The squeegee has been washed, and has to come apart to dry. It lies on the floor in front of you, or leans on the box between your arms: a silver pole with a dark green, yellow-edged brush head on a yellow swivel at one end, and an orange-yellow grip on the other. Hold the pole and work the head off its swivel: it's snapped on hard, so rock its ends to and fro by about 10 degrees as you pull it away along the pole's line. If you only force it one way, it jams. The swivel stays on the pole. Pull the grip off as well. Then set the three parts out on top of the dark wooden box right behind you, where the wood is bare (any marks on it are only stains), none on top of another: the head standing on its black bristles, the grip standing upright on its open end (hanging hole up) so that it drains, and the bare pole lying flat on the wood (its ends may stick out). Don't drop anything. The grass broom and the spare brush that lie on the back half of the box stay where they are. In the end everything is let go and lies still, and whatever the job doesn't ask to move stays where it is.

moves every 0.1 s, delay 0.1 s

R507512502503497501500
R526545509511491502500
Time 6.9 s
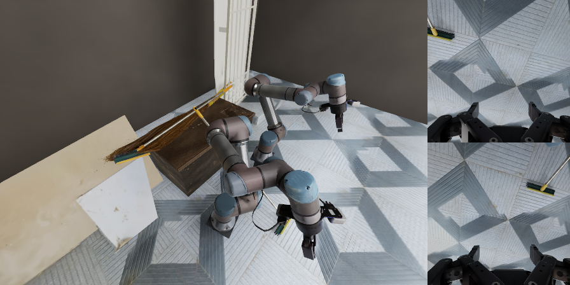C545 R586669289540589477549501587088 L692667440543587474551500586087

R549590525521482505500
R567634551531473509500
R558617548527477508500
R542588541520483507500
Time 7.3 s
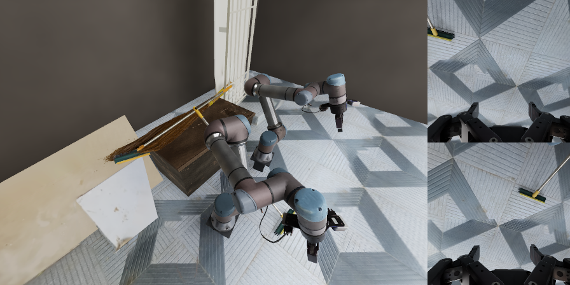C545 R596687293539592495538489592088 L692667440543587474551500586087

R538597559522481509500
R533604573523480511500
R525587564519483510500
R518575560517485509500
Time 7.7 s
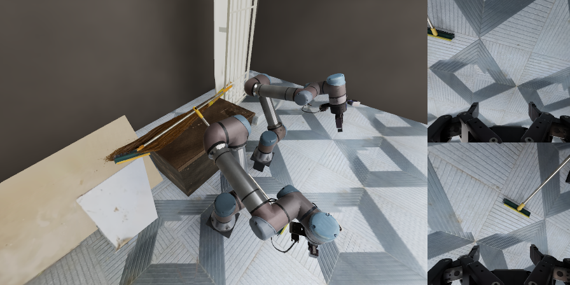C545 R606711306530594518524474593088 L692667440543587474551500586087

R510549541511490506500
R505530526507494504500
R503516515504497502500
R501508508
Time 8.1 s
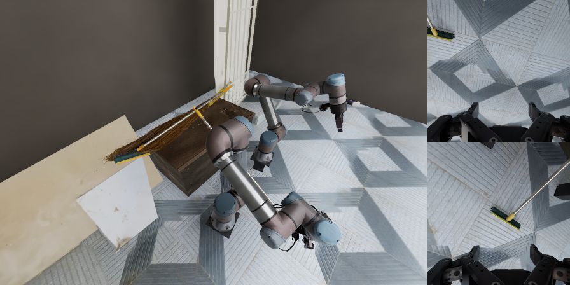C545 R609725317522592531517465592088 L692667440543587474551500586087

R501504504
R501502502
hold
hold
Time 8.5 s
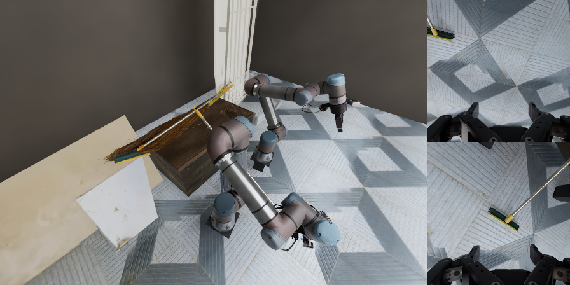C545 R610727319522592532517464592088 L692667440543587474551500586087

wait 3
L497502497501502500500
L490507488502508501500
L477515476504518502500
L461524462507530504500
L443533449509543505500
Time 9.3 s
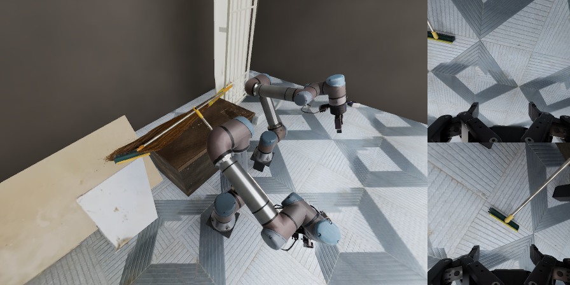C545 R610727319522592533517464592088 L689669436540588473558499581087

L426542441511554506500
L408548438512564507500
L393552441512571507500
L414541457509557506500
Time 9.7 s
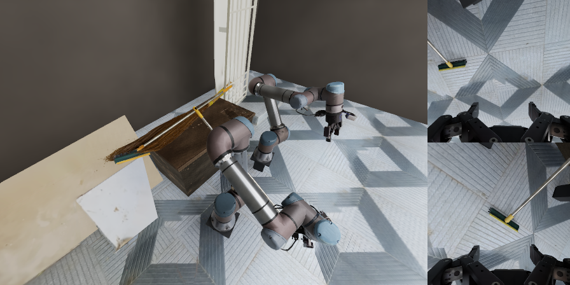C545 R610727319522592532517464592088 L674677424524592467585497553087

L406542465508560506500
L399542474508564506500
L387545481508571507500
L380546491507576508500
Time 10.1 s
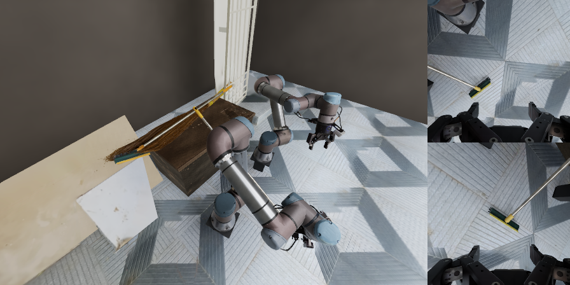C545 R610727319522592532517464592088 L651688413501595468600500503087

L381544502506576509500
L388541512505572509500
L400535520504566509500
L416530523503557509500
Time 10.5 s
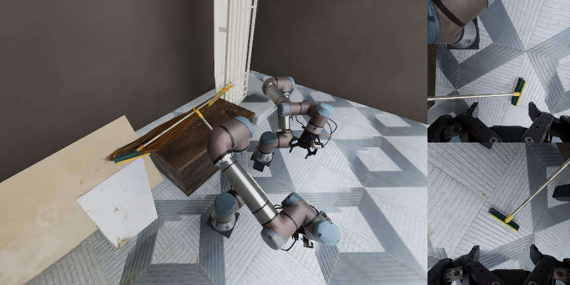C545 R610727319522592532517464592088 L623699412478595480583508444087

L433523523502547508500
L452517519502534506500
L470510514501522504500
L483506509501513502500
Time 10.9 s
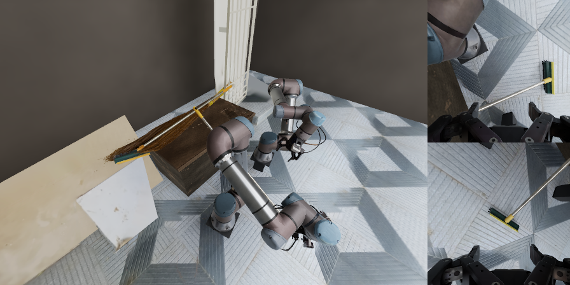C545 R610727319522592532517464592088 L604705417466594495550514415087

L491503505500507501500
L496501503500503501500
L498501501
hold
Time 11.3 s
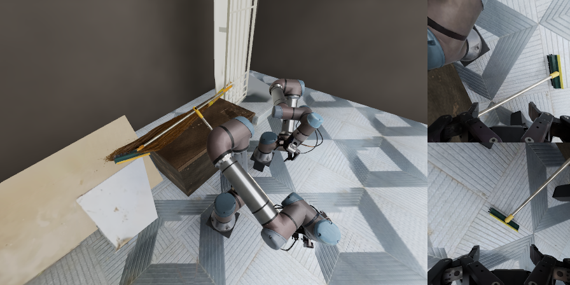C545 R610727319522592532517464592088 L602706418464593497545515412087

hold
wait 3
L496501498500503500500
L484505493498510501500
L465511487496521502500
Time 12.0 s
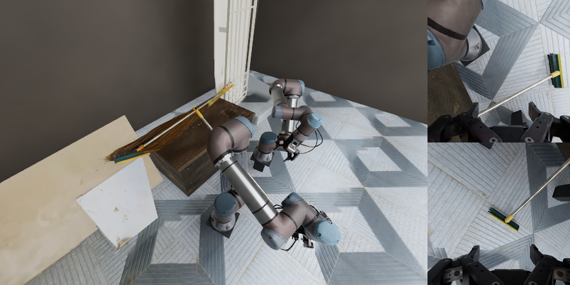C545 R610727319522592532517464592088 L602706418464593498544515411087

L442518483493534504500
L420525484491545506500
L401530491489555509500
L389534502488561511500
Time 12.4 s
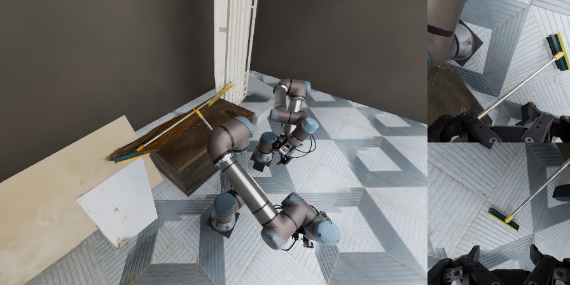C545 R610727319522592532517464592088 L587711414461592503516510402087

L384536517488564512500
L387536530489563513500
L397533539490559512500
L415528542492550511500
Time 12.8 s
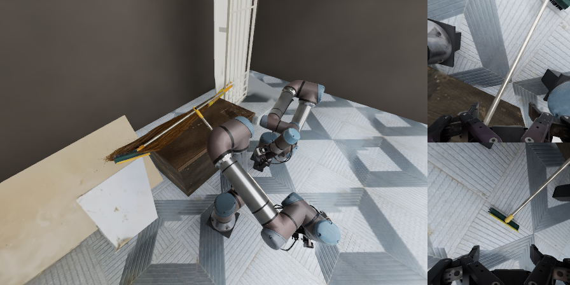C545 R610727319522592532517464592088 L563718416457589514470501405087

L437522537494538508500
L460514527496525506500
L477509517498515503500
L488505509499508502500
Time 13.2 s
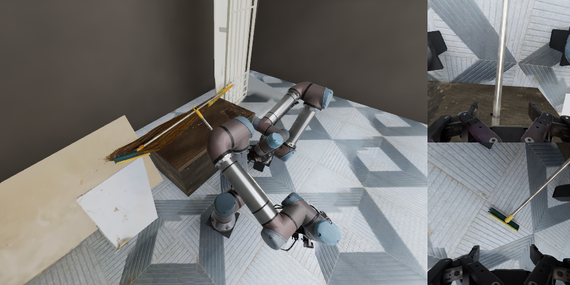C545 R610727319522592532517464592088 L546724424457587524439492421087

L494502505500504501500
L497501502
hold
hold
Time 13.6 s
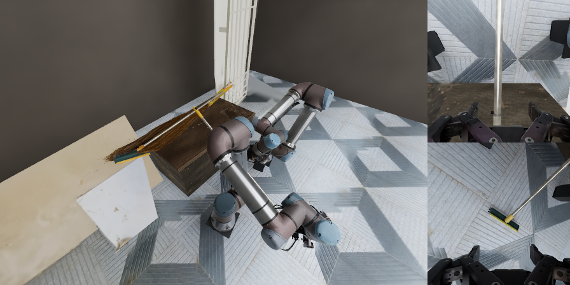C545 R610727319522592532517464592088 L544724426457586526436491424087

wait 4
R502504501499498500500
R508515505497492501500
R517532511494484502500
R526553520490474503500
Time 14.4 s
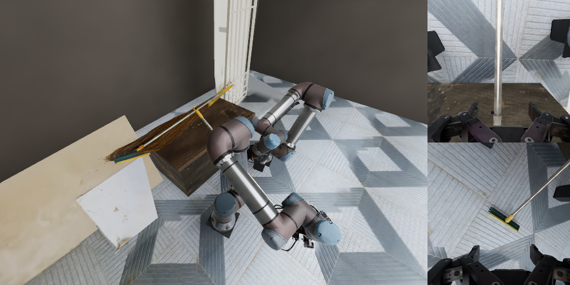C545 R610728319521592532515465592088 L544725426457586527435491424087

R535574532486465503500
R541591545483457503500
R543604560481452503500
R533583551485462502500
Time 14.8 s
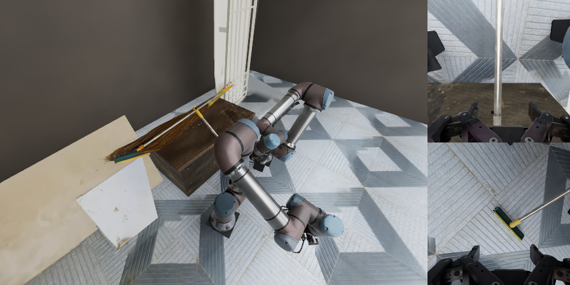C545 R618743326511596526490475596088 L544725426457586526435491424087

R528587560484460502500
R522588566484459501500
R517591573483457500500
R511588575483458500500
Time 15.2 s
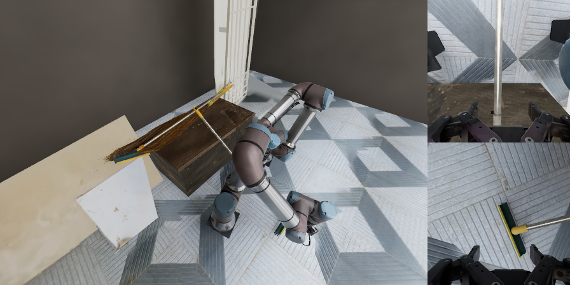C545 R626765340502599515458487590088 L544725426457586526436491424087

R505577569485464499500
R500558554489472499500
R498538536493482499500
R498522521496489500500
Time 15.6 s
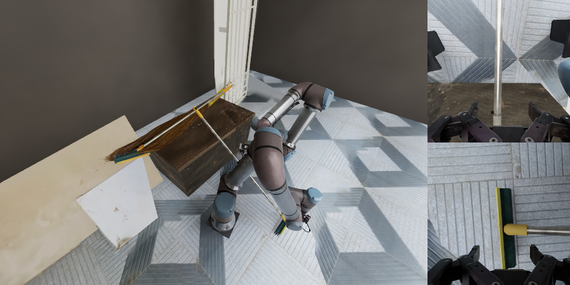C545 R628784356500600503432498574088 L544725426457586526436491424087

R498512511498494500500
R499506505499497500500
R499503502
hold
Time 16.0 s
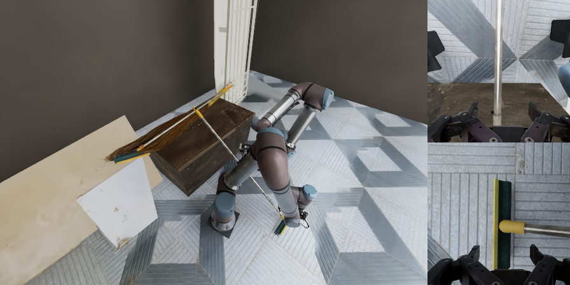C545 R628788360500600501427500569088 L544725426457586526436491424087

hold
hold
hold
hold
R500505500500501500495 L499505502500500500490
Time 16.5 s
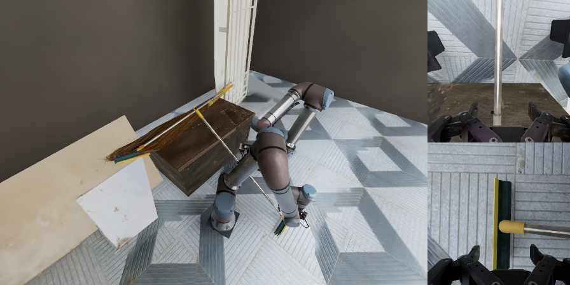C545 R627788360500600500427500568088 L544725426457586526436491424087

R501510500500501500495 L497510504500500500490
R501516500500501500490 L496515507500500499479
R501519500500501500490 L495519508500501499479
R501521501500501500490 L495520508500501499477
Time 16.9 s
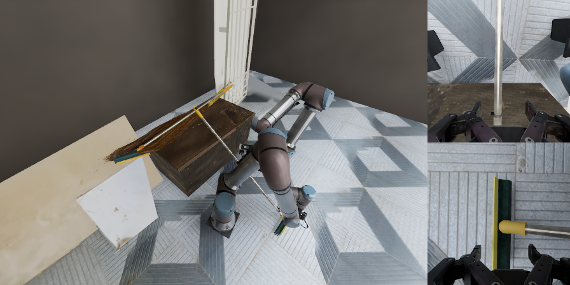C545 R628790360500600500427500569083 L543726427457586526435491424078

R501522501500501500491 L495521508500501499478
R501523501500501500491 L495521509500501500477
R501523501500501500491 L494522509500501500478
R501523500500501500490 L495520508500500500484
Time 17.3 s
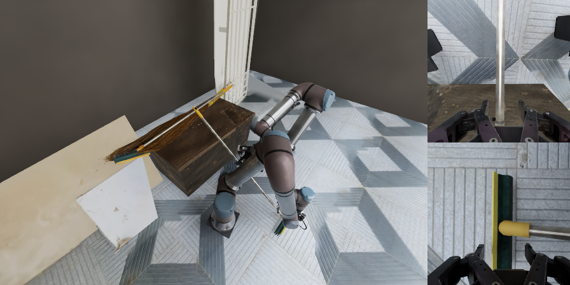C545 R628795360500600500428500569073 L542731429457587527435491425056

R501523500500501500490 L495517507500500500485
R502520500500500500493 L497514505500500499495
R502517500500500500493 L497511504
R502513500 L498509503
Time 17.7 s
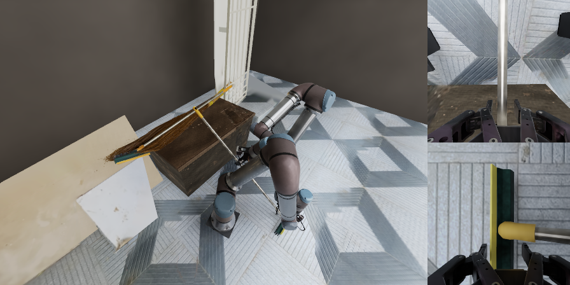C545 R628801360500600500428500570064 L541735430457586527434491425041

R502510500 L498508503
R502508500 L499506502
R502507500 L500504502
R502505500500500500460 L500502501500500500460
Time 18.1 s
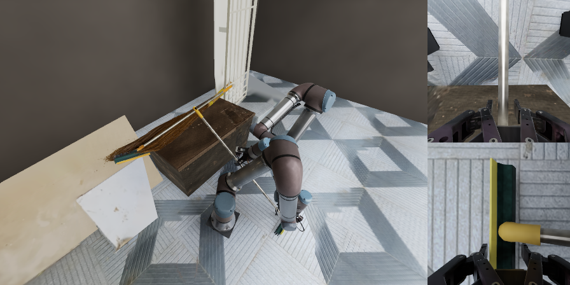C545 R628804360500600500428499570062 L540737431458587527434491425041

R502504500500500500460 L500501501500500500460
R501502500500500500460 L500501500500500500460
hold
R501500500500500500460 L500501500500500500475
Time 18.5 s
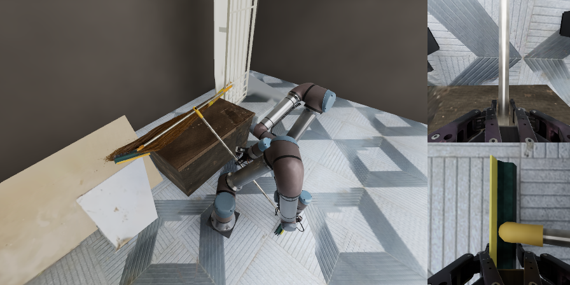C545 R628805360500600500428499569042 L540737431458587527434491425023

R501500500500500500463 L500500500500500500481
R501500500500500500463 L500500500500500500481
R501500500500500500463 L500500500500500500481
hold
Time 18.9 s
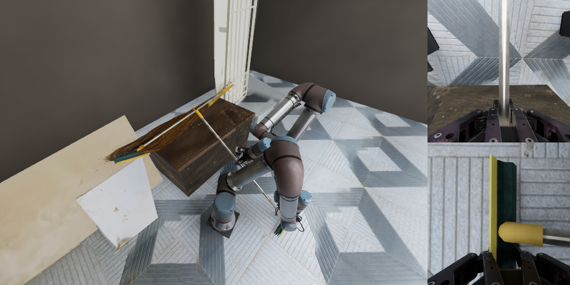C545 R628805360499600500428499569037 L540737431458587527434491425019

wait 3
R499495501505500505490 L500496500
R497491503510500510490 L500492500
R496486505515501515490 L500487501
R495482506518501518490 L500483500
R494480506520501520490 L500482500
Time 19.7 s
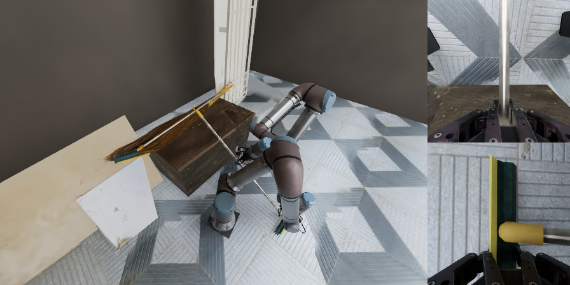C545 R627804361492599507428490569037 L540736431458587527434491425019

R494478506521500521490 L500481500
R494477506521500521490 L499481500
R494476506521500521490 L499480500
R496481504516501516490 L499485500
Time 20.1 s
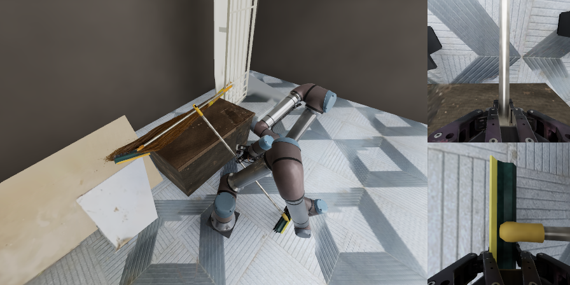C545 R626799363475594523432466565037 L540732431458587527434491425019

R497487503511501511490 L499489500
R499492501507501506490 L500493500
R499496500504500503490 L500495500
R500498500 L500497499
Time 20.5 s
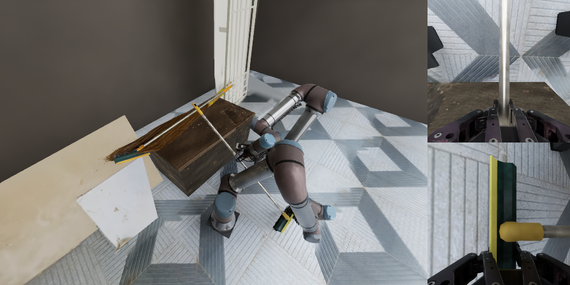C545 R625796364465588533437452561037 L540729431458587527434491425019

L499498499
hold
hold
hold
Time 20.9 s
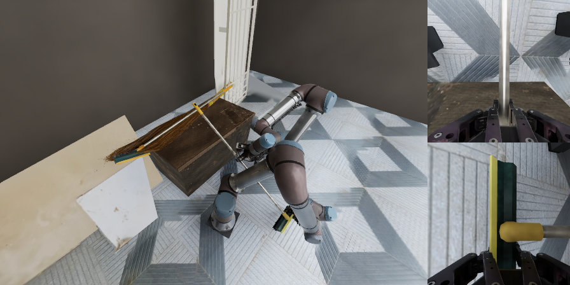C545 R625795364464587535438450560037 L540729431458587527434491425019

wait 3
R502501499
R502501498
R504503496497506501490
R505504494494512504490
R506505492493515505490
R507505492492517506490
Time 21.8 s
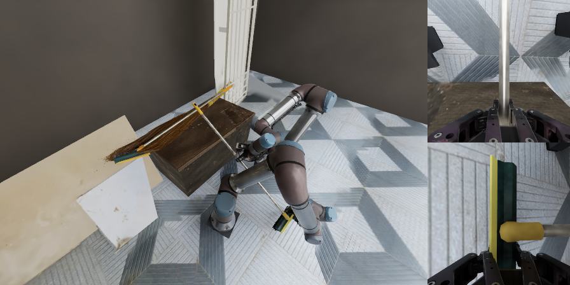C545 R625796363464587535441450563037 L540729431458587526434491425019

R505503494495509503490
R504502497498501500490
R501500500503492496490
R499498502506484493490
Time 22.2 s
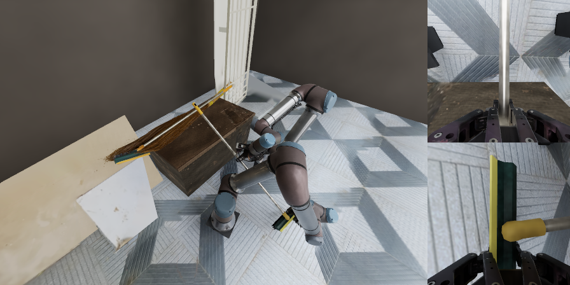C545 R626796362464587535449451570037 L540729431458587526434491425019

R498497503508479491490
R497496504509477490490
R496496504508478490490
R496497505507481492490
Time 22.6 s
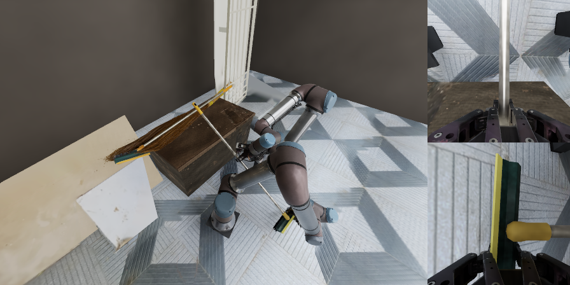C545 R626796362464587535436450558037 L540728431458587527434491425019

R498499502503491496490
R501501500500499499490
R503502498496507502490
R504503497495512504490
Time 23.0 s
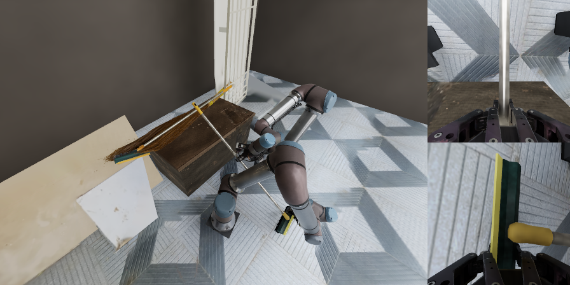C545 R625796363465587535428451550037 L540728431458587527434491425019

R505504496494514505490
R503503497495512505490
R503503497495511505490
R503503497495511504490
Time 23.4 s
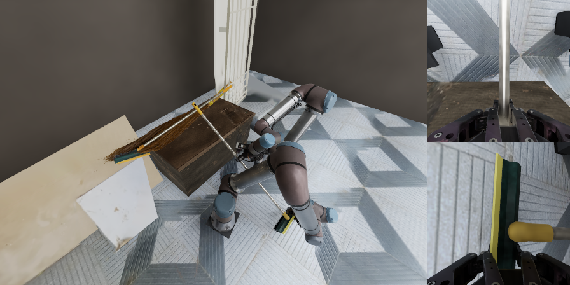C545 R627796362465587535436451558037 L540729431458587527434491425019

R503503497495511504490
R502503497495511504490
R502503497496510504490
R502503497496509503490
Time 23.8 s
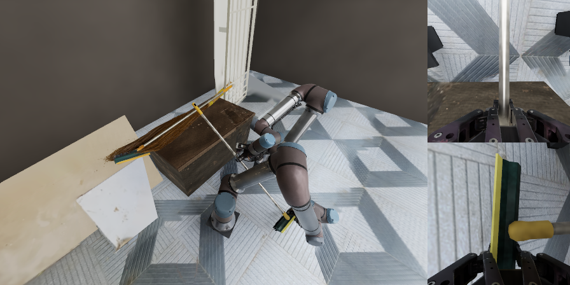C545 R627797361465587535443451566037 L540729431458587527434491425019

R502503497496508503490
R502503497496507503490
R502502497497506502490
R501501499499501500490
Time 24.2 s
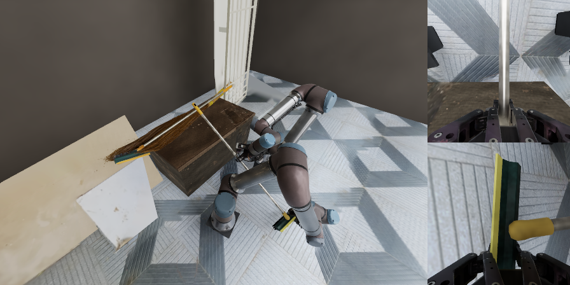C545 R628797361465587534449451571037 L540729431458587527434491425019

R500500500501497499490
R499500502503493497490
R498499502503491496490
R498499503504489495490
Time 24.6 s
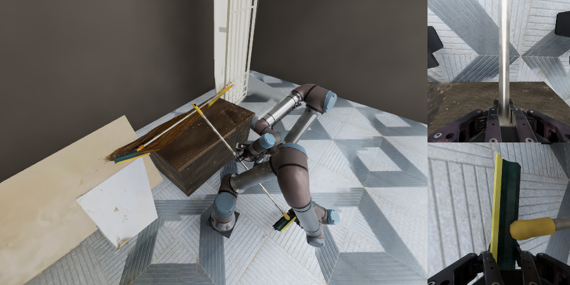C545 R628797360465587534448451570037 L540729431458587527434491425019

R497498504505487495490
R498498503504489496490
R498498503503492497490
R498499502501495498490
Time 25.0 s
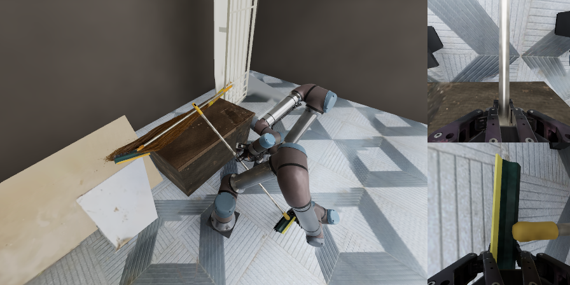C545 R628797361465587535440451563037 L540729431458587527434491425019

R499499502
hold
hold
hold
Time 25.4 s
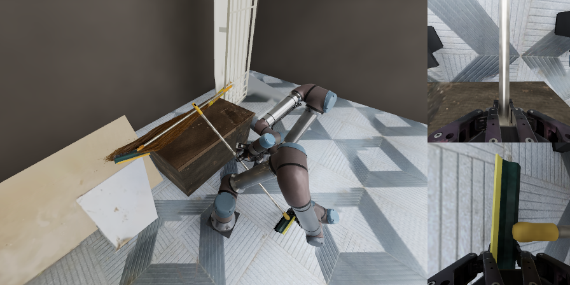C545 R627797361464587534438451561037 L540729431458587527434491425019

hold
hold
hold
hold
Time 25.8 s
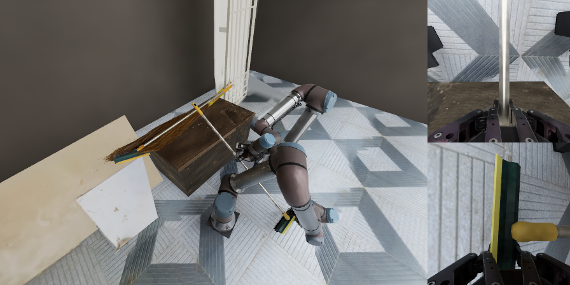C545 R627797361465587534437451561037 L540729431458587527434491425019

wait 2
L498498503
L496496505
L494495507
L492492509
L491490510
L490487510
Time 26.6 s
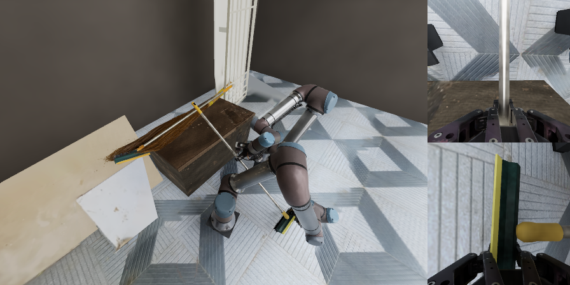C545 R627797361465587534437451561037 L539727432458587527434491425019

L490485509
L491483509
L492482508
L494486506
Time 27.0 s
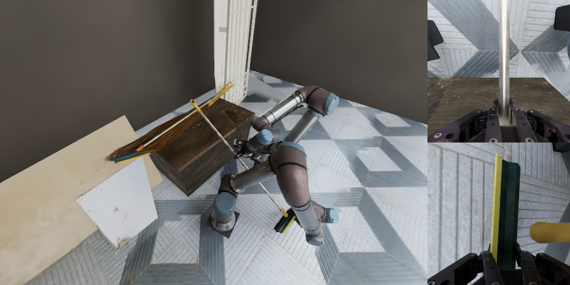C545 R627797361465587534437451561037 L536724435458587527434491425019

L496490504
L498494502
L499497501
hold
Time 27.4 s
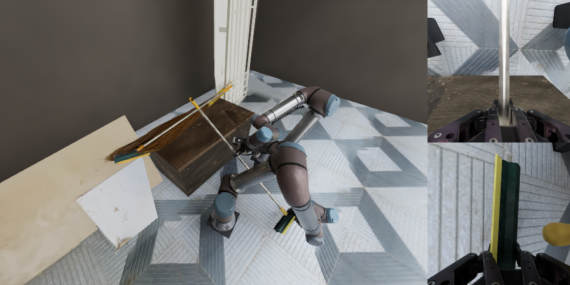C545 R627797361465587534437451561037 L535721436458587527434491425019

hold
hold
hold
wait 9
L498497500
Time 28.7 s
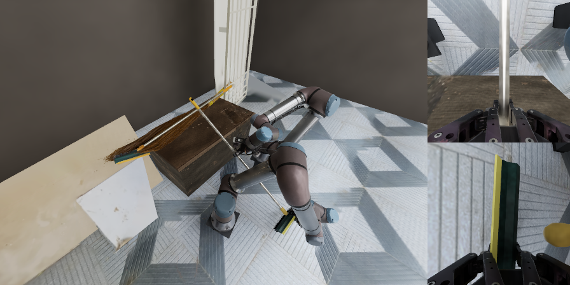C545 R627797361465587534437451561037 L535721436458587527434491425019

L491488501501498502490
L480474503503495503490
L467455505506492506490
L454436509509489508490
L444418513512486510490
L437401519515485512490
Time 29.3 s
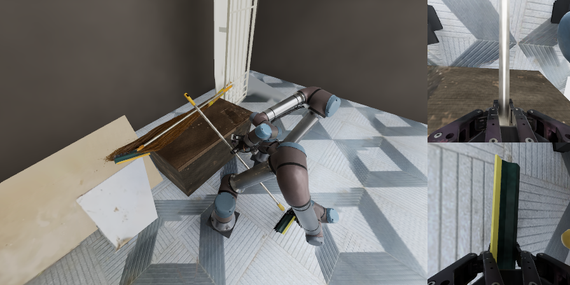C545 R627797361465587534437451561037 L528712437453584528439492421019

L434387525519484513490
L449409522515488510490
L450401527518488510490
L452393532520489510490
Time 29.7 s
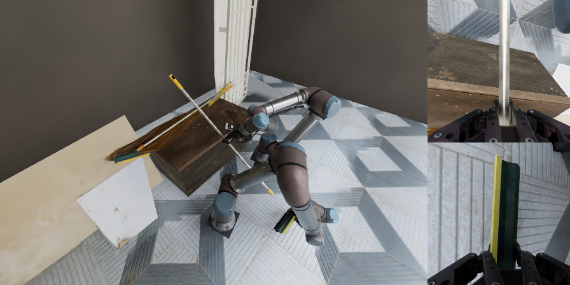C545 R627797361465587534437451561037 L512686442440574532451498413019

L452379540524489511490
L463402533520491509490
L467397537522492508490
L472394540523494507490
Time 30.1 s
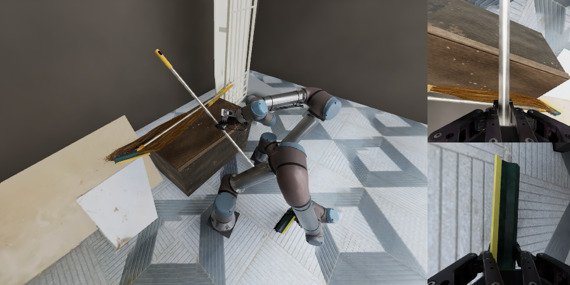C545 R627797361465587534437451561037 L502661450432562538459510409019

L475388545525495507490
L480386547526496506490
L486392546525497505490
L492404542523499504490
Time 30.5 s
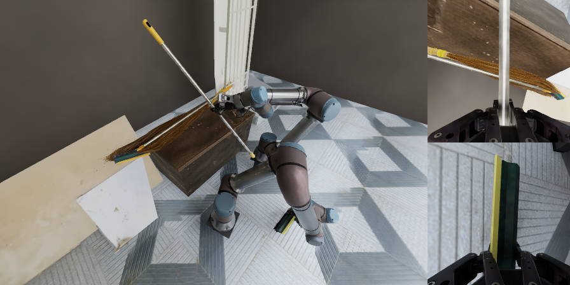C545 R627797361465587534437451561037 L496638459427551545462524411019

L496421535519500503490
L499442526514500502490
L500462517509500502490
L500477510505500501490
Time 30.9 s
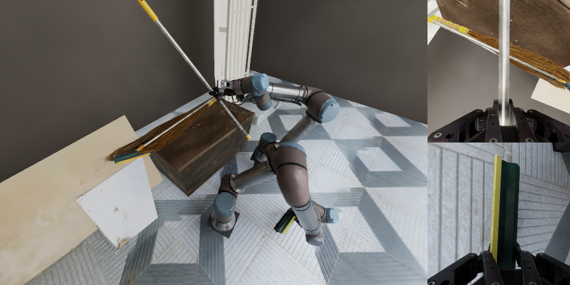C545 R627797361465587534437451561037 L494618468425541552461537416019

L500488505
L500493503
L500496501
L500497501
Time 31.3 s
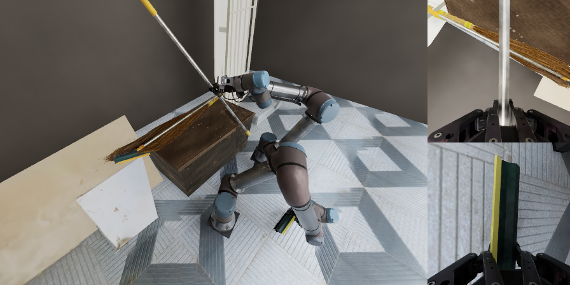C545 R627797361465587534437451561037 L494614470425539554461540417019

L500498501
hold
hold
hold
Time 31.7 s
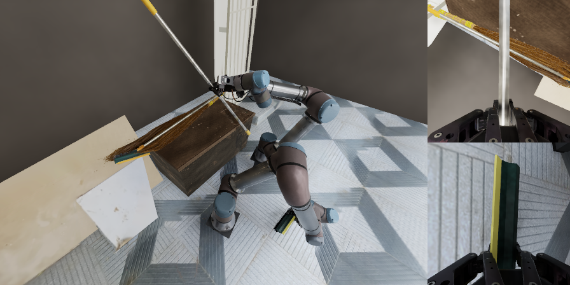C545 R627797361465587534437451561037 L494614470425539554461540417019

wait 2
L499505500501499498490
L494517501503497492490
L487536503505494483490
L480561505508490472490
L476585509509486461490
L477607512509481452490
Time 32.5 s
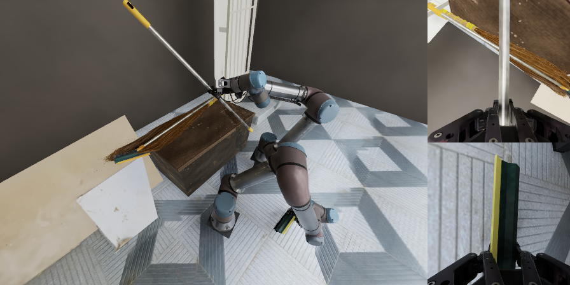C545 R627797361465587534437451561037 L492621470428545552470547417019

L483624514506477446490
L493636514502473442490
L499607511499479454490
L509608509494477454490
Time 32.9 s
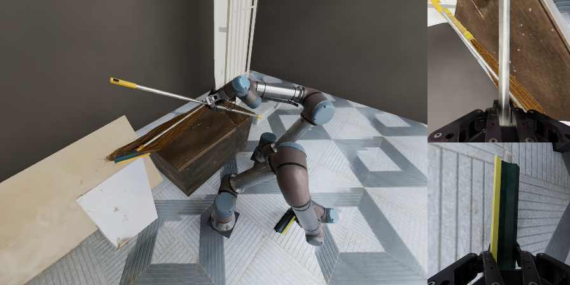C545 R627797361465587534437451561037 L487652474447573543513557419019

L519607507489476455490
L527609504484474454490
L534606500480473456490
L538595495477475460490
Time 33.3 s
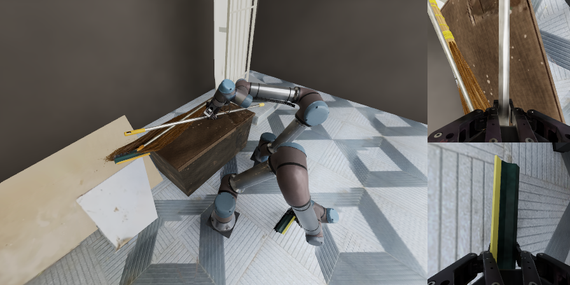C545 R627797361465587534437451561037 L490674476468590530544543421019

L538579492476478467490
L533561490477482474490
L526543491482488481490
L517527494488492488490
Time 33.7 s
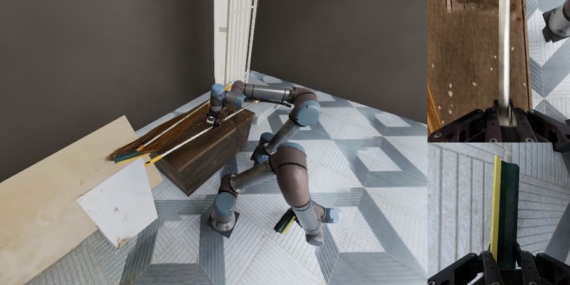C545 R627797361465587534437451561037 L498694474492599509567512426019

L510516496493496493490
L506509498496498496490
L503505499498499498490
L502503499
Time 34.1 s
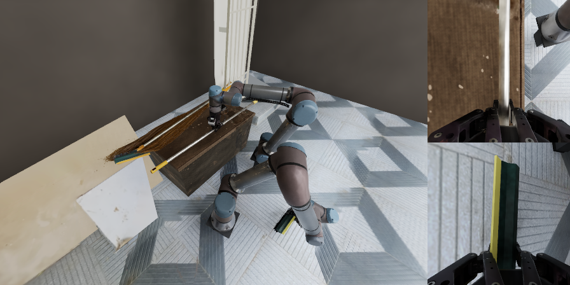C545 R627797361465587534437451561037 L501699473499600501571501429019

L502502499
L501501499
L501501500
hold
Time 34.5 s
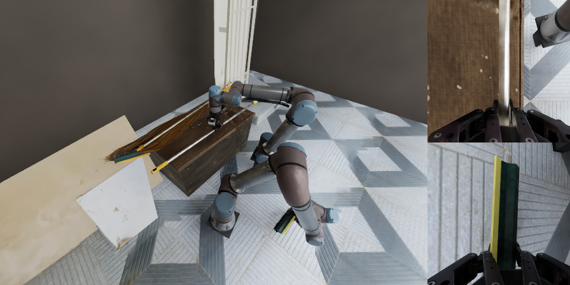C545 R627797361465587534437451561037 L502699473500600500571500429019

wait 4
R499496502500499500490
R496485509500494498490
R491469520500486497490
R482449534500477494490
R472430547499468493490
R458412558499459491490
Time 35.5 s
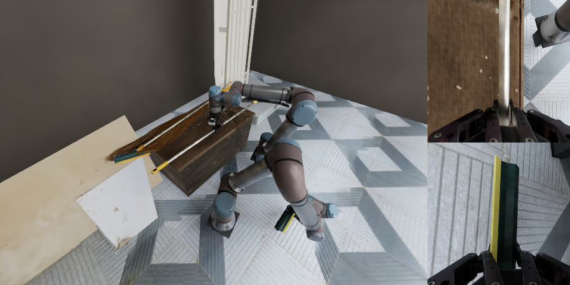C545 R626791365464588530430453554037 L502699473500600500571500429019

R443399566499451489490
R451419553499460492490
R437415554500455491490
R423412552500451491490
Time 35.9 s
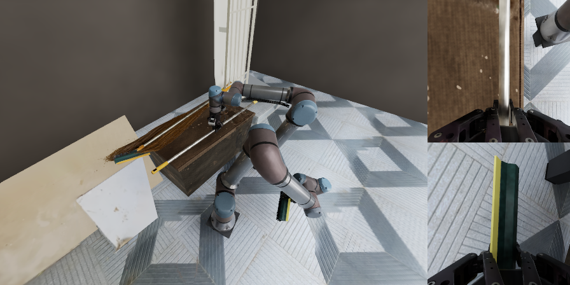C545 R615769379463591516412460527037 L502699473500600500571500429019

R435430540500460493490
R419424539500454492490
R406423534499450492490
R422440525499459494490
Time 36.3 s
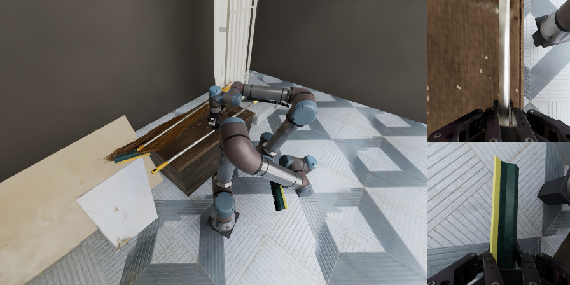C545 R596748391466594501406467488037 L502699473500600500571500429019

R410438520499455493490
R402441512499452494490
R394442505499448493490
R391447496499447494490
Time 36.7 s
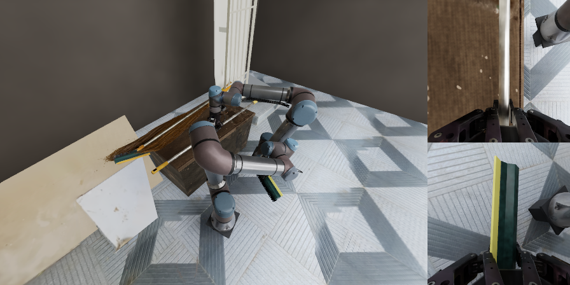C545 R577734396473596490414471458037 L502699473500600500571500429019

R397455488499449494490
R410465483498455495490
R427475481498463496490
R448484484499473497490
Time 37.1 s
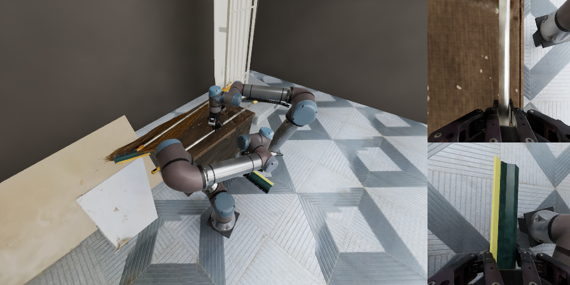C545 R550721394485597479441475424037 L502699473500600500571500429019

R467491488499482498490
R481495493499490499490
R490498496500495500490
R495499498
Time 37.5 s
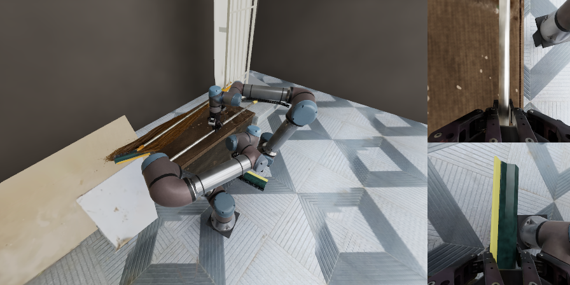C545 R542719391490597477451475416037 L502699473500600500571500429019

R498500499
hold
hold
hold
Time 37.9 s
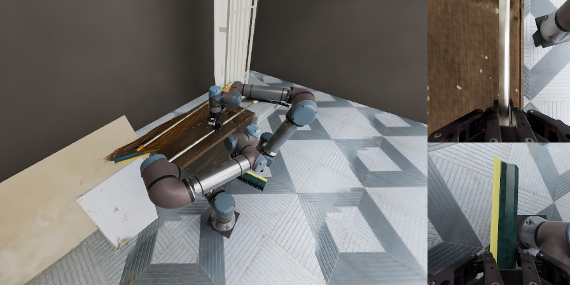C545 R541719391490597477453475416037 L502699473500600500571500429019

hold
R499498501500498500490
R497491506501493501490
R493480513502485502490
R487465523504476504490
R480451531505466506490
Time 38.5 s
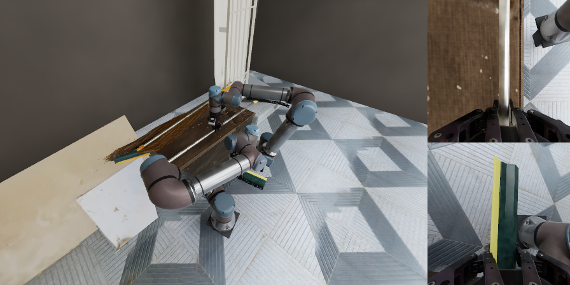C545 R541717392490597477457475413037 L502699473500600500571500429019

R471438538507456507490
R460426542508447509490
R448416544509439510490
R436408542509433511490
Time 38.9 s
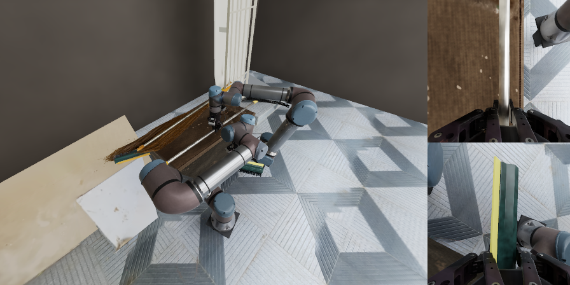C545 R534704400492597479490479403037 L502699473500600500571500429019

R424401538510428512490
R438423527507444510490
R431421519507441510490
R424419511507438511490
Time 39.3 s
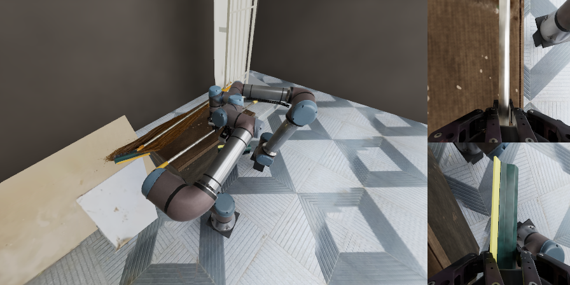C545 R517680410493598483549488414037 L502699473500600500571500429019

R413411502508431512490
R429429499506445510490
R425427490507442510490
R424428481506441511490
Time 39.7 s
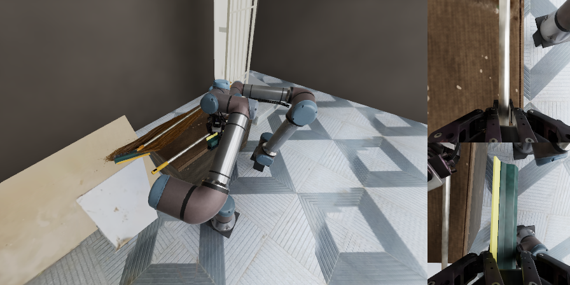C545 R500663411492599485583498444037 L502699473500600500571500429019

R420425471507437512490
R419425462507435512490
R424429456506437512490
R433436453506443511490
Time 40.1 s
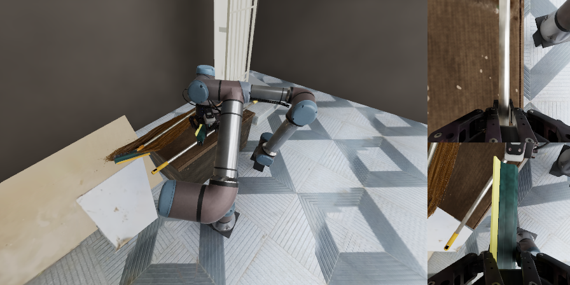C545 R482646405491599486599508491037 L502699473500600500571500429019

R445446455505450509490
R457457460504460508490
R470469470503471505490
R481480480502481503490
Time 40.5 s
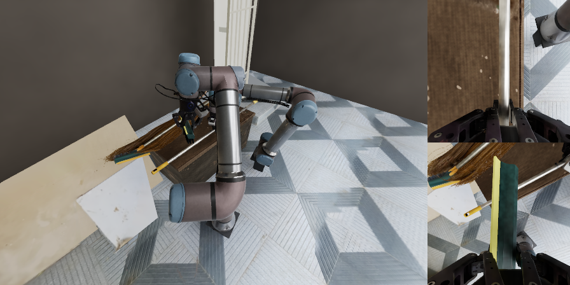C545 R468632395489598485593516534037 L502699473500600500571500429019

R490489489501489502490
R495494494500494501490
R497497497
R499498499
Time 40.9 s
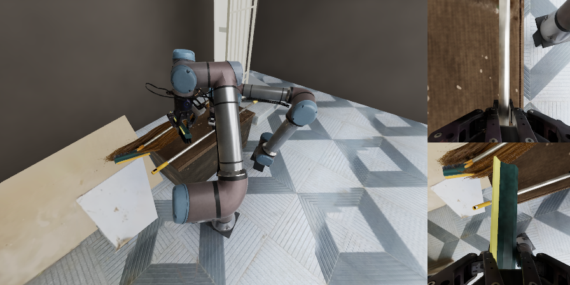C545 R464629391488598485588517545037 L502699473500600500571500429019

hold
hold
hold
hold
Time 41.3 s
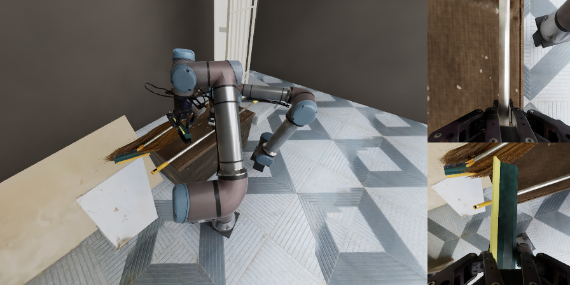C545 R464628391488598484587518546037 L502699473500600500571500429019

hold
R500502502500501500490
R499505508500504499490
R498510517500508498490
R497517528500512497490
R495524539500517495490
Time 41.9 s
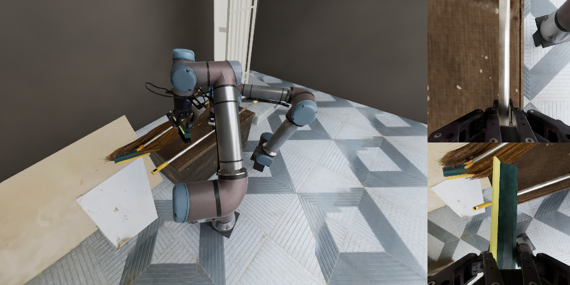C545 R464629393488598485588517544037 L502699473500600500571500429019

R494532549500522494490
R492539558500526493490
R490547564501530493490
R488554569501534493490
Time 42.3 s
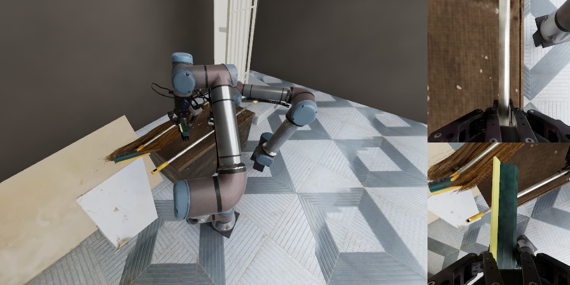C545 R462637405491599487596512525037 L502699473500600500571500429019

R486560571501537492490
R485566571502539492490
R484570569502540492490
R483573565502540493490
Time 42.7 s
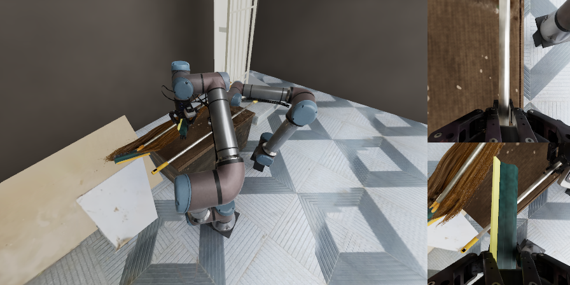C545 R459649420493599490600507499037 L502699473500600500571500429019

R483575561503540494490
R483575556503539494490
R483574550503538495490
R484571543503536495490
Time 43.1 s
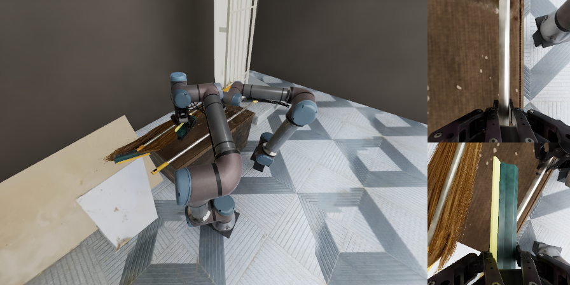C545 R455667435496600494594502467037 L502699473500600500571500429019

R485566537504533496490
R487560530503530496490
R489552524503526497490
R492542518503521498490
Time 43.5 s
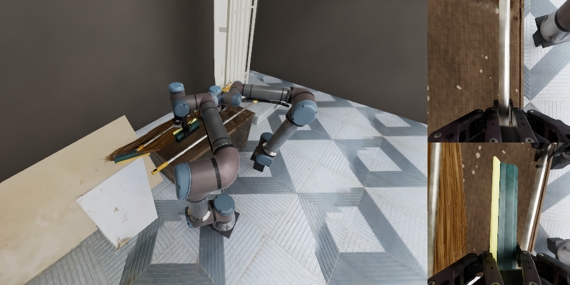C545 R451683445499600498581500442037 L502699473500600500571500429019

R494531513502515499490
R497520508501509499490
R498512504501505499490
R499507502
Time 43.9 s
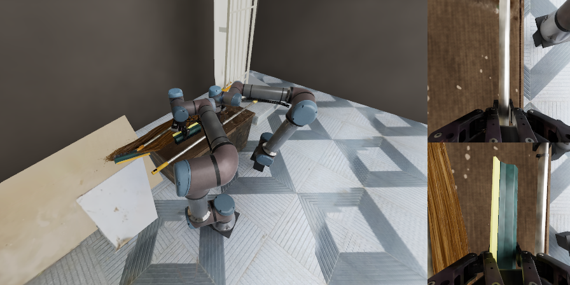C545 R449691449500600500572500431037 L502699473500600500571500429019

R500504501
R500502500
hold
hold
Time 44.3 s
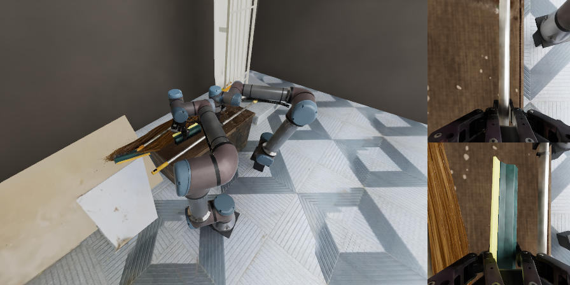C545 R449692449500600500571500430037 L502699473500600500571500429019

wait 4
R500505501 L500505500
R500510501 L499510501501500499490
R499514501 L499515501
R499518502 L498518502502500498490
R499520502 L498520502
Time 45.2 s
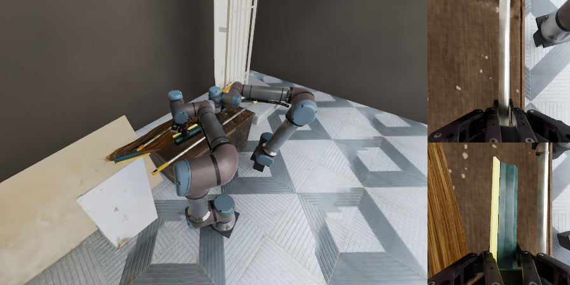C545 R449694449500600500571500430037 L501701473500600500571500429019

R498520502 L498521502502500498490
R498521501 L499518501
R498521501 L499515501
R498518501 L499512501
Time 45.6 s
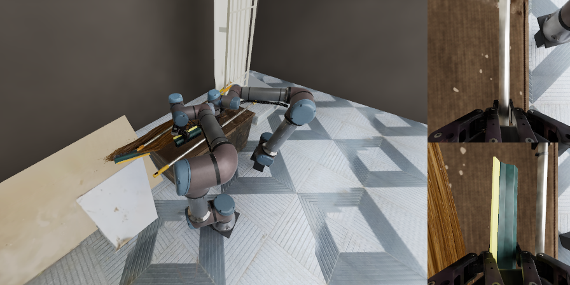C545 R449699449500600500571500430037 L501706474502600502571500429019

R499515501 L499509500
R499511501 L500508500
R499509501 L500507500
R499507501 L500505500
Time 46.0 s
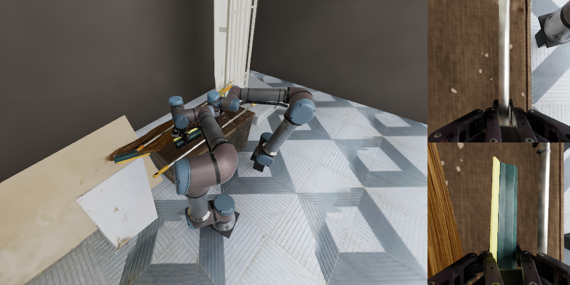C545 R448702450500600500571500430037 L501708474502600502571500429019

R499507501 L500504500
R499505500500500500521 L500502500
R500504500500500500521
R500502500500500500521
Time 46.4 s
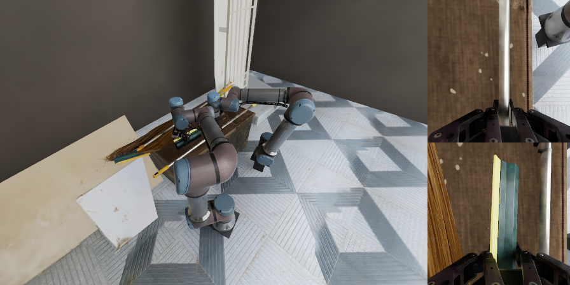C545 R448704450500600500571500430037 L501709474502600502571500429019

R500501500499500500521
R500501500499500500514
hold
hold
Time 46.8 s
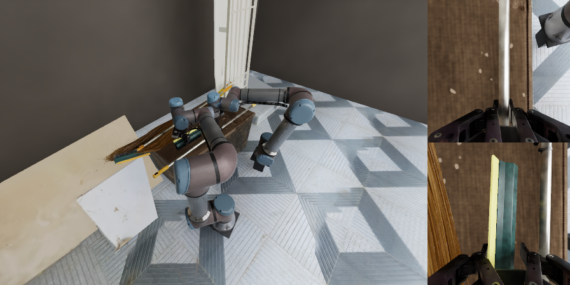C545 R448704450501600500571500430058 L501709474502600502571500429019

hold
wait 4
R500495500
R500490500
R500485500
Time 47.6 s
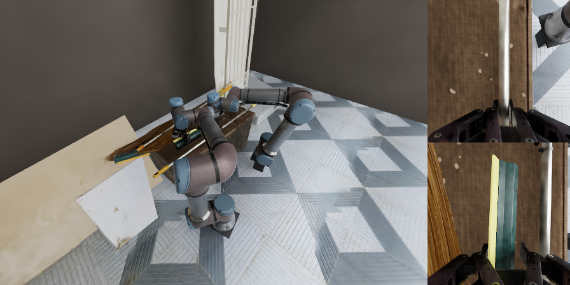C545 R448704450500600499571499430058 L501709474502600502571500429019

R500482500
R500484500
R500484500
R500485500
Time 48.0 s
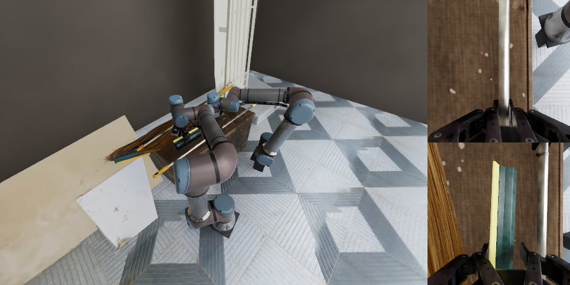C545 R448701450500600499571499430058 L501709474502600502571500429019

R500486499
R500487499
R500487499
R500488499
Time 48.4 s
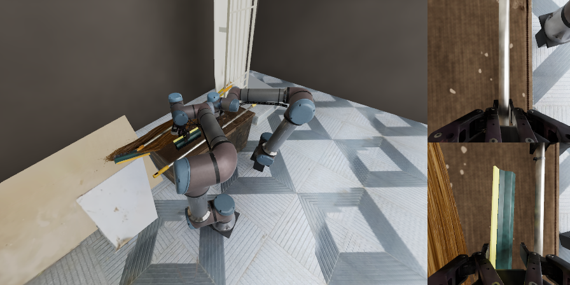C545 R448697450500600499571499430058 L501709474502600502571500429019

R500489500
R500489500
R500490500
R500491500
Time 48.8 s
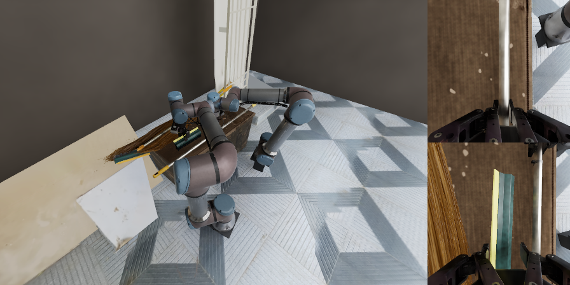C545 R448695450500600499571499430058 L501709474502600502571500429019

R500492499
R500493499
R500493499
R500494499
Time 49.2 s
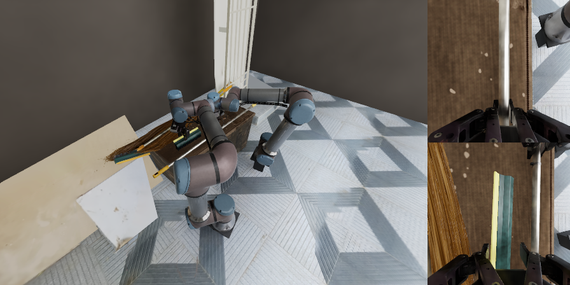C545 R448693450500600499571499430058 L501709474502600502571500429019

R500494500
R500495500
R500495500
R500495499
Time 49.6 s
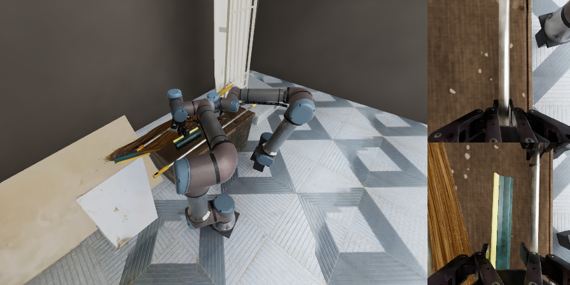C545 R448692450500600499571499430058 L501709474502600502571500429019

R500495499
R500495499
R500495499
R500495500
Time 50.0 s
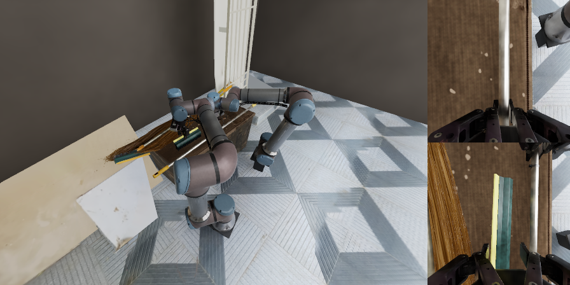C545 R448691450500600499571499430058 L501709474502600502571500429019

R500495500
R500495500
R500496500
R500497499
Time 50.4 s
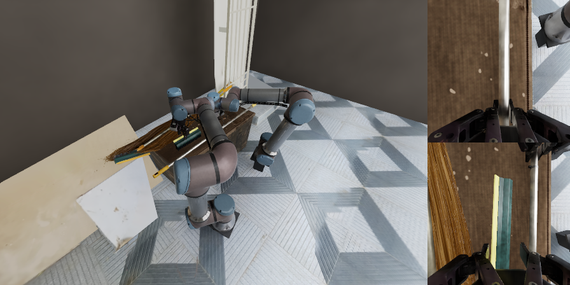C545 R448690450500600499571499430058 L501709474502600502571500429019

R500498499
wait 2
R498496496500501499500
R491487485499502495500
R483474468498503490500
R476458449498504484500
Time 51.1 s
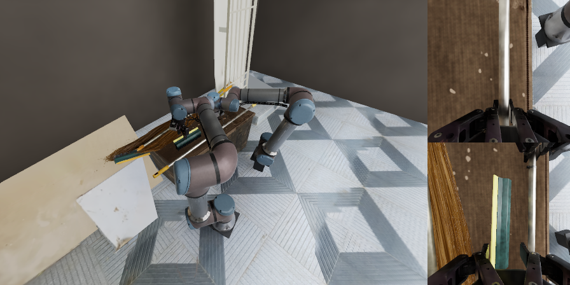C545 R447687448502600499570498429058 L501709474502600502571500429019

R472443432499504478500
R473431420502505475500
R478424415506504473500
R484423417509503474500
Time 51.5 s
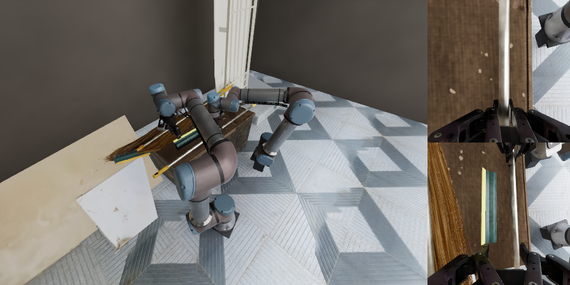C545 R441676434517598498567486427058 L501709474502600502571500429019

R491430427510502477500
R496445444509501482500
R498464463507500488500
R499479478504500493500
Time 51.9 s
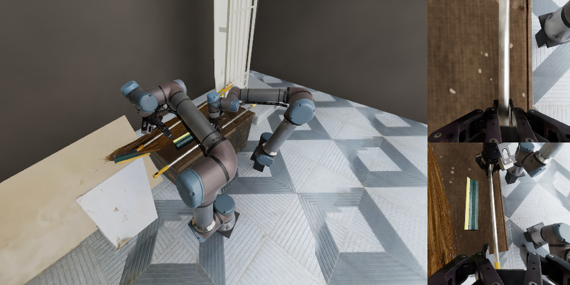C545 R439659416536593504562480424058 L501709474502600502571500429019

R499490489502499496500
R499496495
R500499498
hold
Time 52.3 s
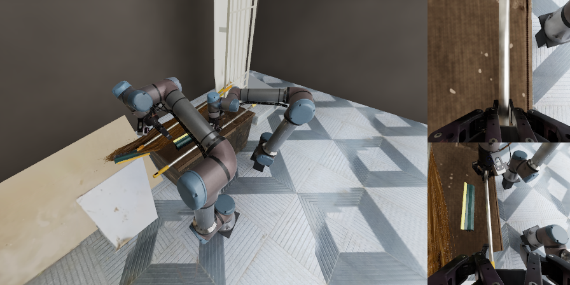C545 R439655412540591507561479424058 L501709474502600502571500429019

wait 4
R496506499501500499500
R486520496504499496500
R471541489508498492500
R456564478514496488500
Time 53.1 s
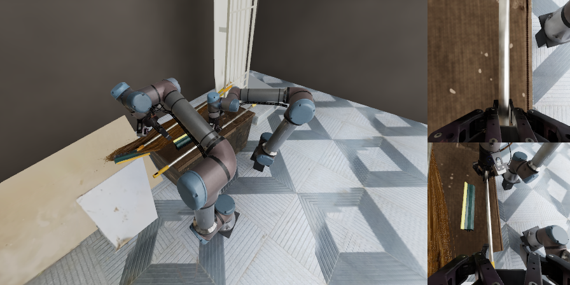C545 R437656411542590508561479424058 L501709474502600502571500429019

R445584465520494486500
R439599452526491486500
R452580458521493489500
R456581451524491491500
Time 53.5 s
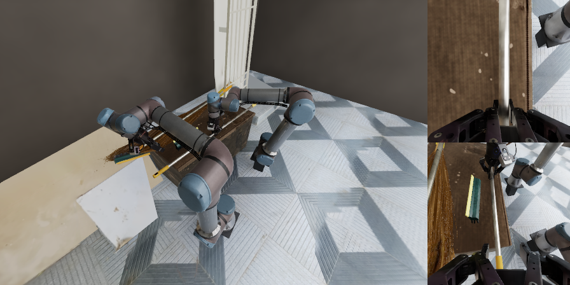C545 R425674404551583523562483424058 L501709474502600502571500429019

R463578447524490494500
R468573446524489496500
R476560453520490497500
R485542467514493499500
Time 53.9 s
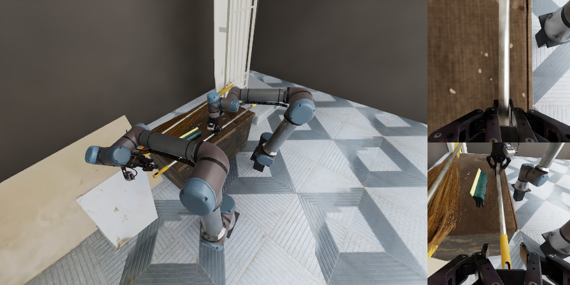C545 R416693392553573542567493427058 L501709474502600502571500429019

R492525480508496499500
R496513489504498500500
R498506495
R499503498
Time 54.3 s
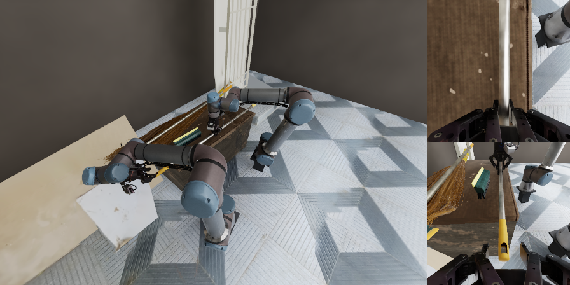C545 R413701386552569551571499429058 L501709474502600502571500429019

hold
hold
hold
hold
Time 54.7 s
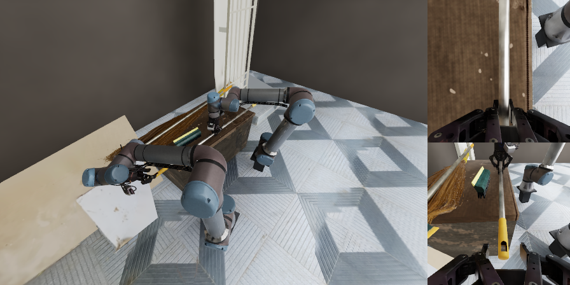C545 R413701386551569552571500430058 L501709474502600502571500429019

hold
R503503503
R506507506
R509510509500500500494
R511512511500500500494
R512513512500500500491
R513514513500500500492
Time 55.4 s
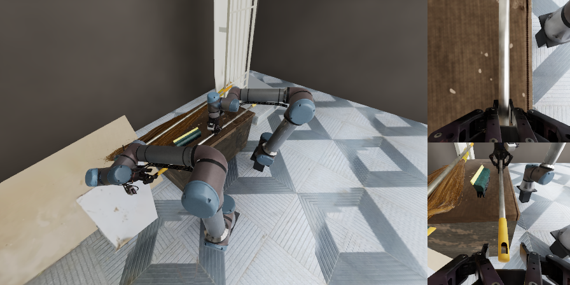C545 R414704387551569552571500430055 L501709474502600502571500429019

R513514513500500500494
R513514513500500500495
R512512512
R510511510
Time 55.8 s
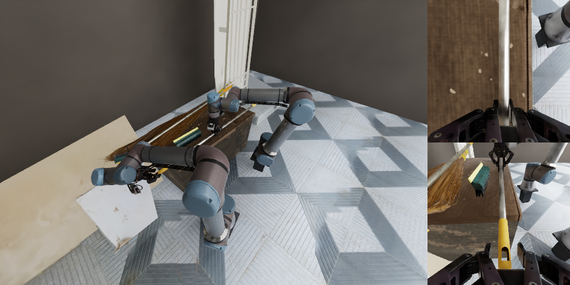C545 R417707390551569552571499430048 L501709474502600502571500429019

R508508508
R507506507
R505505506
R505504505
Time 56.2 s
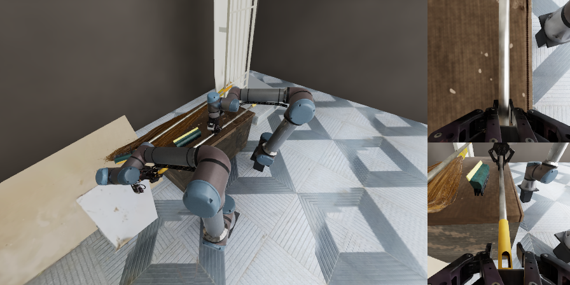C545 R419710392552568552571499430047 L501709474502600502571500429019

R503502503500500500460
R502501502500500500460
R501500501500500500460
hold
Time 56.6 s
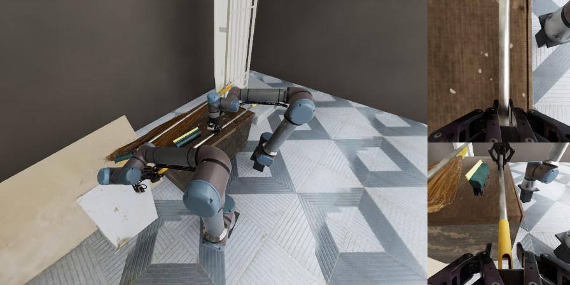C545 R420711393552568552571499430039 L501709474502600502571500429019

R501499501500501501469
R501499501500501501476
R501499501500501500476
R501500500500500500476
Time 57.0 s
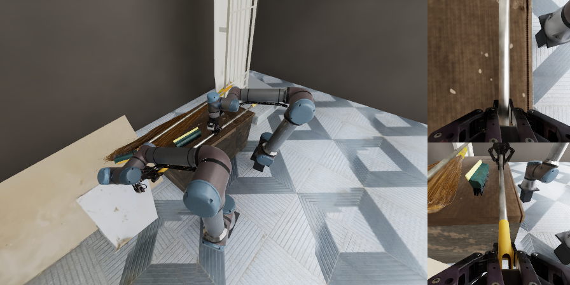C545 R420711393551569551571500429024 L501709474503600503571500429019

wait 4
R499500499
R497500498
R496500496
R494500495
R490500491
R487501488
R484501485
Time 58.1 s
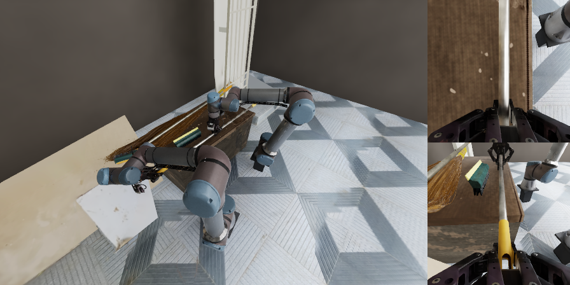C545 R419711392551569551571500429024 L500709474502600502571500429019

R483501484
R482501483
R482501482
R482501482
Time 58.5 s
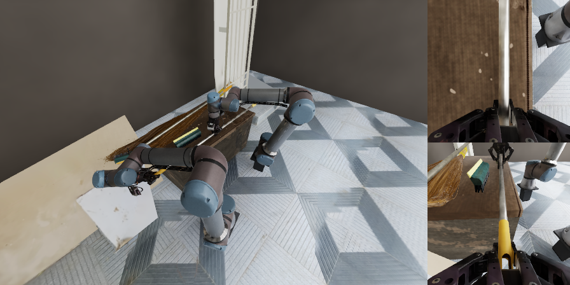C545 R415711389551569551571500429024 L501709474502600502571500429019

R482501482
R486501486
R487501487
R488501488
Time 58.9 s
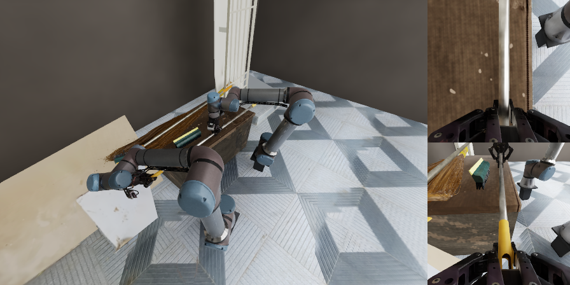C545 R412711385551569551571500429024 L501709474502600502571500429019

R488501488
R488501488
R489500489
R489499490
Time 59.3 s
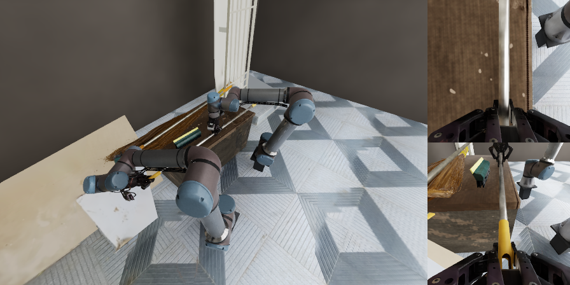C545 R409711382551569551571500429024 L501709474502600502571500429019

R490499491
R492494492
R493489493
R495484494
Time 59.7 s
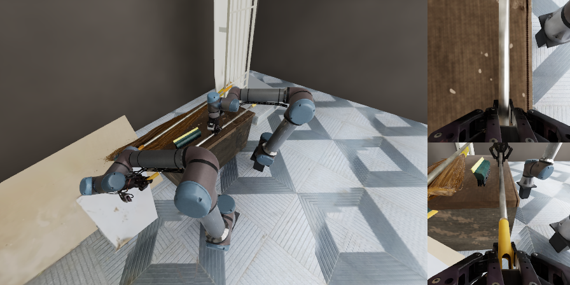C545 R407710381551569551571500429024 L501709474502600502571500429019

R496480495
R497484497
R498489498
R498493498
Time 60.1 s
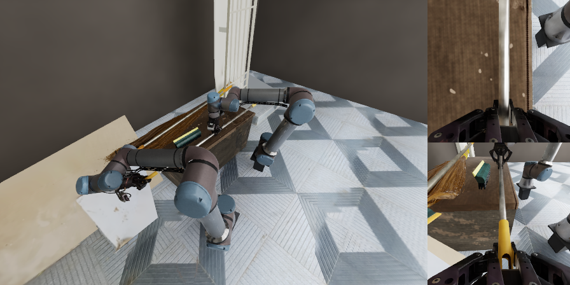C545 R407706380552569551571499429024 L501709474502600502571500429019

R498496498
R499498498
R499499498
hold
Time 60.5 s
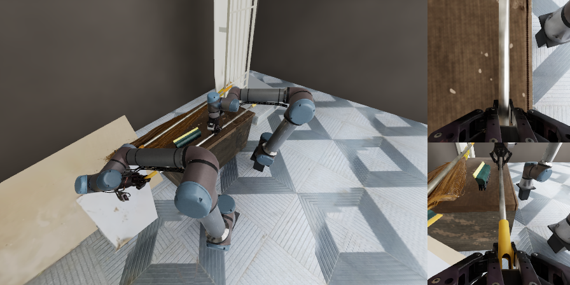C545 R406705380552569551571500430024 L501709474502600502571500429019

hold
hold
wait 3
R502497505504506504490 L500500500500500500514
R504493509508511508490 L500500500500500500505
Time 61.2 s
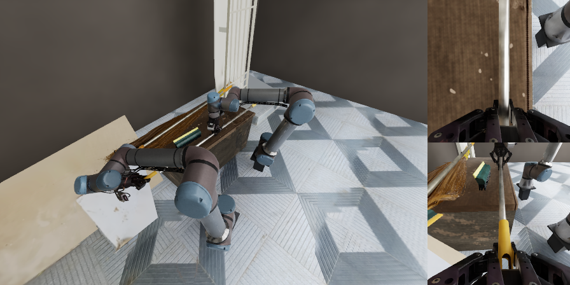C545 R406705379551569551571500430024 L501709474502600502571500429019

R506490513512516511490 L500500500500500500511
R507487516514519514490 L500500500500500500511
R508486518516521515490 L500500500500500500512
R508486518517522516490 L500500500500500500511
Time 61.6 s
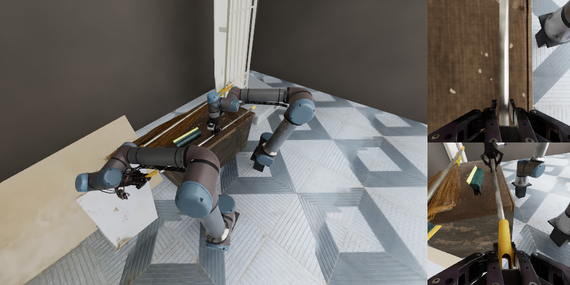C545 R407703382552569551562511422024 L501709474502600502571500429027

R509485518517522517490 L500500500500500500511
R509485518517522517490 L500500500500500500510
R509485519517523517490 L500495500500500500505
R509486519518523517490 L500490500
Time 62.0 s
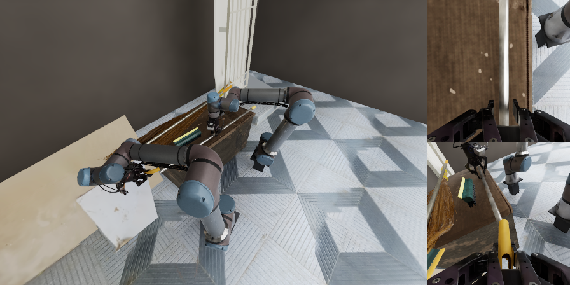C545 R409700386551569551544530416024 L501709474502600502571500429038

R509486519518523517490 L500486500
R509486518518523517490 L500482500
R509486518518523517490 L500481500
R509486518517523517490 L500480500
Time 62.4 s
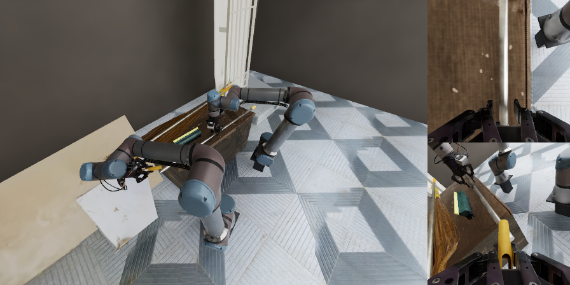C545 R411697390551569552522547415024 L501706474502600502571500429041

R509486518517523517490 L500479500
R509485519517523517490 L501479500
R509486519517522517490 L501479500
R509486519517522517490 L501479500
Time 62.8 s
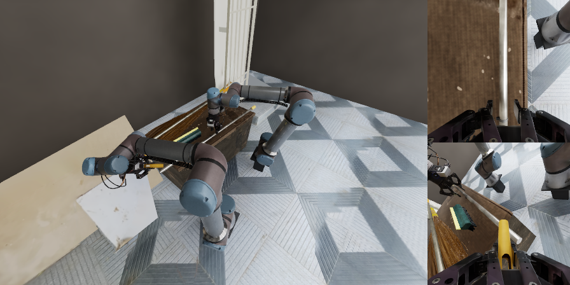C545 R413693394552569551499561420024 L501701474502600502571500429041

R510489520517522516490 L500479500
R510492521516522516490 L500479500
R511495522516522516490 L500483500
R511498522516522516490 L500488500
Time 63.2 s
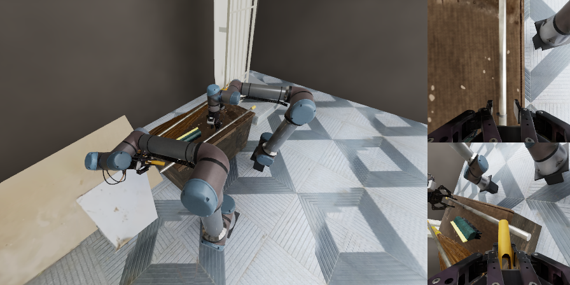C545 R415691399551569551476569432024 L501696474502600502571500429041

R511499522516522516490 L500493500
R511500522517523517490 L500497500
R511500522517523517490
R511500522517524517490
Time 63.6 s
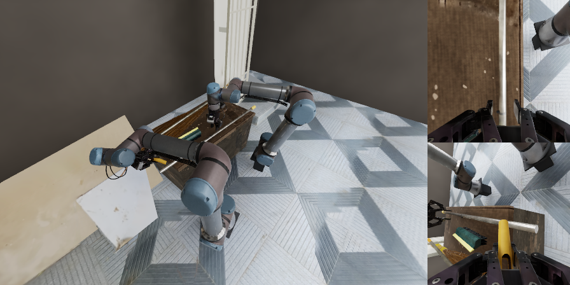C545 R418690404551569551455572448024 L501694474502600502571500429041

R511500522517524517490
R511500522517524517490
R511500521517524517490
R511500521517524517490
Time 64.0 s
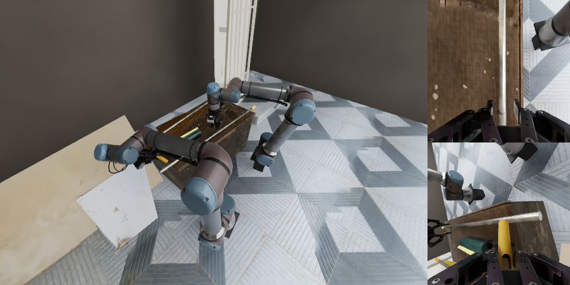C545 R420690409552569550436570469024 L501694474502600502571500429041

R511500521518524518490
R511500521518524518490
R511500521518524518490
R511500521518524517490
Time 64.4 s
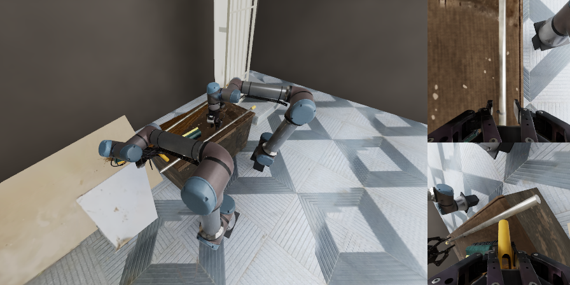C545 R422690414551570550422562493024 L501694474502600502571500429041

R511500521517524517490
R511500521517524517490
R511500521517524517490
R511500521517524518490
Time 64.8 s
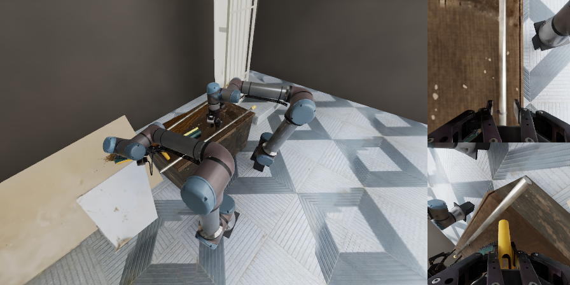C545 R424690419551570550415550517024 L501694474502600502571500429041

R511500521517524518490
R511500521518524518490
R511500522517524517490
R512501522517524517490
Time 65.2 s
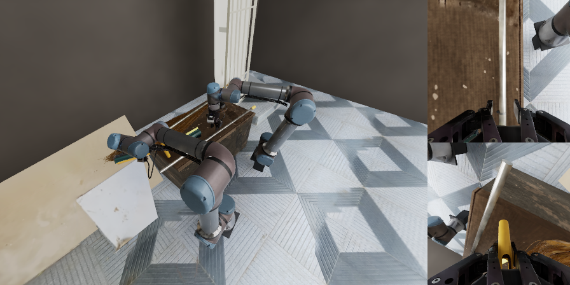C545 R427690423550571550415533540024 L501694474502600502571500429041

R512501522517523516490
R512501522516523516490
R511503520515520515490
R510505518513518513490
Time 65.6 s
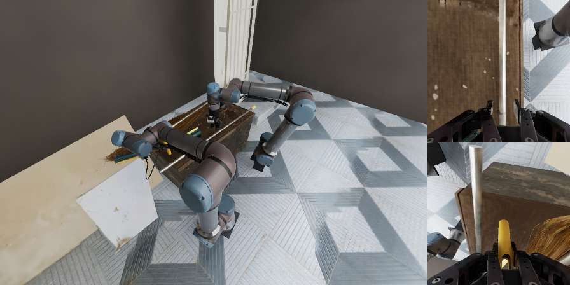C545 R429690429550571550421514560024 L501694474502600502571500429041

R507511513509513509490
R505515509506508506490
R503516505504505503490
R502515503502502501490
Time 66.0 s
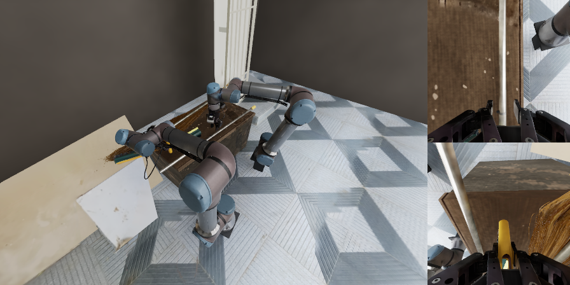C545 R431692432550571550428502569024 L501694474502600502571500429041

R502513502
R501511501
R501508501500500500528
R501505501500500500528
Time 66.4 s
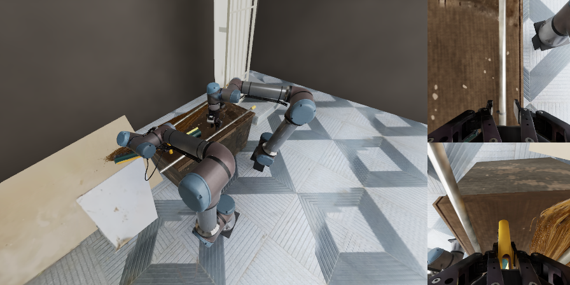C545 R431695432550571550429500570024 L501694474502600502571500429041

R501503501500500500528
R501502501500500500528
R501502501500501500519
hold
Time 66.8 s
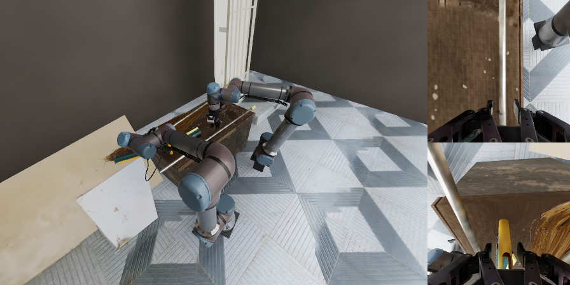C545 R431696433550571550429500570050 L501694474502600502571500429041

hold
hold
hold
hold
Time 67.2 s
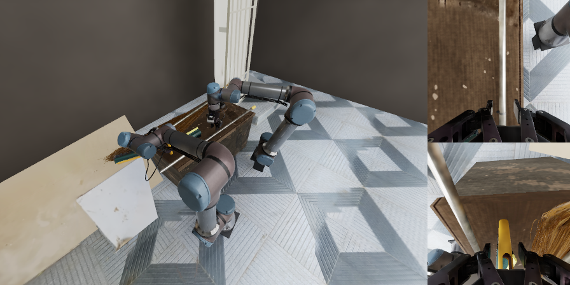C545 R431696433550571550429500571052 L501694474502600502571500429041

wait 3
R498493499
R497488497
R496483496
R495481495
R495480495
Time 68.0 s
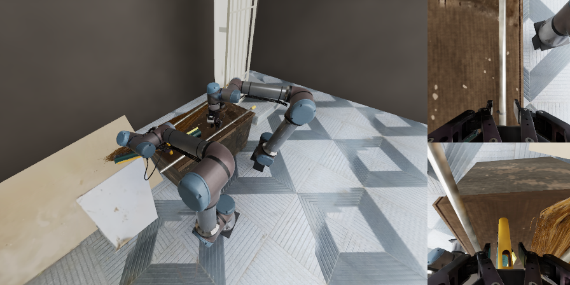C545 R431694432550571550430500571052 L501694474502600502571500429041

R496480495
R496482495
R497483495
R497484496
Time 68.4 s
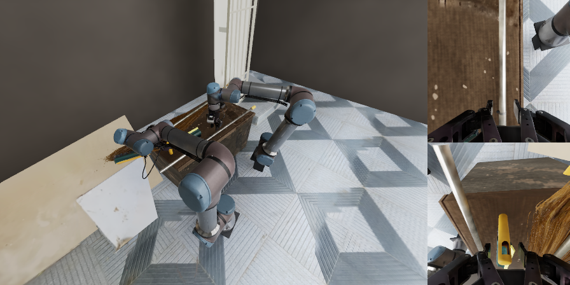C545 R430690431550571550430500571052 L501694474502600502571500429041

R497485496
R497487497
R497488497
R498489497
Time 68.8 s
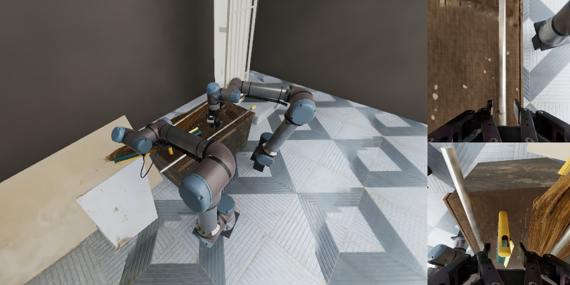C545 R429687431550571550430500571052 L501694474502600502571500429041

R498491497
R498492497
R498492498
R498493498
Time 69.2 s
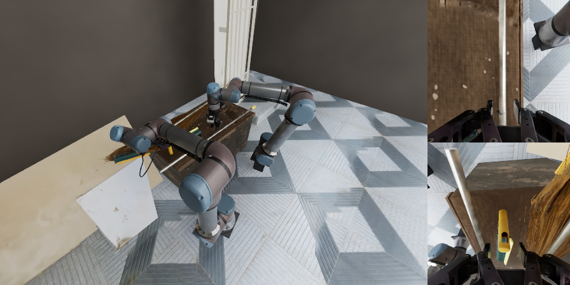C545 R429684430550571550430500571052 L501694474502600502571500429041

R498493498
R499494498
R499495498
R499495498
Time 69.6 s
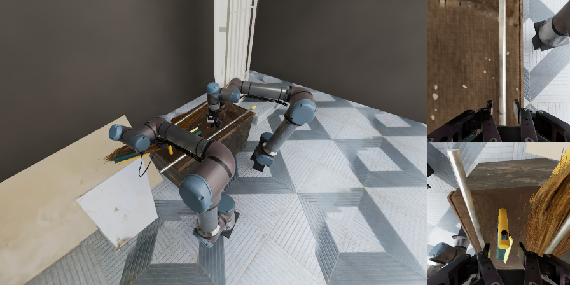C545 R428683430550571550430500571052 L501694474502600502571500429041

R499495498
R499495498
R499496499
R499496499
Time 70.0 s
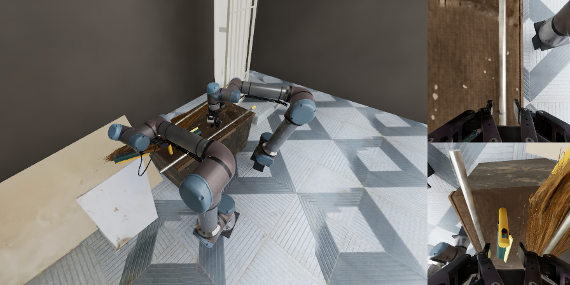C545 R428682429550571550430500571052 L501694474502600502571500429041

R499496499
R498496498
R498496498
R498496498
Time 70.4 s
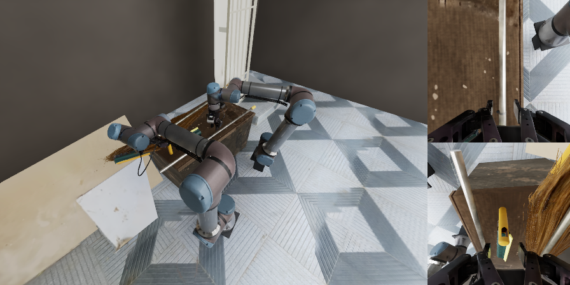C545 R428681429550571550430500571052 L501694474502600502571500429041

R499497499
R499498499
hold
hold
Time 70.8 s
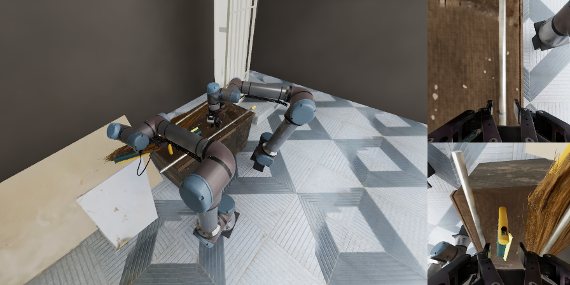C545 R428680429550571550430500571052 L501694474502600502571500429041

hold
hold
hold
hold
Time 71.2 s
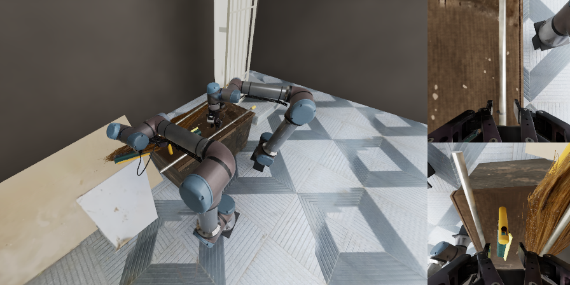C545 R427680429550571550429500571052 L501694474502600502571500429041

hold
hold
hold
hold
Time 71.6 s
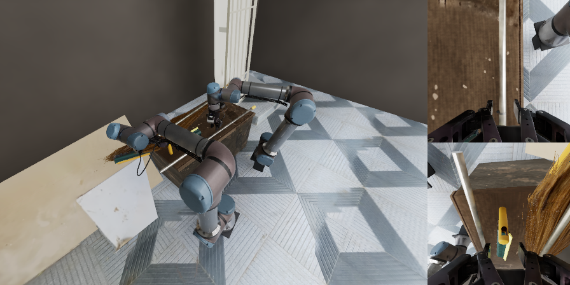C545 R427680429550571550429500571052 L501694474502600502571500429041

hold
hold
hold
hold
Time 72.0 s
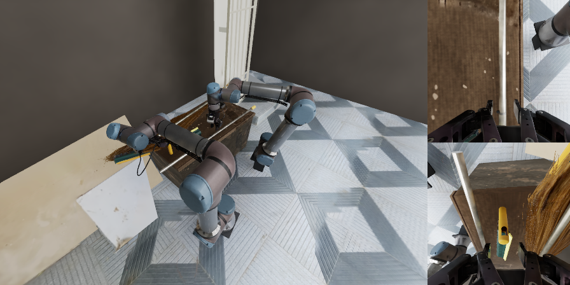C545 R427680429550571550429500571052 L501694474502600502571500429041

done
